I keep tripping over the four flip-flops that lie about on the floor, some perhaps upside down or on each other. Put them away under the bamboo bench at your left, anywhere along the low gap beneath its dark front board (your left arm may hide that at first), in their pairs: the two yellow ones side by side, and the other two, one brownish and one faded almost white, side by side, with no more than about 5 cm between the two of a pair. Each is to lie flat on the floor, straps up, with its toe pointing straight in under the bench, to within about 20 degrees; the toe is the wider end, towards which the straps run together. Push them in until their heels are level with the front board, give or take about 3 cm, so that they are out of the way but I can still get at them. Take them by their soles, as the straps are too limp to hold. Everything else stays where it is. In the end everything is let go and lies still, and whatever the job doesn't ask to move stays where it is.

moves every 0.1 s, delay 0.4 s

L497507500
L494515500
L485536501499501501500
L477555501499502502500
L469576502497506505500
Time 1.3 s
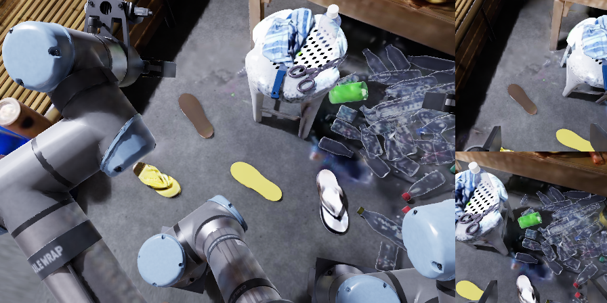C572 R589640312509587549598502479087 L447641342509587549598501481087

L464591502495510507500
L460600503493516511500
L458606503490521513500
L457609503488526514500
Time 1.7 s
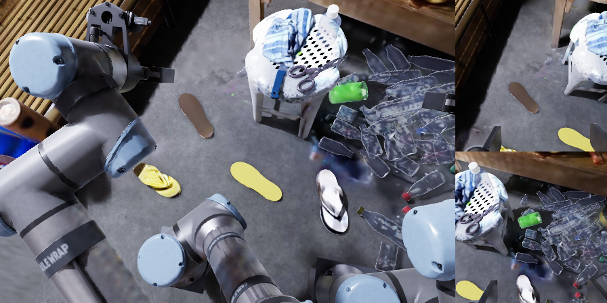C572 R589640312509587549598502479087 L443651342508587548598502480087

L457611503487530515500
L456611503486533514500
L456611503486534514500
L456611502486535512500
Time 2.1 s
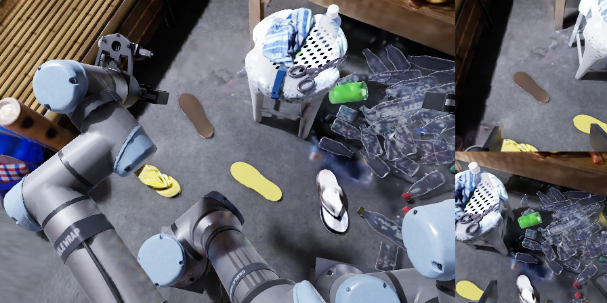C572 R589640312509587549598502479087 L435671343507590543595508469087

L455611502486536511500
L455610501486536509500
L455609501486537507500
L454609500487537505500
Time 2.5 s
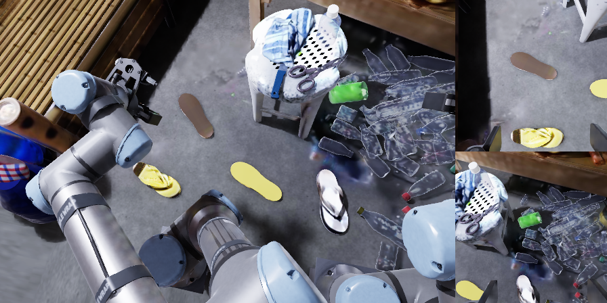C572 R589640312509587549598502479087 L424698345505595531582514444087

L454608500488537504500
L453608499489538502500
L452608499489538500500
L451607499490539498500
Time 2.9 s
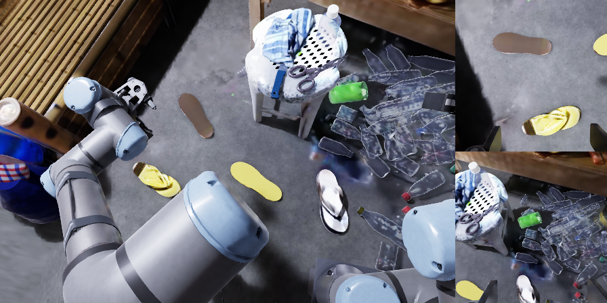C572 R589640312509587549598502479087 L413724346504598519560512421087

L450607498490539496500
L449607497492541494500
L449608496492542492500
L449608494494544489500
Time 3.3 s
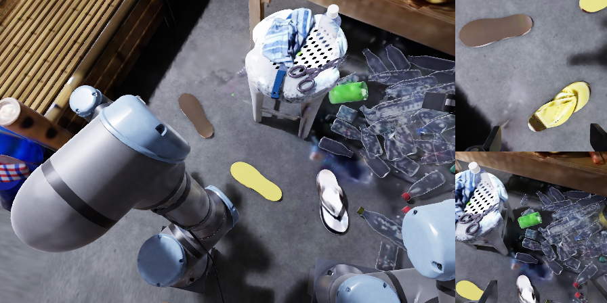C572 R589640312509587549598502479087 L402750346506600507533505406087

L449608493495545487500
L450608491496545485500
L452608489498544483500
L460598488499535485500
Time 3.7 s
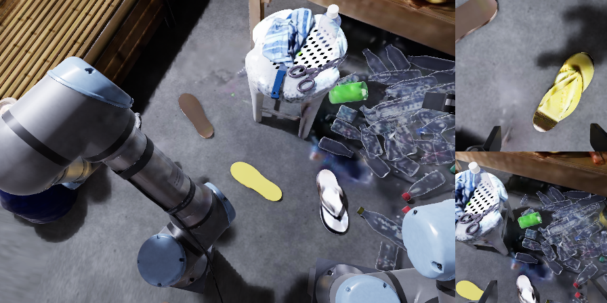C572 R589640312509587549598502479087 L388778345512599495495496400087

L468588488501526487500
L480566490501517491500
L489548492501509494500
L495529494500505497500
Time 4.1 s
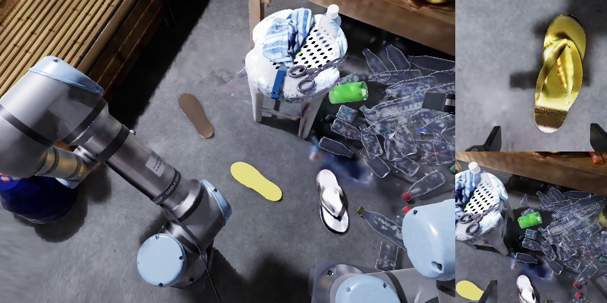C572 R589640312509587549598502479087 L377800344519597487463495407087

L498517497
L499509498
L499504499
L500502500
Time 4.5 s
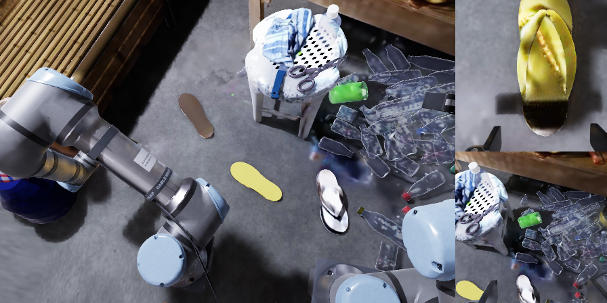C572 R589640312509587549598502479087 L371818342525595483447499415087

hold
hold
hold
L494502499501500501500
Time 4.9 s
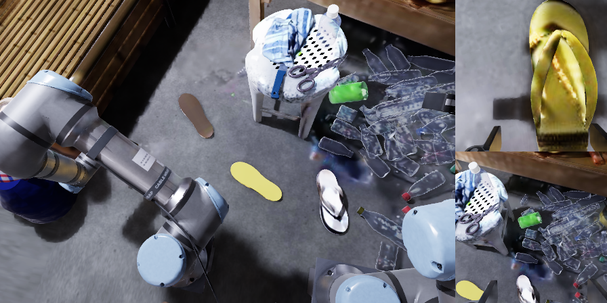C572 R589640312509587549598502479087 L371821341526595483446499416087

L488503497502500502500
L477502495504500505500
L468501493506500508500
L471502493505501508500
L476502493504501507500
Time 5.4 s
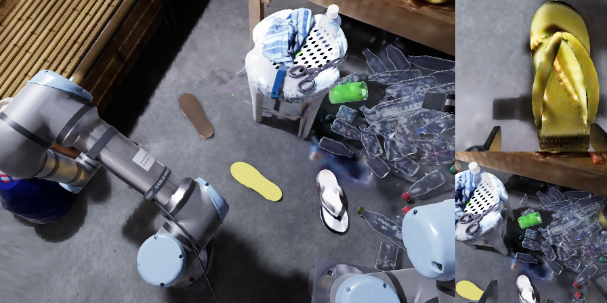C572 R589640312509587549598502479087 L371821341526595483446499416087

L485502495503500504500
L491502496502500502500
L496501498
L498501499
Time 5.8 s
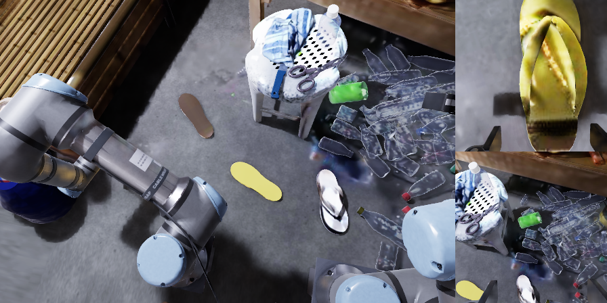C572 R589640312509587549598502479087 L365821340521597487446500416087

hold
hold
hold
L502504498
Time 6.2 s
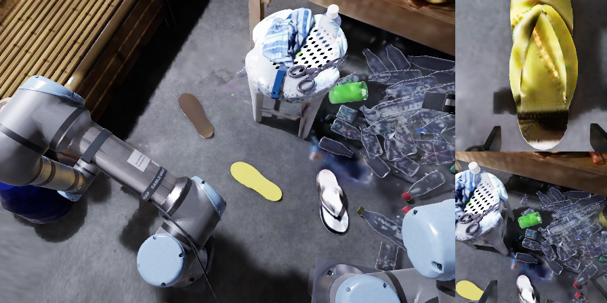C572 R589640312509587549598502479087 L362822339518598489446500416087

L504508496
L508516494
L511524492
L511528493
L510530493
L508526495
L505522497
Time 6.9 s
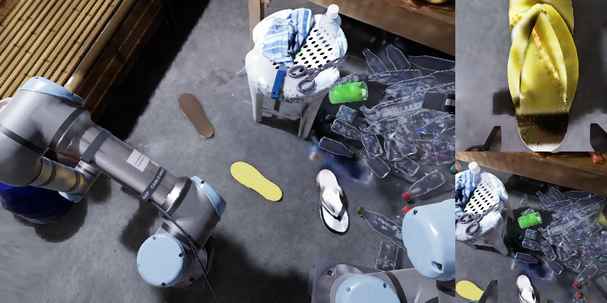C572 R589640312509587549598502479087 L363824338518598489446501416087

L503515498
L502511499
L501506500
L500504500
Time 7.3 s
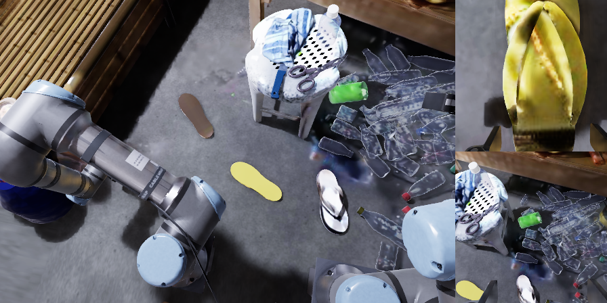C572 R589640312509587549598502479087 L365830337518598489446501416087

hold
hold
hold
hold
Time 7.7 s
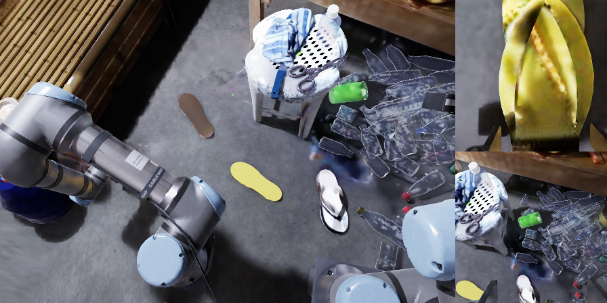C572 R589640312509587549598502479087 L366833336518598489446501416087

hold
L500499500500500501460
L501499500500500501460
L501499499500500501460
L501499499
L501499500500500500460
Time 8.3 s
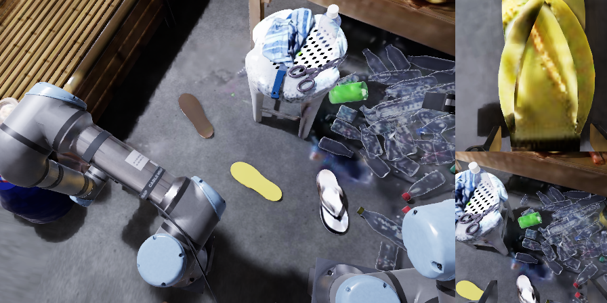C572 R589640312509587549598502479087 L366834337518598489446501416087

L501499500500500500460
L501499500500500500460
L501495500500500500460
L501492500
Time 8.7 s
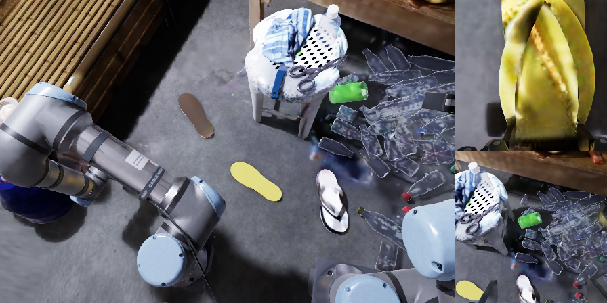C572 R589640312509587549598502479087 L365834336517598489446500416062

L501479507499495500490
L502468514499490500490
L504468523498471501490
L506471531498454502490
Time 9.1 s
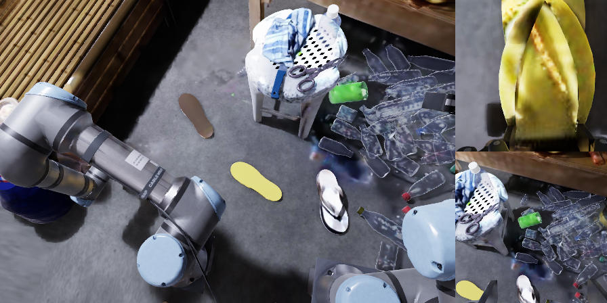C572 R589640312509587549598502479087 L366833336517598489446500416062

L507480536498439503490
L508487539498430503490
L509494541499425503490
L509498542500422503490
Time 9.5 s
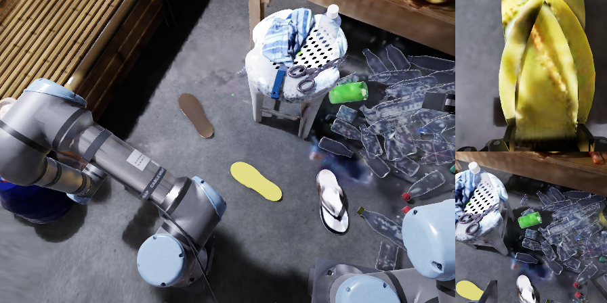C572 R589640312509587549598502479087 L366828339518598490454500411062

L510501543501421503490
L512504543501421503490
L513505543502421503490
L514505543502422503490
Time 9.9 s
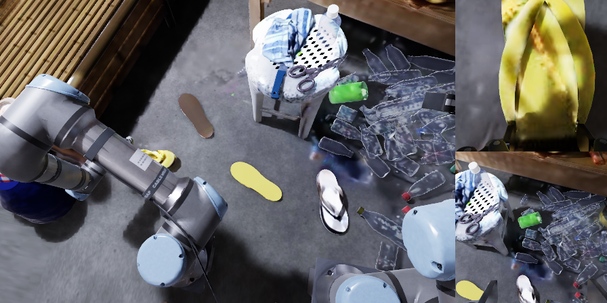C572 R589640312509587549598502479087 L368824348518598499507498400062

L514505543503421502490
L514505543503421502490
L513505542504420502490
L512504543504419502490
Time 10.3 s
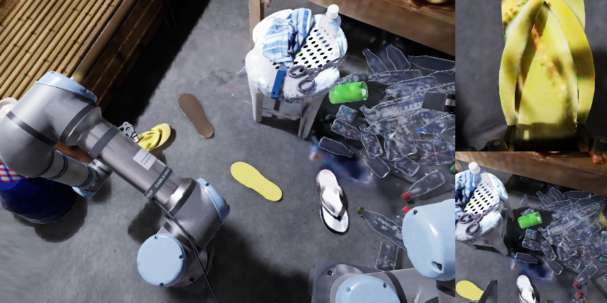C572 R589640312509587549598502479087 L370825359511599511572500430062

L510503542505418502490
L509503541505417502490
L507502541505415501490
L505502542505414501490
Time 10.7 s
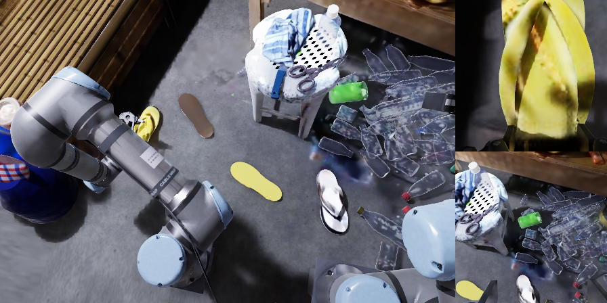C572 R589640312509587549598502479087 L373826368502599516597502476062

L492504549505421500490
L481507557505428500490
L460510559511446508490
L444512558516464517490
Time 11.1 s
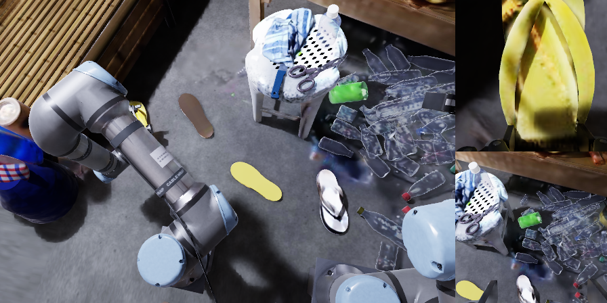C572 R589640312509587549598502479087 L375827376490598516593503536062

L432510553520480528490
L425507549524490538490
L422503546526495543490
L420500544527497547490
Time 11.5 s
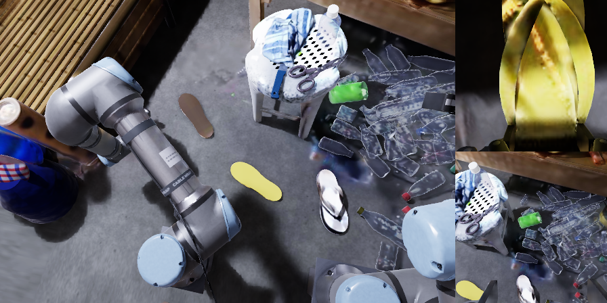C572 R589640312509587549598502479087 L371829388480597513559502580062

L426500539522499540490
L431499535518499533490
L445500527512499522490
L456501521507499513490
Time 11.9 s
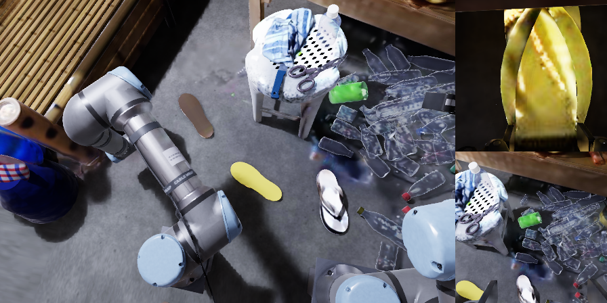C572 R589640312509587549598502479087 L353831402452584526549500587062

L469501514503500507490
L480501509501500503490
L488501505500500502526
L494500503500500501526
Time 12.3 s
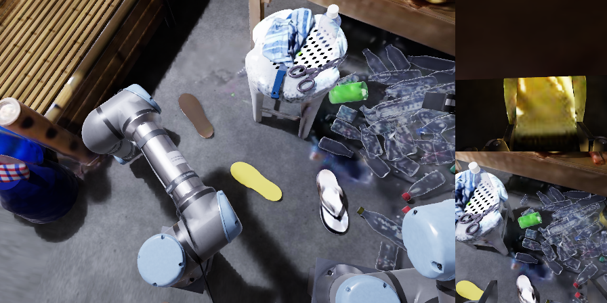C572 R589640312509587549598502479087 L336831411431562538548500588062

L497500501500500500526
L499500500500500500526
L499500500500500500524
L500500500500500500508
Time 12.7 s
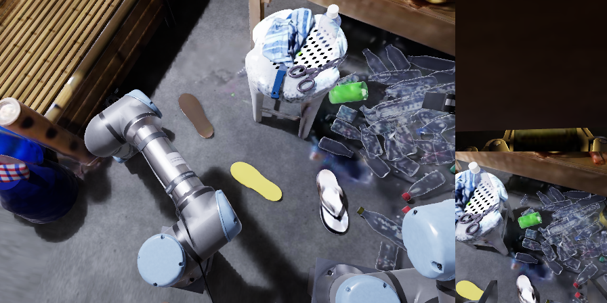C572 R589640312509587549598502479087 L330831414428558539548500588062

hold
hold
L507498497
L514495493
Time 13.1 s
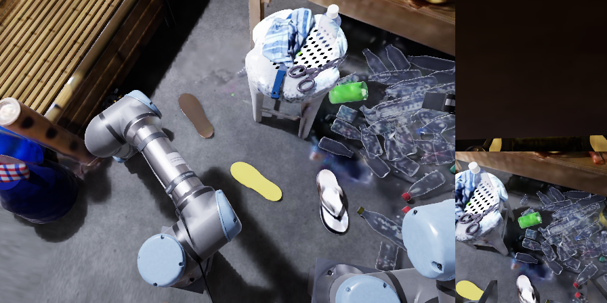C572 R589640312509587549598502479087 L330831414428557539548500588088

L536490485501499499500
L556484479503498498500
L577482475514490489500
L591482472524482481500
L596484473535473471500
L597486475542466464500
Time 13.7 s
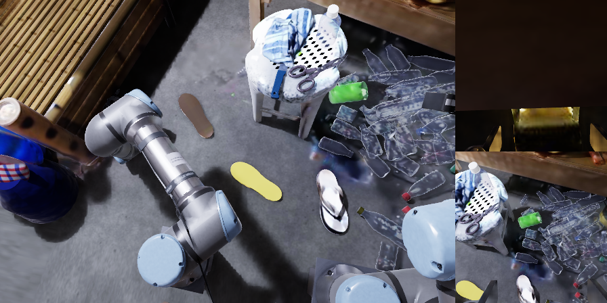C572 R589640312509587549598502479087 L335830412428558539548500588087

L596487477546460460500
L595488478547457457500
L596488479547455456500
L598488480546453454500
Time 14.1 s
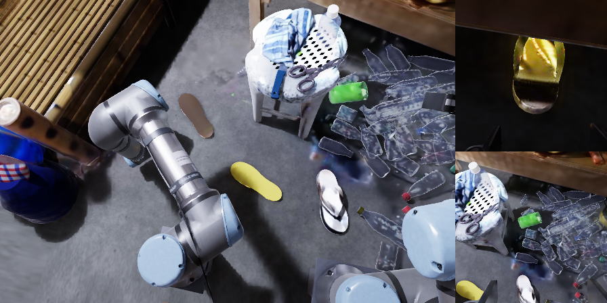C572 R589640312509587549598502479087 L353827406431561540535479591087

L600487480545451453500
L602486480544450452500
L603486480542448451500
L604485480541446450500
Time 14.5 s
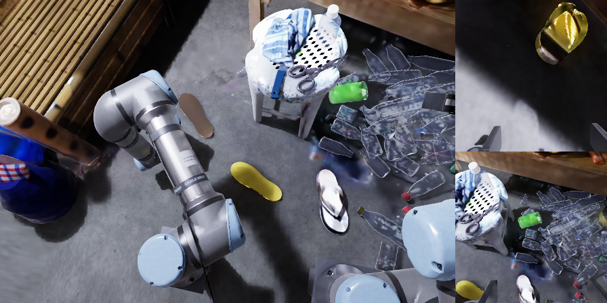C572 R589640312509587549598502479087 L376825400440567543492442581087

L603485480540444449500
L602485480538442447500
L601486481537440445500
L599487481536438444500
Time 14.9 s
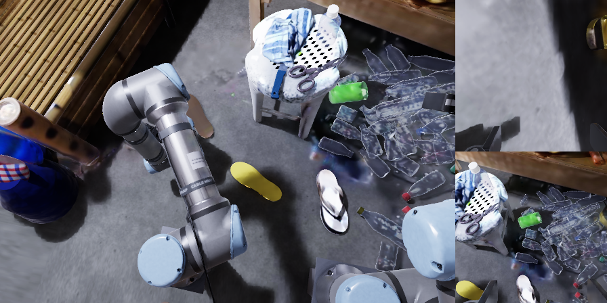C572 R589640312509587549598502479087 L400822395450574546438433541087

L593493482531444449500
L587499483526450455500
L569504486519462466500
L549507490512474477500
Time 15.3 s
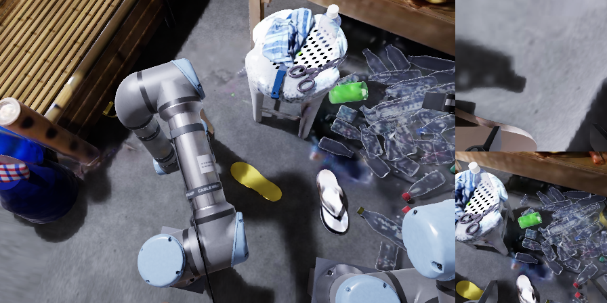C572 R589640312509587549598502479087 L421820391460578548410457494087

L529506494507486487500
L515505496503493493500
L508503498501497496500
L504502499
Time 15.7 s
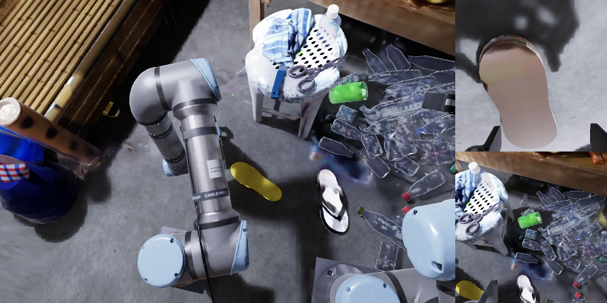C572 R589640312509587549598502479087 L438820387468580550410490458087

L502501499
hold
hold
hold
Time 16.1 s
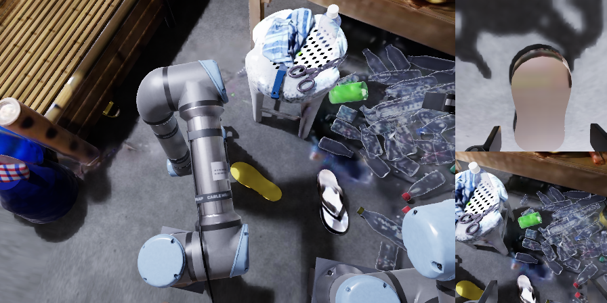C572 R589640312509587549598502479087 L443821386470581551414499450087

hold
L500506499
L500511500
L499522500
L499531500501499500500
L499532501
L500531501
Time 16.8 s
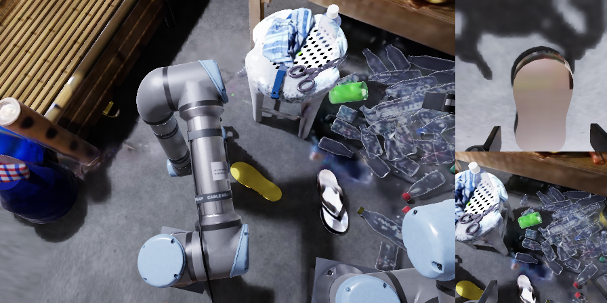C572 R589640312509587549598502479087 L443821386471581550414500449087

L500523501
L500517501
L500510500
L500505500
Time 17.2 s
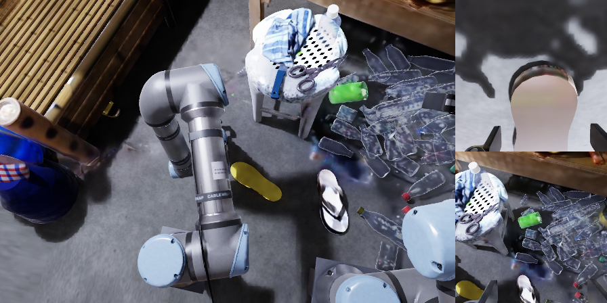C572 R589640312509587549598502479087 L443828386471581550414500449087

L500502500
hold
hold
hold
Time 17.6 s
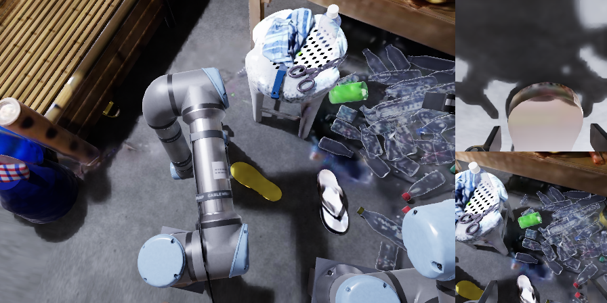C572 R589640312509587549598502479087 L443832386470581550414501449087

L500500501500500501460
L500500501500500501460
L500500501500500501460
hold
L500501500500500500460
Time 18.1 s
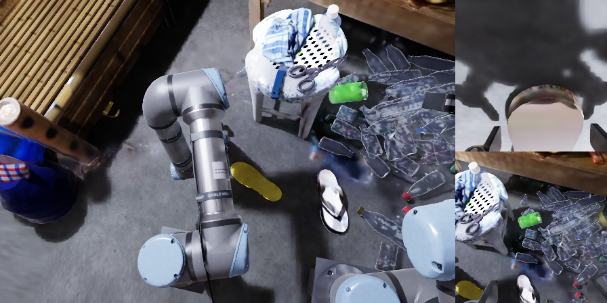C572 R589640312509587549598502479087 L443833386470581551414501449087

L500501500499500500460
L500501500499500500460
L500497500499500500460
L500493500
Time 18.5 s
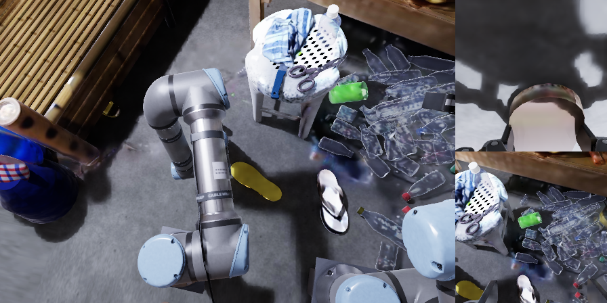C572 R589640312509587549598502479087 L443832386470581551414500449065

L498476501
L496459502
L485436508500502501490
L475418513500505503490
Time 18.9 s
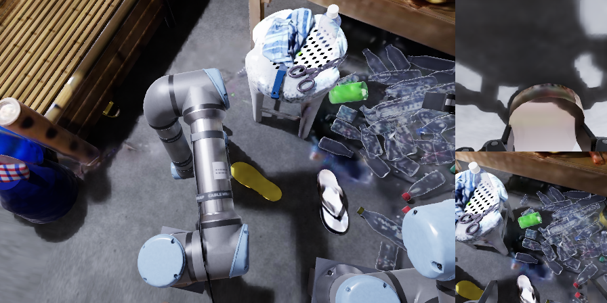C572 R589640312509587549598502479087 L443833386470581550414500448065

L461415520496517513490
L450416525492528523490
L443428528485539534490
L439439530480546542490
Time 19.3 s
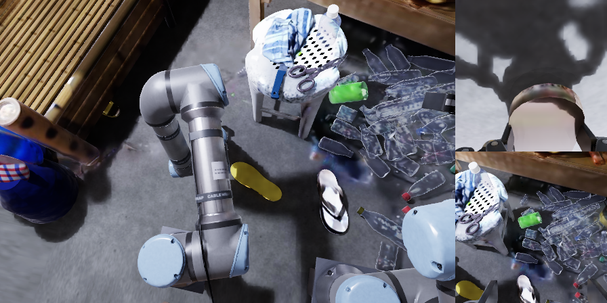C572 R589640312509587549598502479087 L442824387469581550414499449065

L437451531475548548490
L435458531471548552490
L434465532467546555490
L434469532465544557490
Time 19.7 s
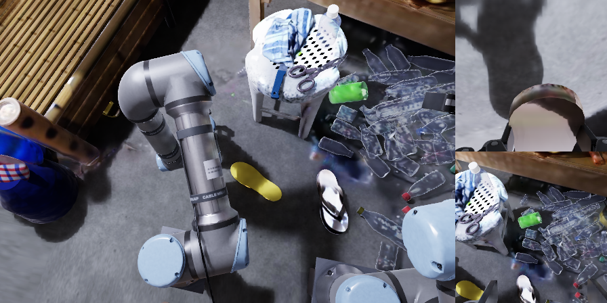C572 R589640312509587549598502479087 L431805392467579552407482467065

L435472532462541559490
L436475532461539560490
L438480529459535560490
L441482528459533561490
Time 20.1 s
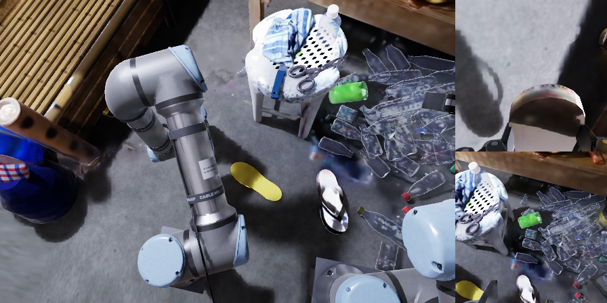C572 R589640312509587549598502479087 L416795400455573551420442512065

L444484527458529560490
L447486525458527560490
L451488523458524559490
L455490521458522559490
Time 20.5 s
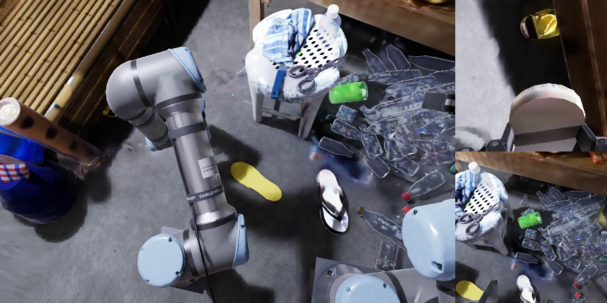C572 R589640312509587549598502479087 L401789408437561548466423554065

L457493519458520558490
L459495518457518558490
L479506506464513548490
L499517495471509537490
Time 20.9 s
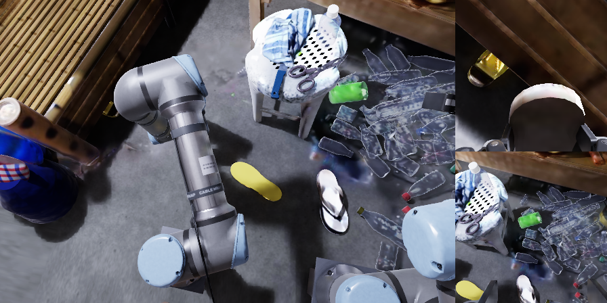C572 R589640312509587549598502479087 L387785415422539548522444580065

L528533479479506523490
L551545466485503510490
L561561463487502496490
L563573462487501486490
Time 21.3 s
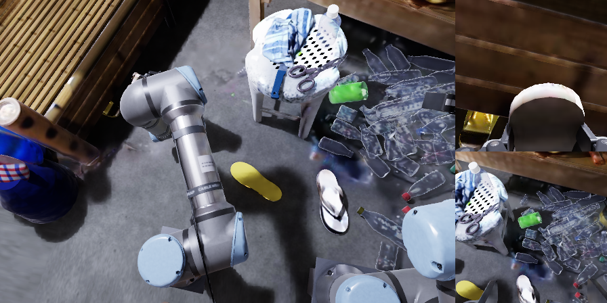C572 R589640312509587549598502479087 L380785419417522551547480586065

L548587470484501477490
L534598478481501471490
L519593485482500472490
L511582491484500475490
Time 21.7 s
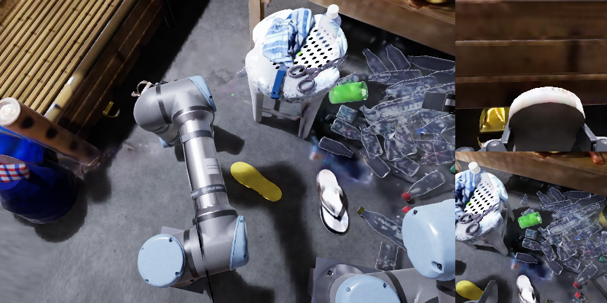C572 R589640312509587549598502479087 L390794413416519551552498586065

L505562495489499481490
L502546497492499486490
L501531498495499491490
L500522498497500494490
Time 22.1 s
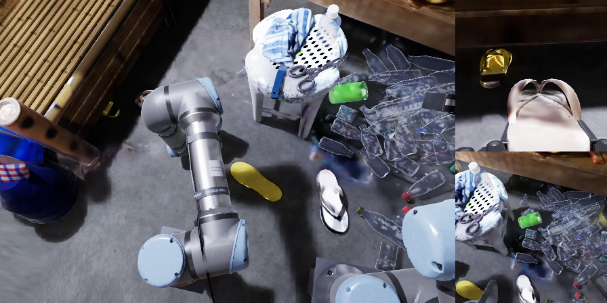C572 R589640312509587549598502479087 L399816407423542547552500585065

L500513499498500497490
L499508499
L499504499
L499502499
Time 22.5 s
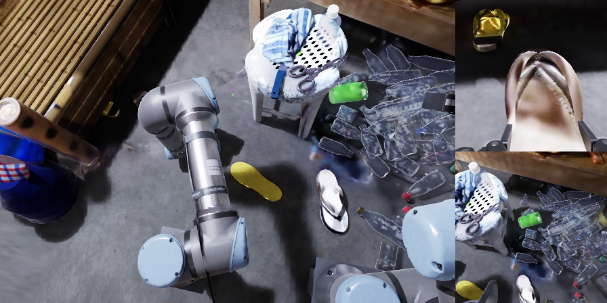C572 R589640312509587549598502479087 L400828406429555543552500585065

hold
hold
L497501501
L494500503
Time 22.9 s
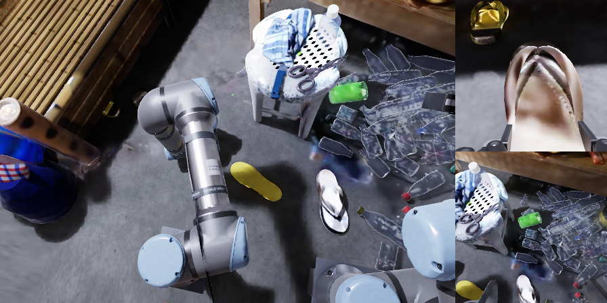C572 R589640312509587549598502479087 L400830406430557543552500585065

L478499513
L463497522
L440496536501500501490
L422496546
L408498554
L400499559
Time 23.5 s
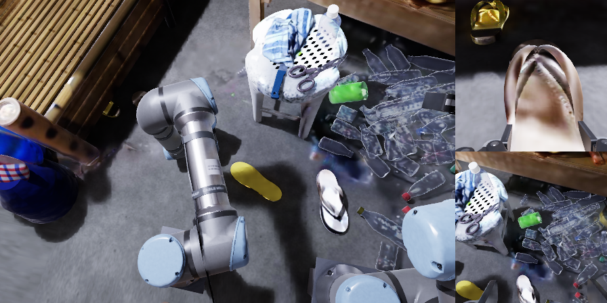C572 R589640312509587549598502479087 L398831407430557542552500586065

L396501561
L395502561
L405503554
L416503548
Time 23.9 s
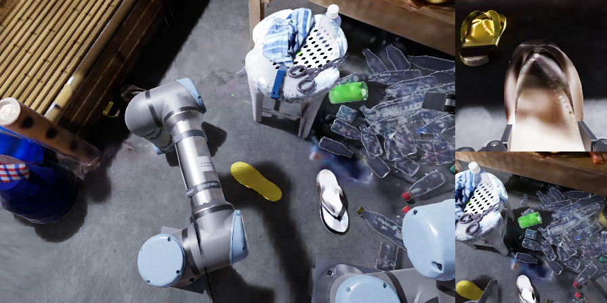C572 R589640312509587549598502479087 L382830417430557543552500586065

L435502537
L451502528
L467501519
L478501512
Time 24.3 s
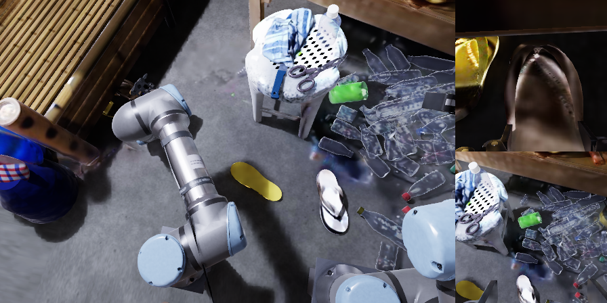C572 R589640312509587549598502479087 L358831432429556543552500586065

L487500507500500500523
L493499504500500500523
L497499502500500500523
L498499501500500500523
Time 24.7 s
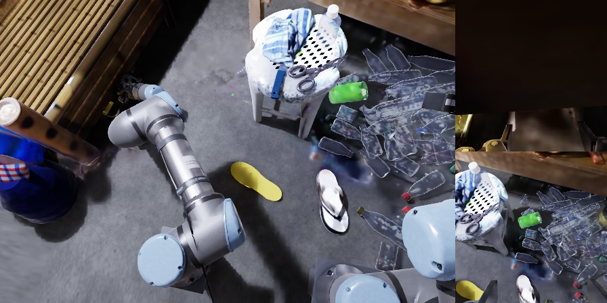C572 R589640312509587549598502479087 L345831439429556543552500586065

L499499501500500500520
L499499501500500500505
L500499501
hold
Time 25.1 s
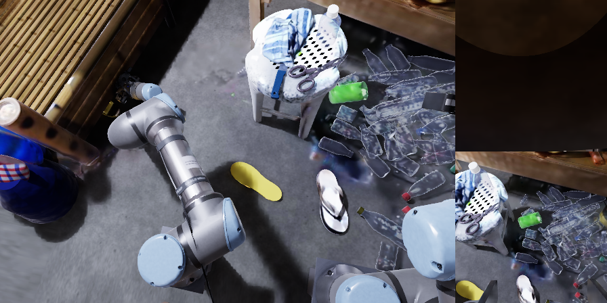C572 R589640312509587549598502479087 L342831441429556543552500586075

hold
L506497497
L512495493
L532490481
L549485471500501501500
L568484457495504503500
L581484447491507505500
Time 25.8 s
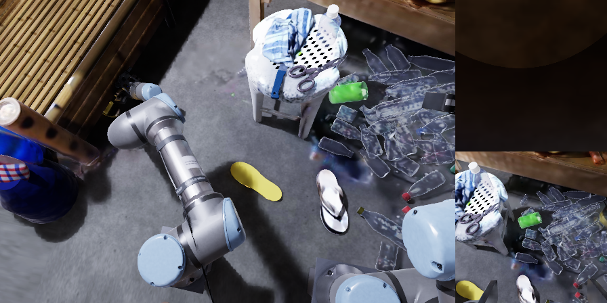C572 R589640312509587549598502479087 L343832440429557543552500586088

L590485439483514508500
L595486434475521512500
L596487431467528515500
L597488429462533518500
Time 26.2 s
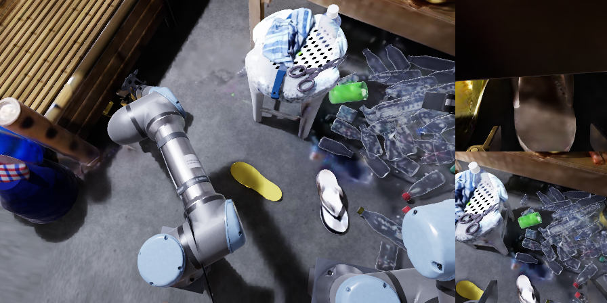C572 R589640312509587549598502479087 L355829432429557542553502585088

L596488429459536519500
L596489428457538520500
L596489428457539520500
L596490427458539520500
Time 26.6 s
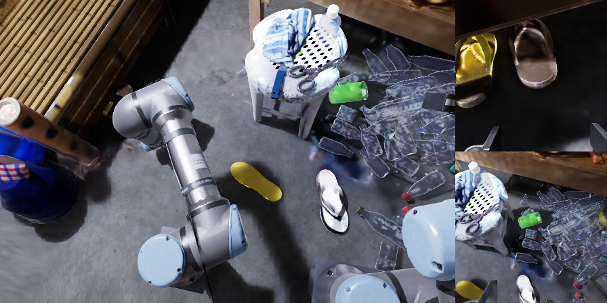C572 R589640312509587549598502479087 L378827416431559542566526571088

L596490427459539519500
L596490427460539519500
L595490426461539518500
L595490426462540518500
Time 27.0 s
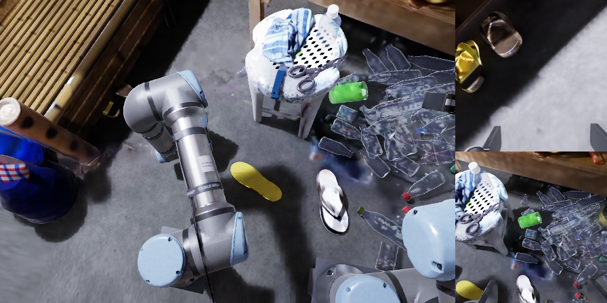C572 R589640312509587549598502479087 L398825401434563542575553539088

L595490426462540518500
L595490426463541518500
L595490425463541518500
L595491425464542518500
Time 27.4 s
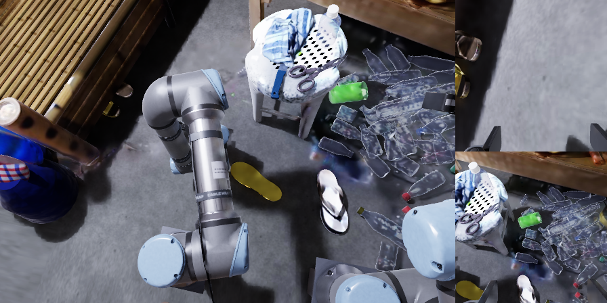C572 R589640312509587549598502479087 L421824383437566541570571493088

L594491425464543518500
L594491425464544517500
L593491425464545518500
L593491424463547518500
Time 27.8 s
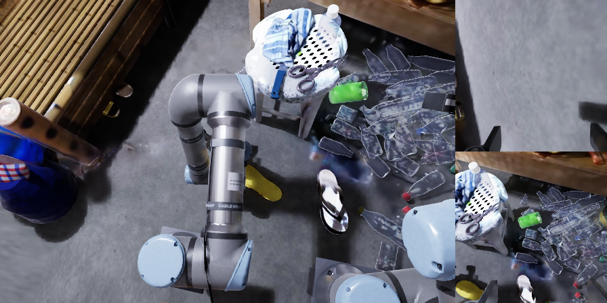C572 R589640312509587549598502479087 L444822365441570540550571450088

L592492425463549518500
L591492425462552519500
L591494425462553518500
L591496425463554518500
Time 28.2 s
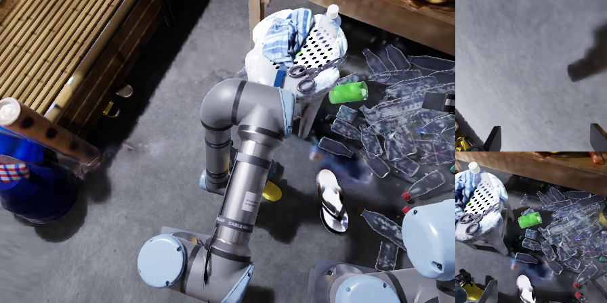C572 R589640312509587549598502479087 L467820347445574539516555418088

L581501432470544515500
L572506440477535511500
L552509457485523507500
L535510471491514504500
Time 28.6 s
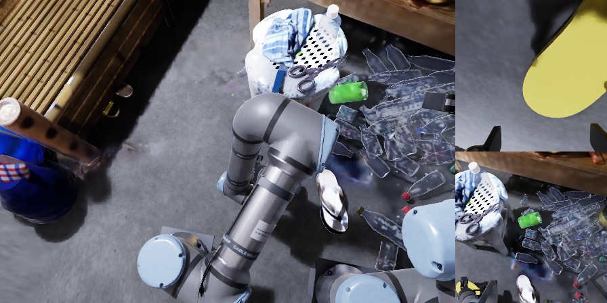C572 R589640312509587549598502479087 L489819329449578538472526408088

L520508484496507502500
L511505492498503501500
L506503496
L503502497
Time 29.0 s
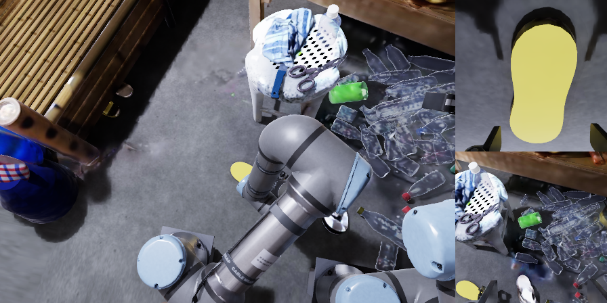C572 R589640312509587549598502479087 L506820314453580536442503418088

L501501498
hold
hold
hold
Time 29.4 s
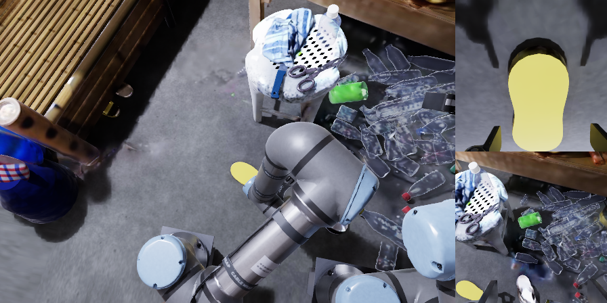C572 R589640312509587549598502479087 L509821311453581536439500421088

L502505500
L503511501
L505521501
L505530501500499500500
L505532500
L504531500
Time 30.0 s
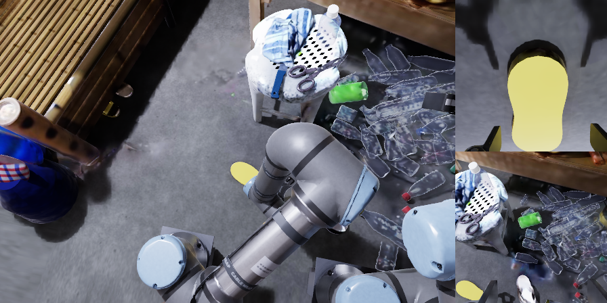C572 R589640312509587549598502479087 L509822311453581536439500421088

L502524500
L501517500
L501510500
L501505500
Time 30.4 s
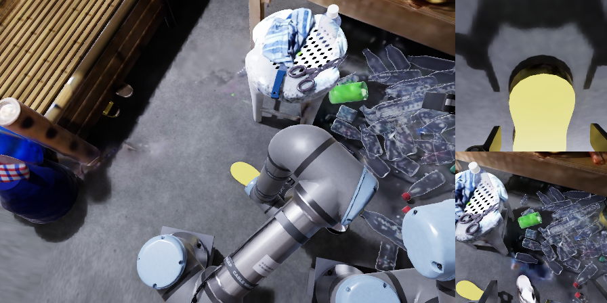C572 R589640312509587549598502479087 L511827311453581536439500421088

L501503500
hold
hold
hold
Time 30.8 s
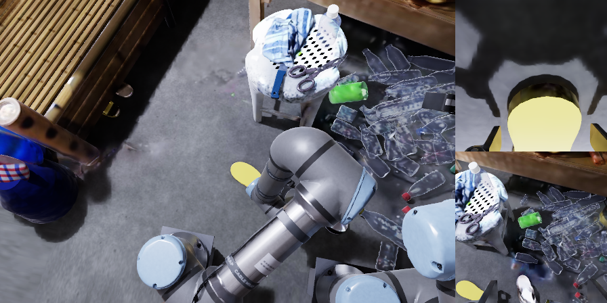C572 R589640312509587549598502479087 L511832311453581535440499420088

hold
L500499501500500500460
L500499501500500500460
L500499501500500500460
hold
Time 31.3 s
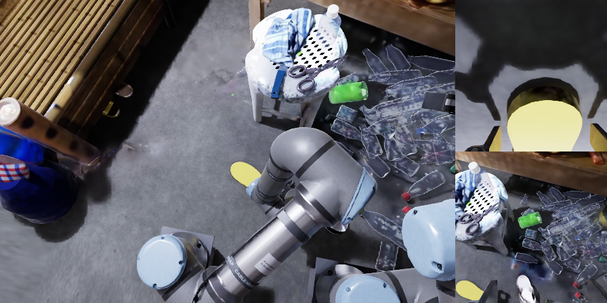C572 R589640312509587549598502479087 L511833311453581535440499420088

L500499500500500500460
L500499500500500500460
L500499500500500500460
L500495500500500500460
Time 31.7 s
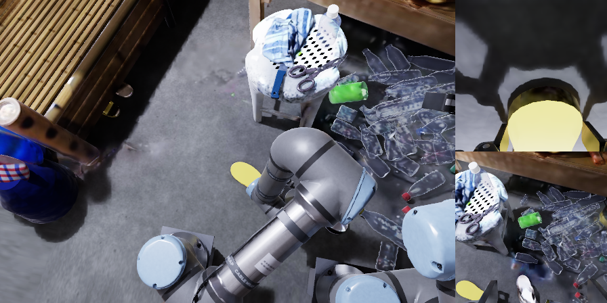C572 R589640312509587549598502479087 L511833311453581535440500420069

L500492500
L495475502
L490460504
L471442511500499500490
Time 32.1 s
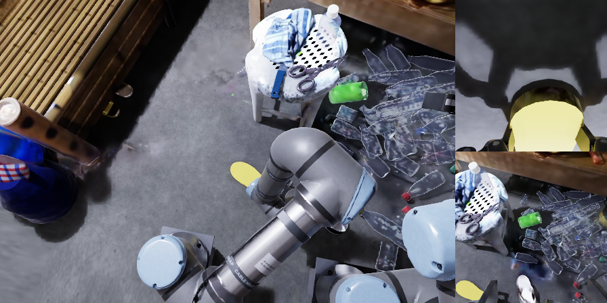C572 R589640312509587549598502479087 L511833311453581535440500420063

L454429517501498500490
L435428525504488498490
L420431530506480496490
L410441533512467493490
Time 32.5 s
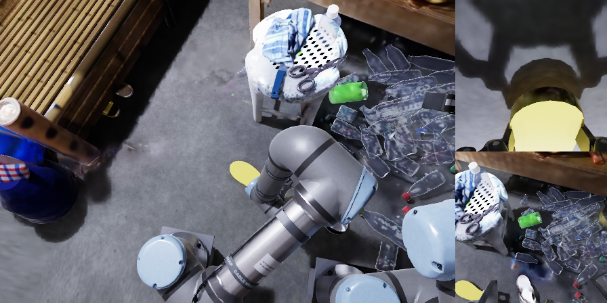C572 R589640312509587549598502479087 L510828312453581535440500420063

L403449535516457490490
L400457536522449486490
L399463536526444484490
L398468537531443482490
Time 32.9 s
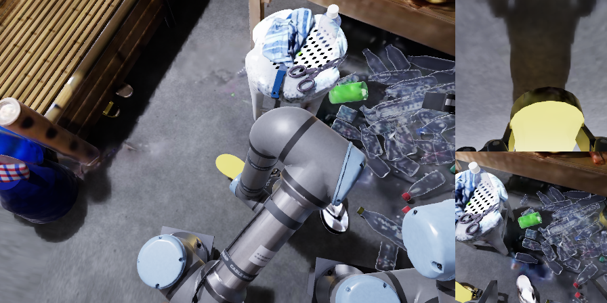C572 R589640312509587549598502479087 L496811317451581533446502416063

L397472538534443482490
L395475539538445482490
L393478539541447482490
L392480540544449483490
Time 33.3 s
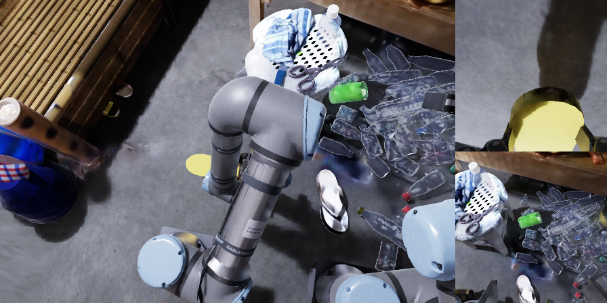C572 R589640312509587549598502479087 L473800327448581526484521404063

L391482541546451484490
L391483541548453485490
L390484541550455486490
L390485542553456487490
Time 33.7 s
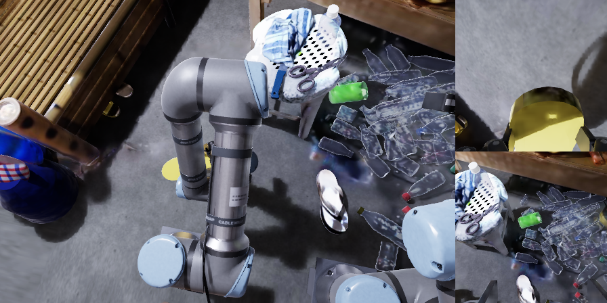C572 R589640312509587549598502479087 L449794337449582527532547418063

L390486542554458488490
L390488542556459489490
L390489541557461491490
L392490541559462493490
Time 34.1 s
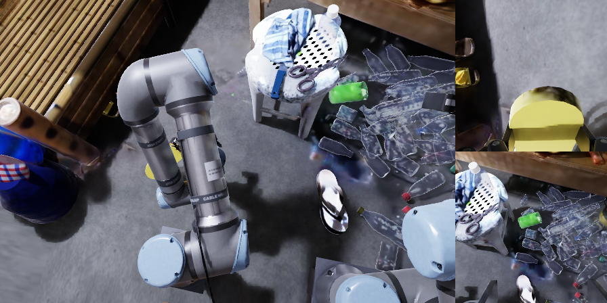C572 R589640312509587549598502479087 L423790348447576538565565461063

L394491540559463494490
L398492539560465496490
L401494537560466498490
L404496536559468499490
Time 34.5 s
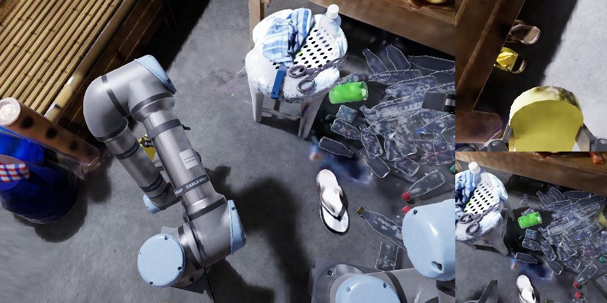C572 R589640312509587549598502479087 L397787359439561550576563517063

L406498535557469501490
L428507526546475501490
L449515517535481500490
L493530498521488498490
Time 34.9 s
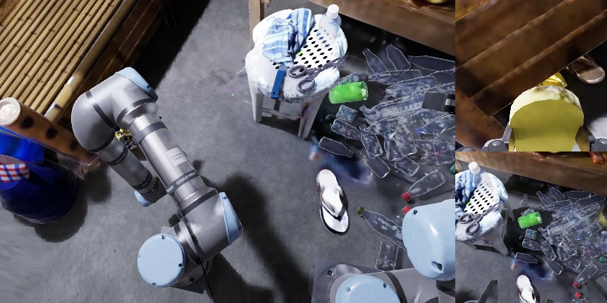C572 R589640312509587549598502479087 L372785369425538554566539565063

L530541482511493497490
L554558473502497490490
L565570468495499484490
L553584473489499475490
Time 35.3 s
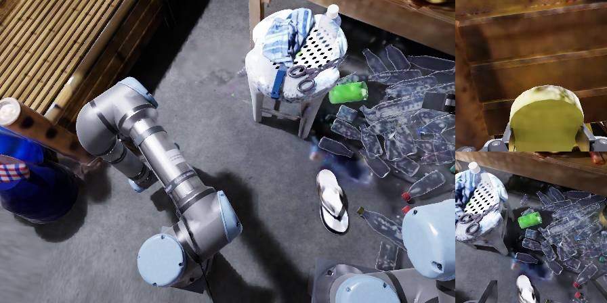C572 R589640312509587549598502479087 L353787377413516546547505588063

L540596479485500468490
L524591486485500469490
L515584491486500472490
L508566494489499479490
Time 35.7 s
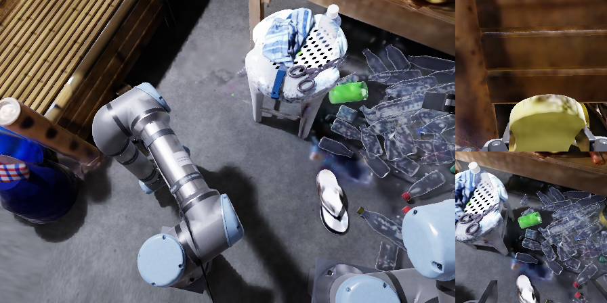C572 R589640312509587549598502479087 L363798372413521544545500589063

L505551496492499484490
L503535497495499490490
L502523498497500494490
L501514498498500496490
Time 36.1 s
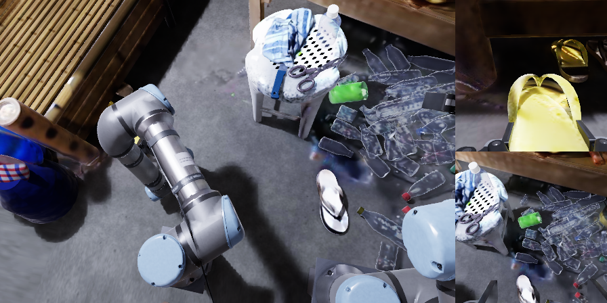C572 R589640312509587549598502479087 L370819368421546540545500589063

L501509499
L500506499
L500504499
L500503499
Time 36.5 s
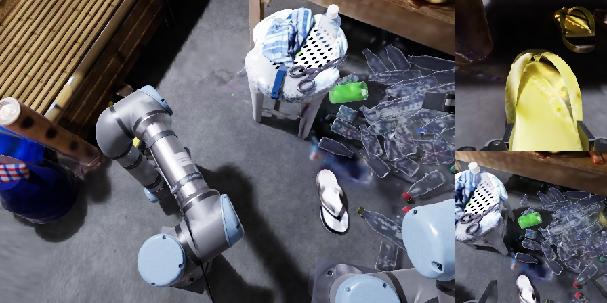C572 R589640312509587549598502479087 L371829368426556537545500589063

L500502499
L501502499
hold
L498501500
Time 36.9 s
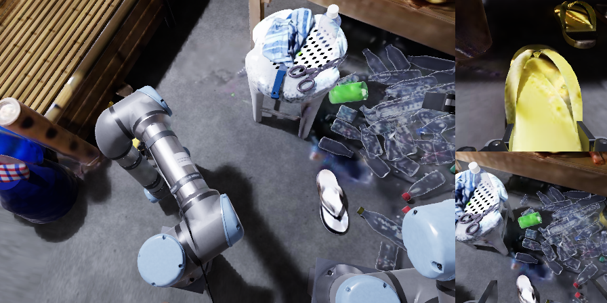C572 R589640312509587549598502479087 L371830368427557537545500589063

L495500502
L480498509
L466496516501500501490
L444495528
L425495537
L412496544
L403498548
L401499549
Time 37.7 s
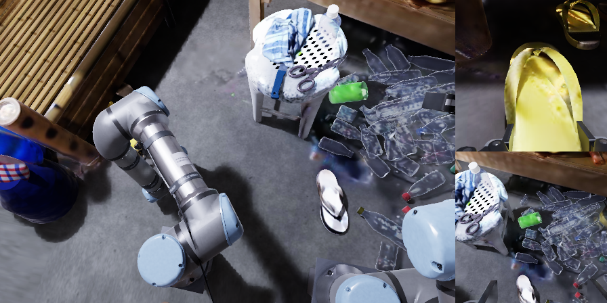C572 R589640312509587549598502479087 L366831370427558537545500589063

L400501549
L412501543
L423501537
L442503527
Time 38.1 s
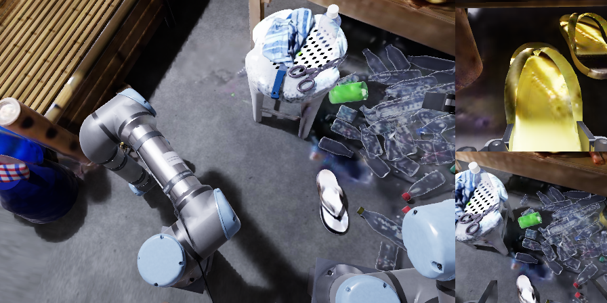C572 R589640312509587549598502479087 L348831379427557537545500589063

L456502520
L471502514
L481501509
L489501505500500501525
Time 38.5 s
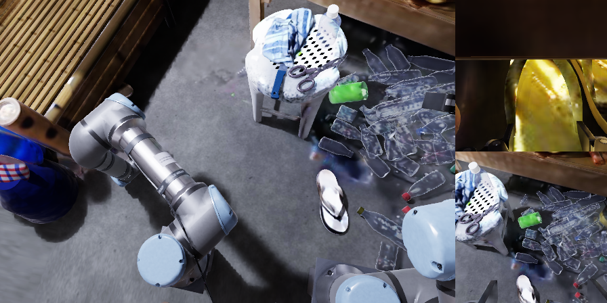C572 R589640312509587549598502479087 L327831390427557537545499589063

L494500503500500501525
L497500502500500501525
L499499501500500501525
L499500500499500501523
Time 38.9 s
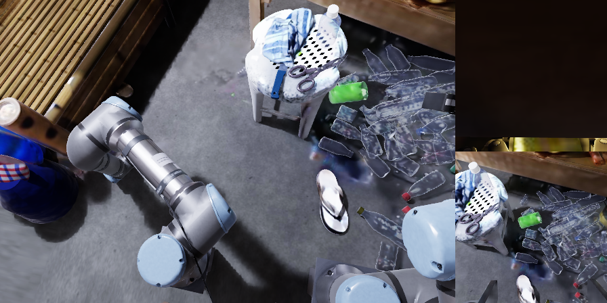C572 R589640312509587549598502479087 L318831394427557537545499589063

L500500500499500500507
hold
hold
hold
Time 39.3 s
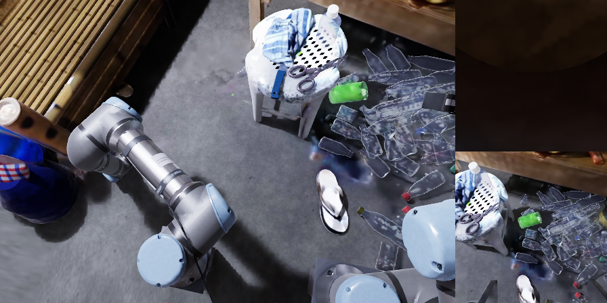C572 R589640312509587549598502479087 L317831394426556537545499589084

hold
L500498501
L500498501
hold
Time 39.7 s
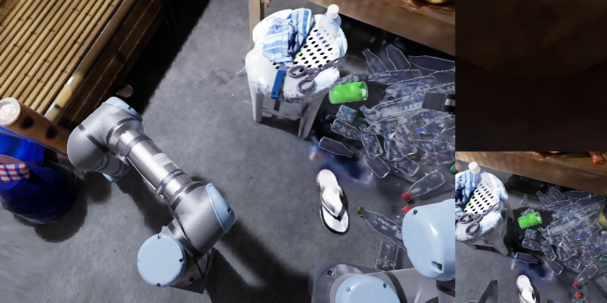C572 R589640312509587549598502479087 L317832394426557537545500590087

hold
hold
hold
L507498497
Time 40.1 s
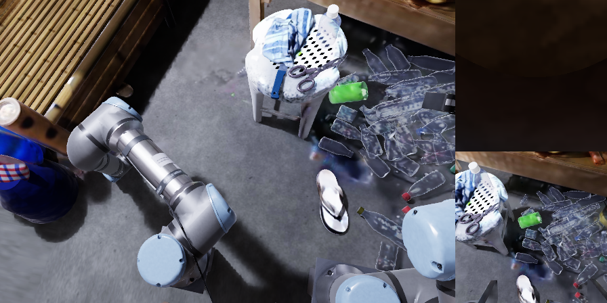C572 R589640312509587549598502479087 L317831394426557537545500589087

L514495494
L536491485
L556488478
L578487472502498498500
L594487467504497496500
L605488465507494491500
L612489464509491488500
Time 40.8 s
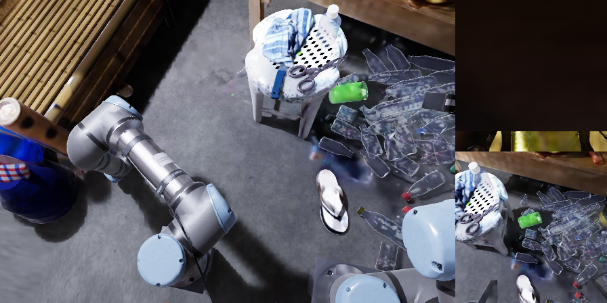C572 R589640312509587549598502479087 L321830393426557537545500589087

L615491464511487483500
L617492464513483480500
L618493464514480477500
L618493465514478476500
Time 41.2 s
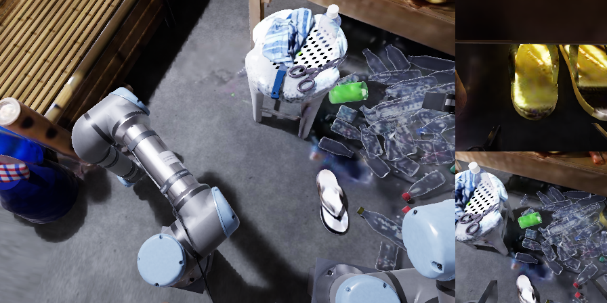C572 R589640312509587549598502479087 L342827385427558537543497590087

L618494465513476476500
L618495465512475476500
L619495465511475477500
L619496466511474477500
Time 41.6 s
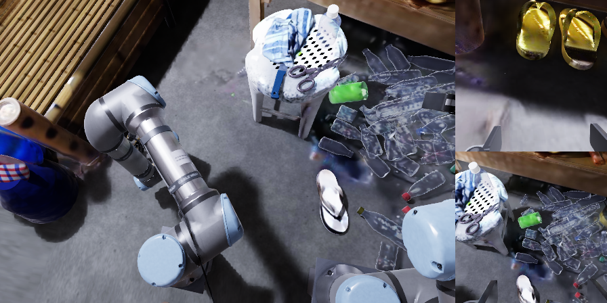C572 R589640312509587549598502479087 L370825377433566534530481594087

L619496466510474478500
L619496466509474479500
L619496466508473480500
L619495466507473480500
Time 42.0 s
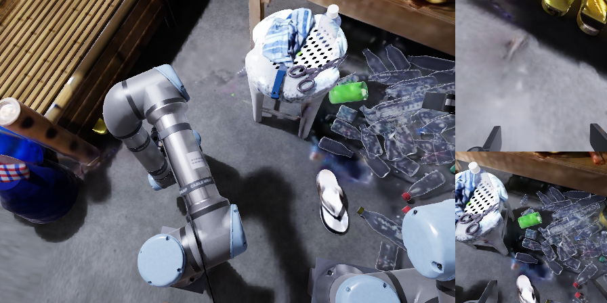C572 R589640312509587549598502479087 L398824369441575529505468595087

L618495467506472481500
L619496467505472481500
L619496467504471482500
L619496467503471483500
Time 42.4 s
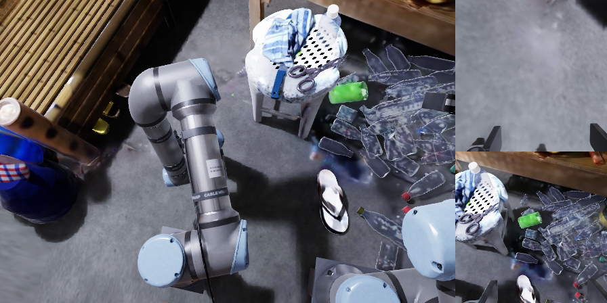C572 R589640312509587549598502479087 L430823360451584523476462589087

L619495467502470483500
L620495467501469484500
L620495468500468484500
L620495468499467484500
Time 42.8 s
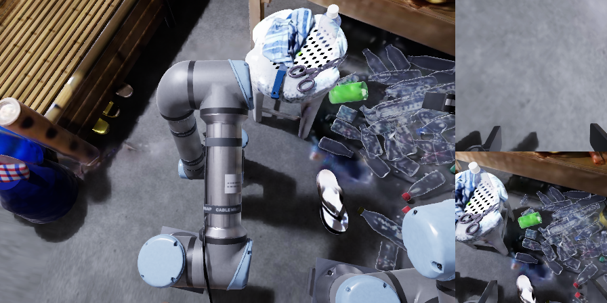C572 R589640312509587549598502479087 L459822353461590516450464579087

L620495468498466485500
L621495469497465485500
L621495469496463486500
L621496469494462486500
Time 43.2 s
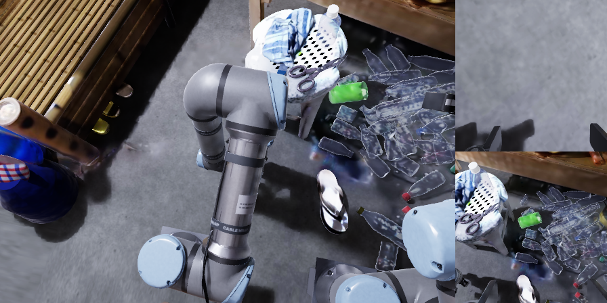C572 R589640312509587549598502479087 L484821346469595509430471565087

L621496468492460487500
L621497468491459487500
L621498468489459489500
L621500467488460490500
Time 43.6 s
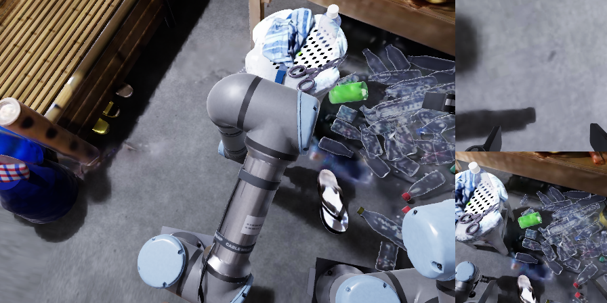C572 R589640312509587549598502479087 L513820339480598500411482543087

L607504468489468493500
L593509470491476495500
L567511476494484497500
L544512481496491498500
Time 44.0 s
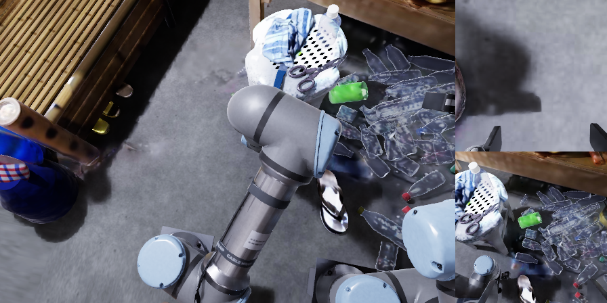C572 R589640312509587549598502479087 L542819331493599489401494512087

L525510487498495499500
L513507492
L506505495
L503503497
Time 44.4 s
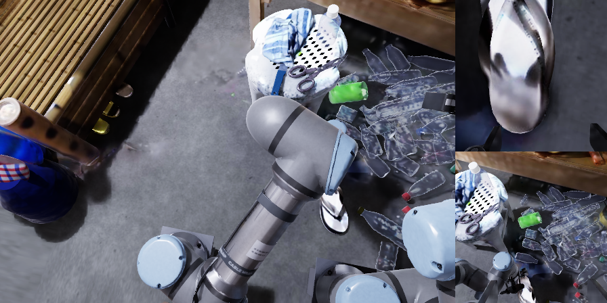C572 R589640312509587549598502479087 L565821324502598481400500490087

L501502498
L500502499
L500502499
hold
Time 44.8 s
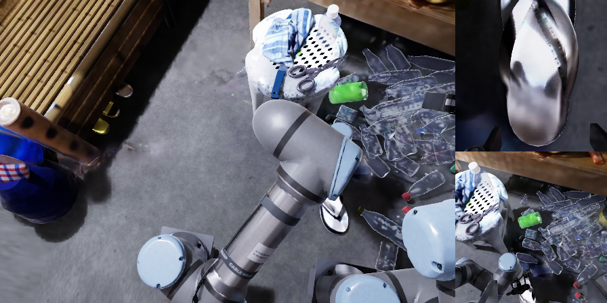C572 R589640312509587549598502479087 L569822322503598480401500487087

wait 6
L501503497
L502506495
L504516490500501500500
L506524486500502500500
L506529485
L505531485
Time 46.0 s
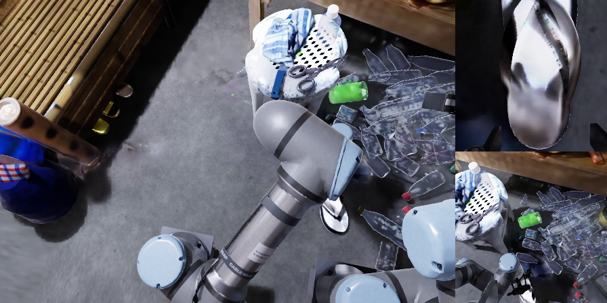C572 R589640312509587549598502479087 L570823321503598480401500487087

L504527487
L503522489
L502515492
L501510495
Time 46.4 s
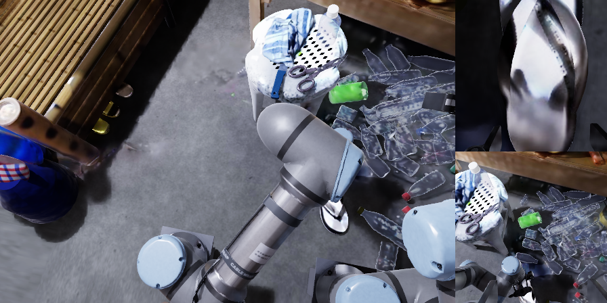C572 R589640312509587549598502479087 L571828318502598480401500488087

L501506497
L500503498
L500502499
hold
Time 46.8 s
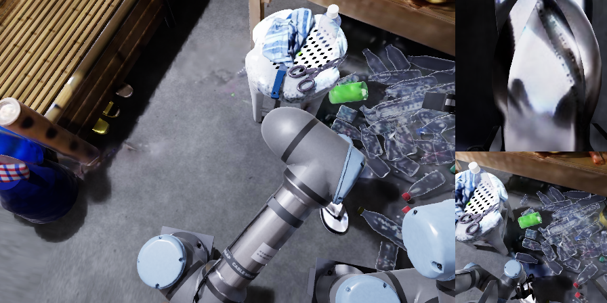C572 R589640312509587549598502479087 L571833316502598479401500488087

hold
hold
hold
L501499500500500500460
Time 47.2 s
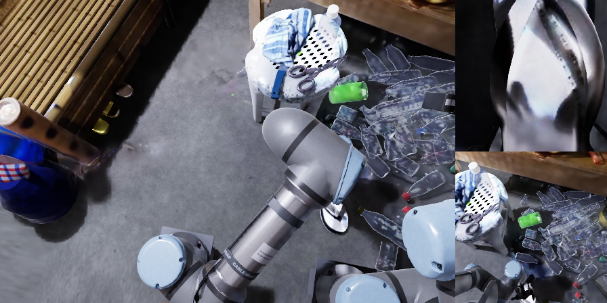C572 R589640312509587549598502479087 L571835315502598479401500488087

L501499500500500500460
L500499500500500500460
L500499500
L500499500500500500460
L500499500500500500460
L500499500500500500460
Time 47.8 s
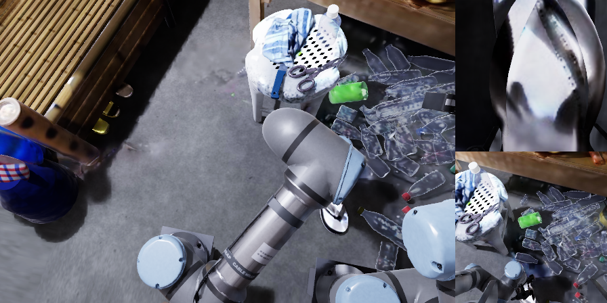C572 R589640312509587549598502479087 L571835315502598480401500488081

L500495500
L499492500
L488480503500501500490
L476469505501503500490
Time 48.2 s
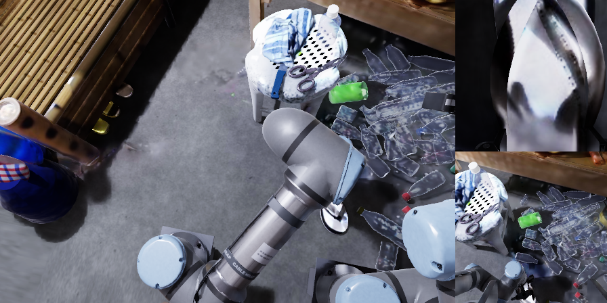C572 R589640312509587549598502479087 L571835315502598479401500488075

L450463513503513500490
L428460520505523500490
L411464527507535500490
L399469532508544500490
L394475537508550501490
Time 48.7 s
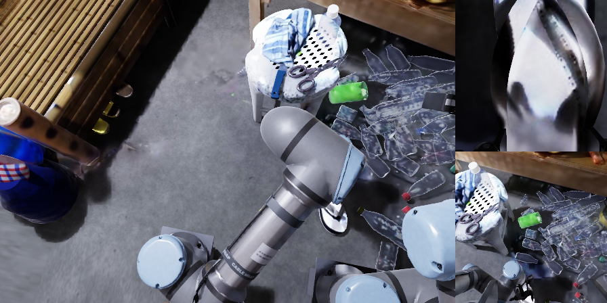C572 R589640312509587549598502479087 L569831315502598479401500489075

L391480541507553502490
L390485545507552503490
L390488548506551504490
L390492551506548505490
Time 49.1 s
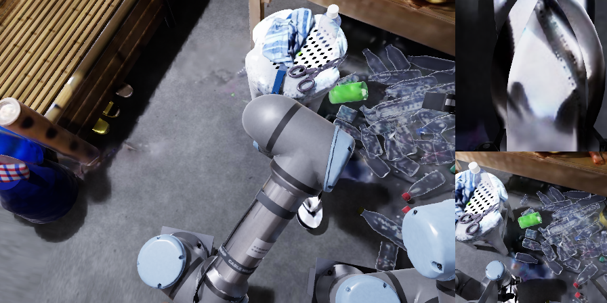C572 R589640312509587549598502479087 L550822321498599484401500514075

L391494554505546505490
L392496557504544506490
L393498559503543506490
L393501560502541506490
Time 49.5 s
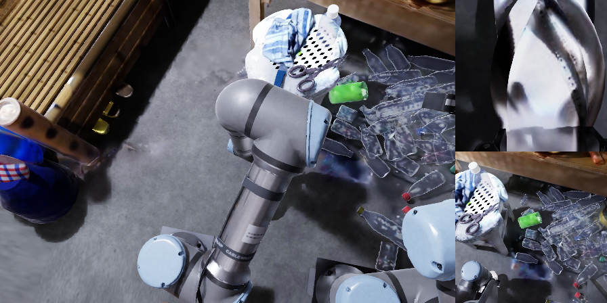C572 R589640312509587549598502479087 L524819332491599493416496555075

L394502562502540506490
L396504564501538506490
L397505567501537506490
L399506570500537506490
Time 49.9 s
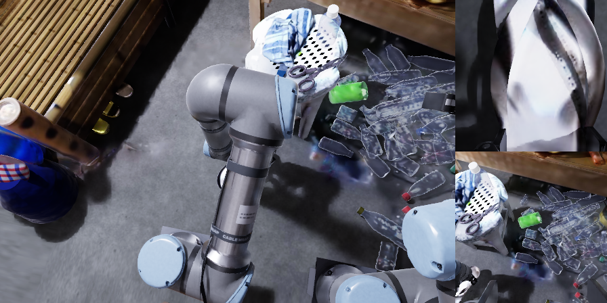C572 R589640312509587549598502479087 L498817346486599501442491581075

L400506572499536506490
L402508574498535506490
L403508576497535506490
L405510578497534506490
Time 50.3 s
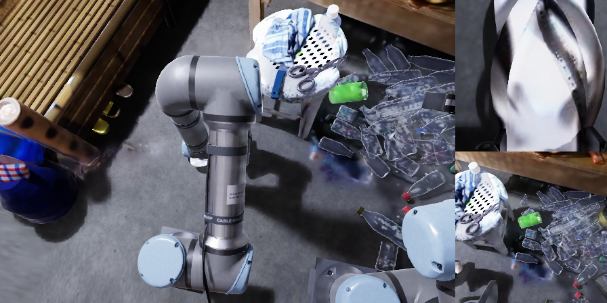C572 R589640312509587549598502479087 L474818362483598508472488595075

L407511579496534505490
L408512581495534505490
L410512582495534505490
L412513584494532504490
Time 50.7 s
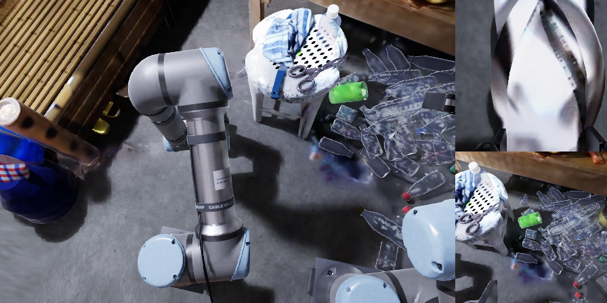C572 R589640312509587549598502479087 L451819380481598512501488599075

L413514585494530504490
L415516586494525503490
L416517586494520502490
L415520584495514502490
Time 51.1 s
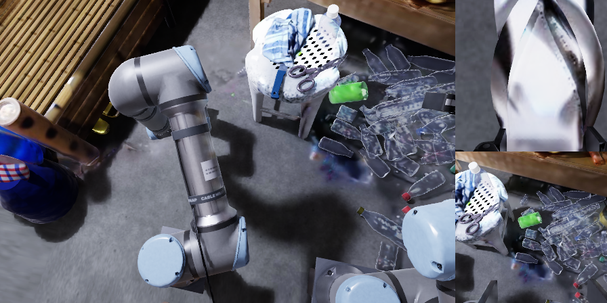C572 R589640312509587549598502479087 L430822400481597514529492595075

L415522582496509501490
L417519572504505512490
L420516562512502523490
L422510554520501533490
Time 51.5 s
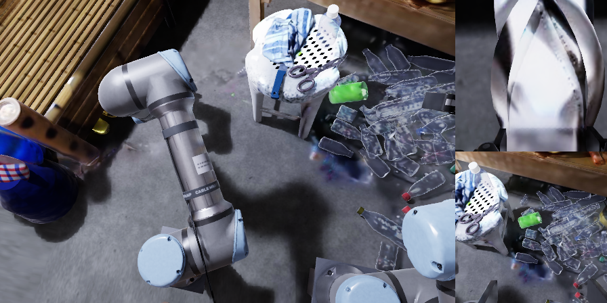C572 R589640312509587549598502479087 L410826421481597513550498587075

L424506550525500540490
L427501546527500543490
L430498544527500544490
L436498538523500536490
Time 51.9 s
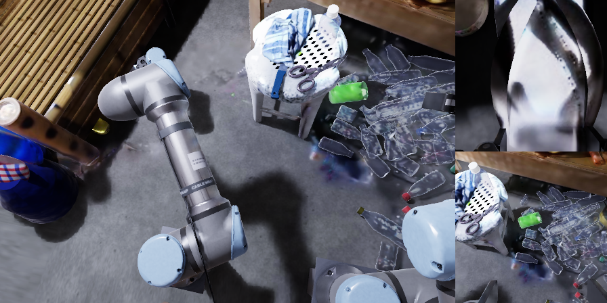C572 R589640312509587549598502479087 L390831440474595517554500584075

L441498534518500528490
L453500525511500518490
L461501519507499511490
L472502513503499506490
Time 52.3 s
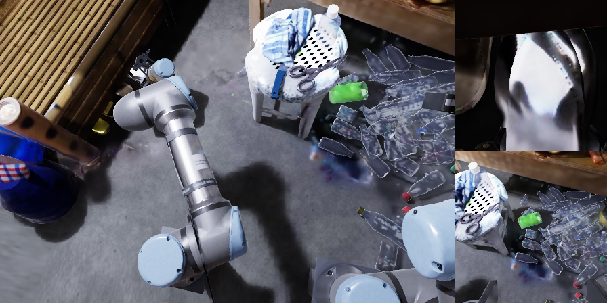C572 R589640312509587549598502479087 L372832453445575536555500584074

L481503508501499503490
L488503504500500502514
L493502502500500501514
L495501500500500500514
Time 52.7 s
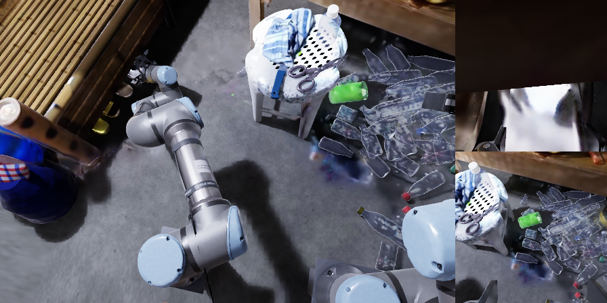C572 R589640312509587549598502479087 L360831460433559544555500584074

L497501499500500500514
L498501499500500500513
hold
hold
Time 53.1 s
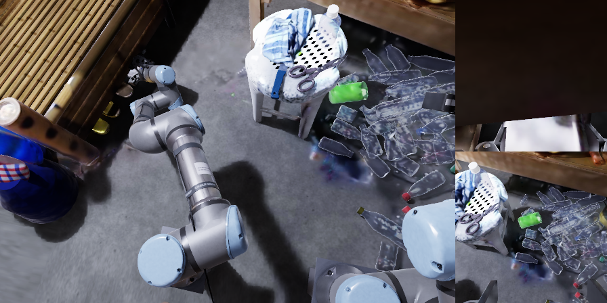C572 R589640312509587549598502479087 L357832462431557545555500584075

hold
L503500497
L507499495
L521495486
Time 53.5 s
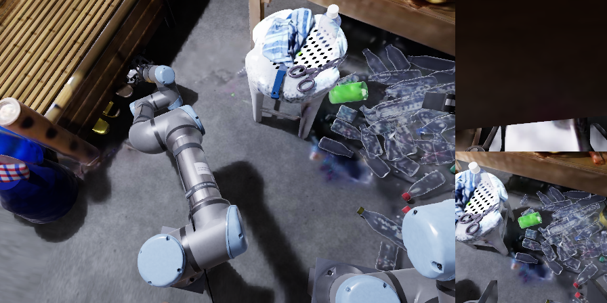C572 R589640312509587549598502479087 L357832462431557545555500584088

L534488479
L549480466500498499500
L560474454499496498500
L567467441498489495500
L571461431497483492500
L572456423496477490500
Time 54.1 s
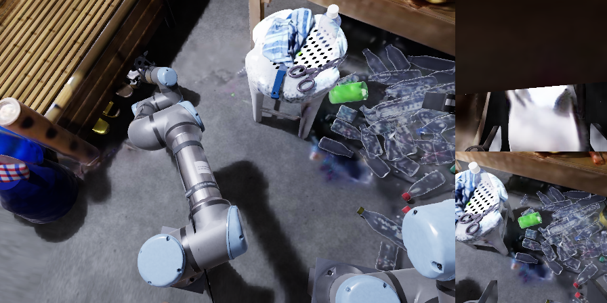C572 R589640312509587549598502479087 L362831458431558545555500584088

L573452418496473489500
L570453419496473491500
L568454421496475492500
L555462436497482495500
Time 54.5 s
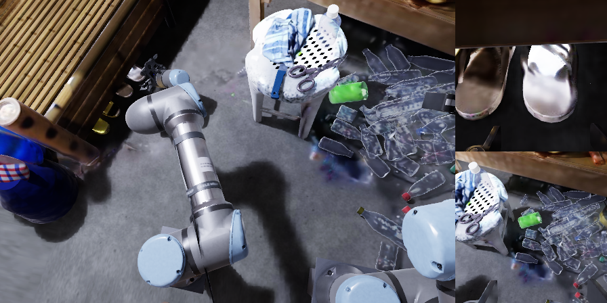C572 R589640312509587549598502479087 L376825446431561538548500588088

L544470449498488497500
L529480467499493499500
L518488480500497500500
L510493490
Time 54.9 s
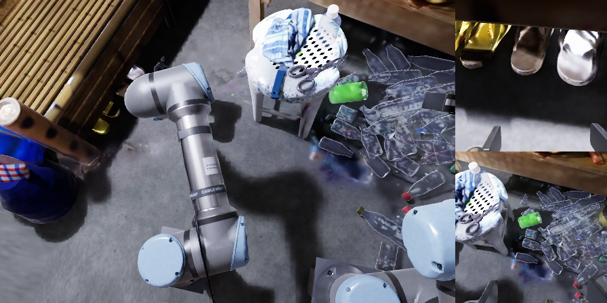C572 R589640312509587549598502479087 L392815427430568521528500596088

L505496495
L502497498
L501497500
L501497500
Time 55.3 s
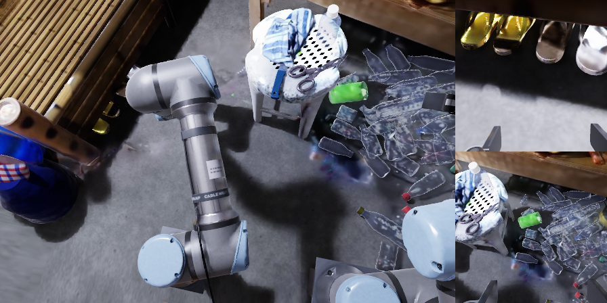C572 R589640312509587549598502479087 L400809418430570515521501598088

L501497501
L501497501
L500498501
L500498500
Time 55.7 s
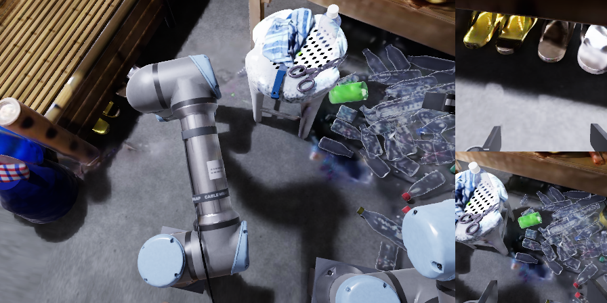C572 R589640312509587549598502479087 L401809417429569515521500598088

hold
hold
hold
L500498501
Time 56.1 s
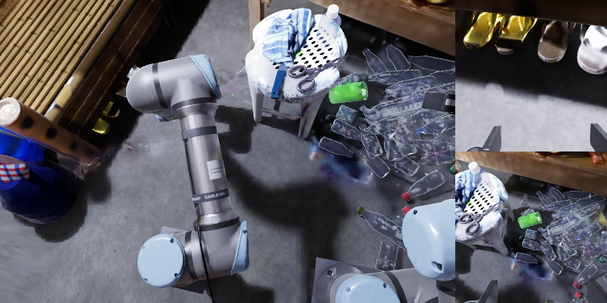C572 R589640312509587549598502479087 L401809417429569515521500598088

L500498501
hold
hold
hold
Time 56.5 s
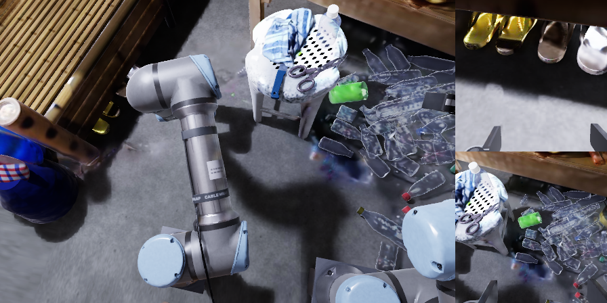C572 R589640312509587549598502479087 L401809417429569515521500598088

done
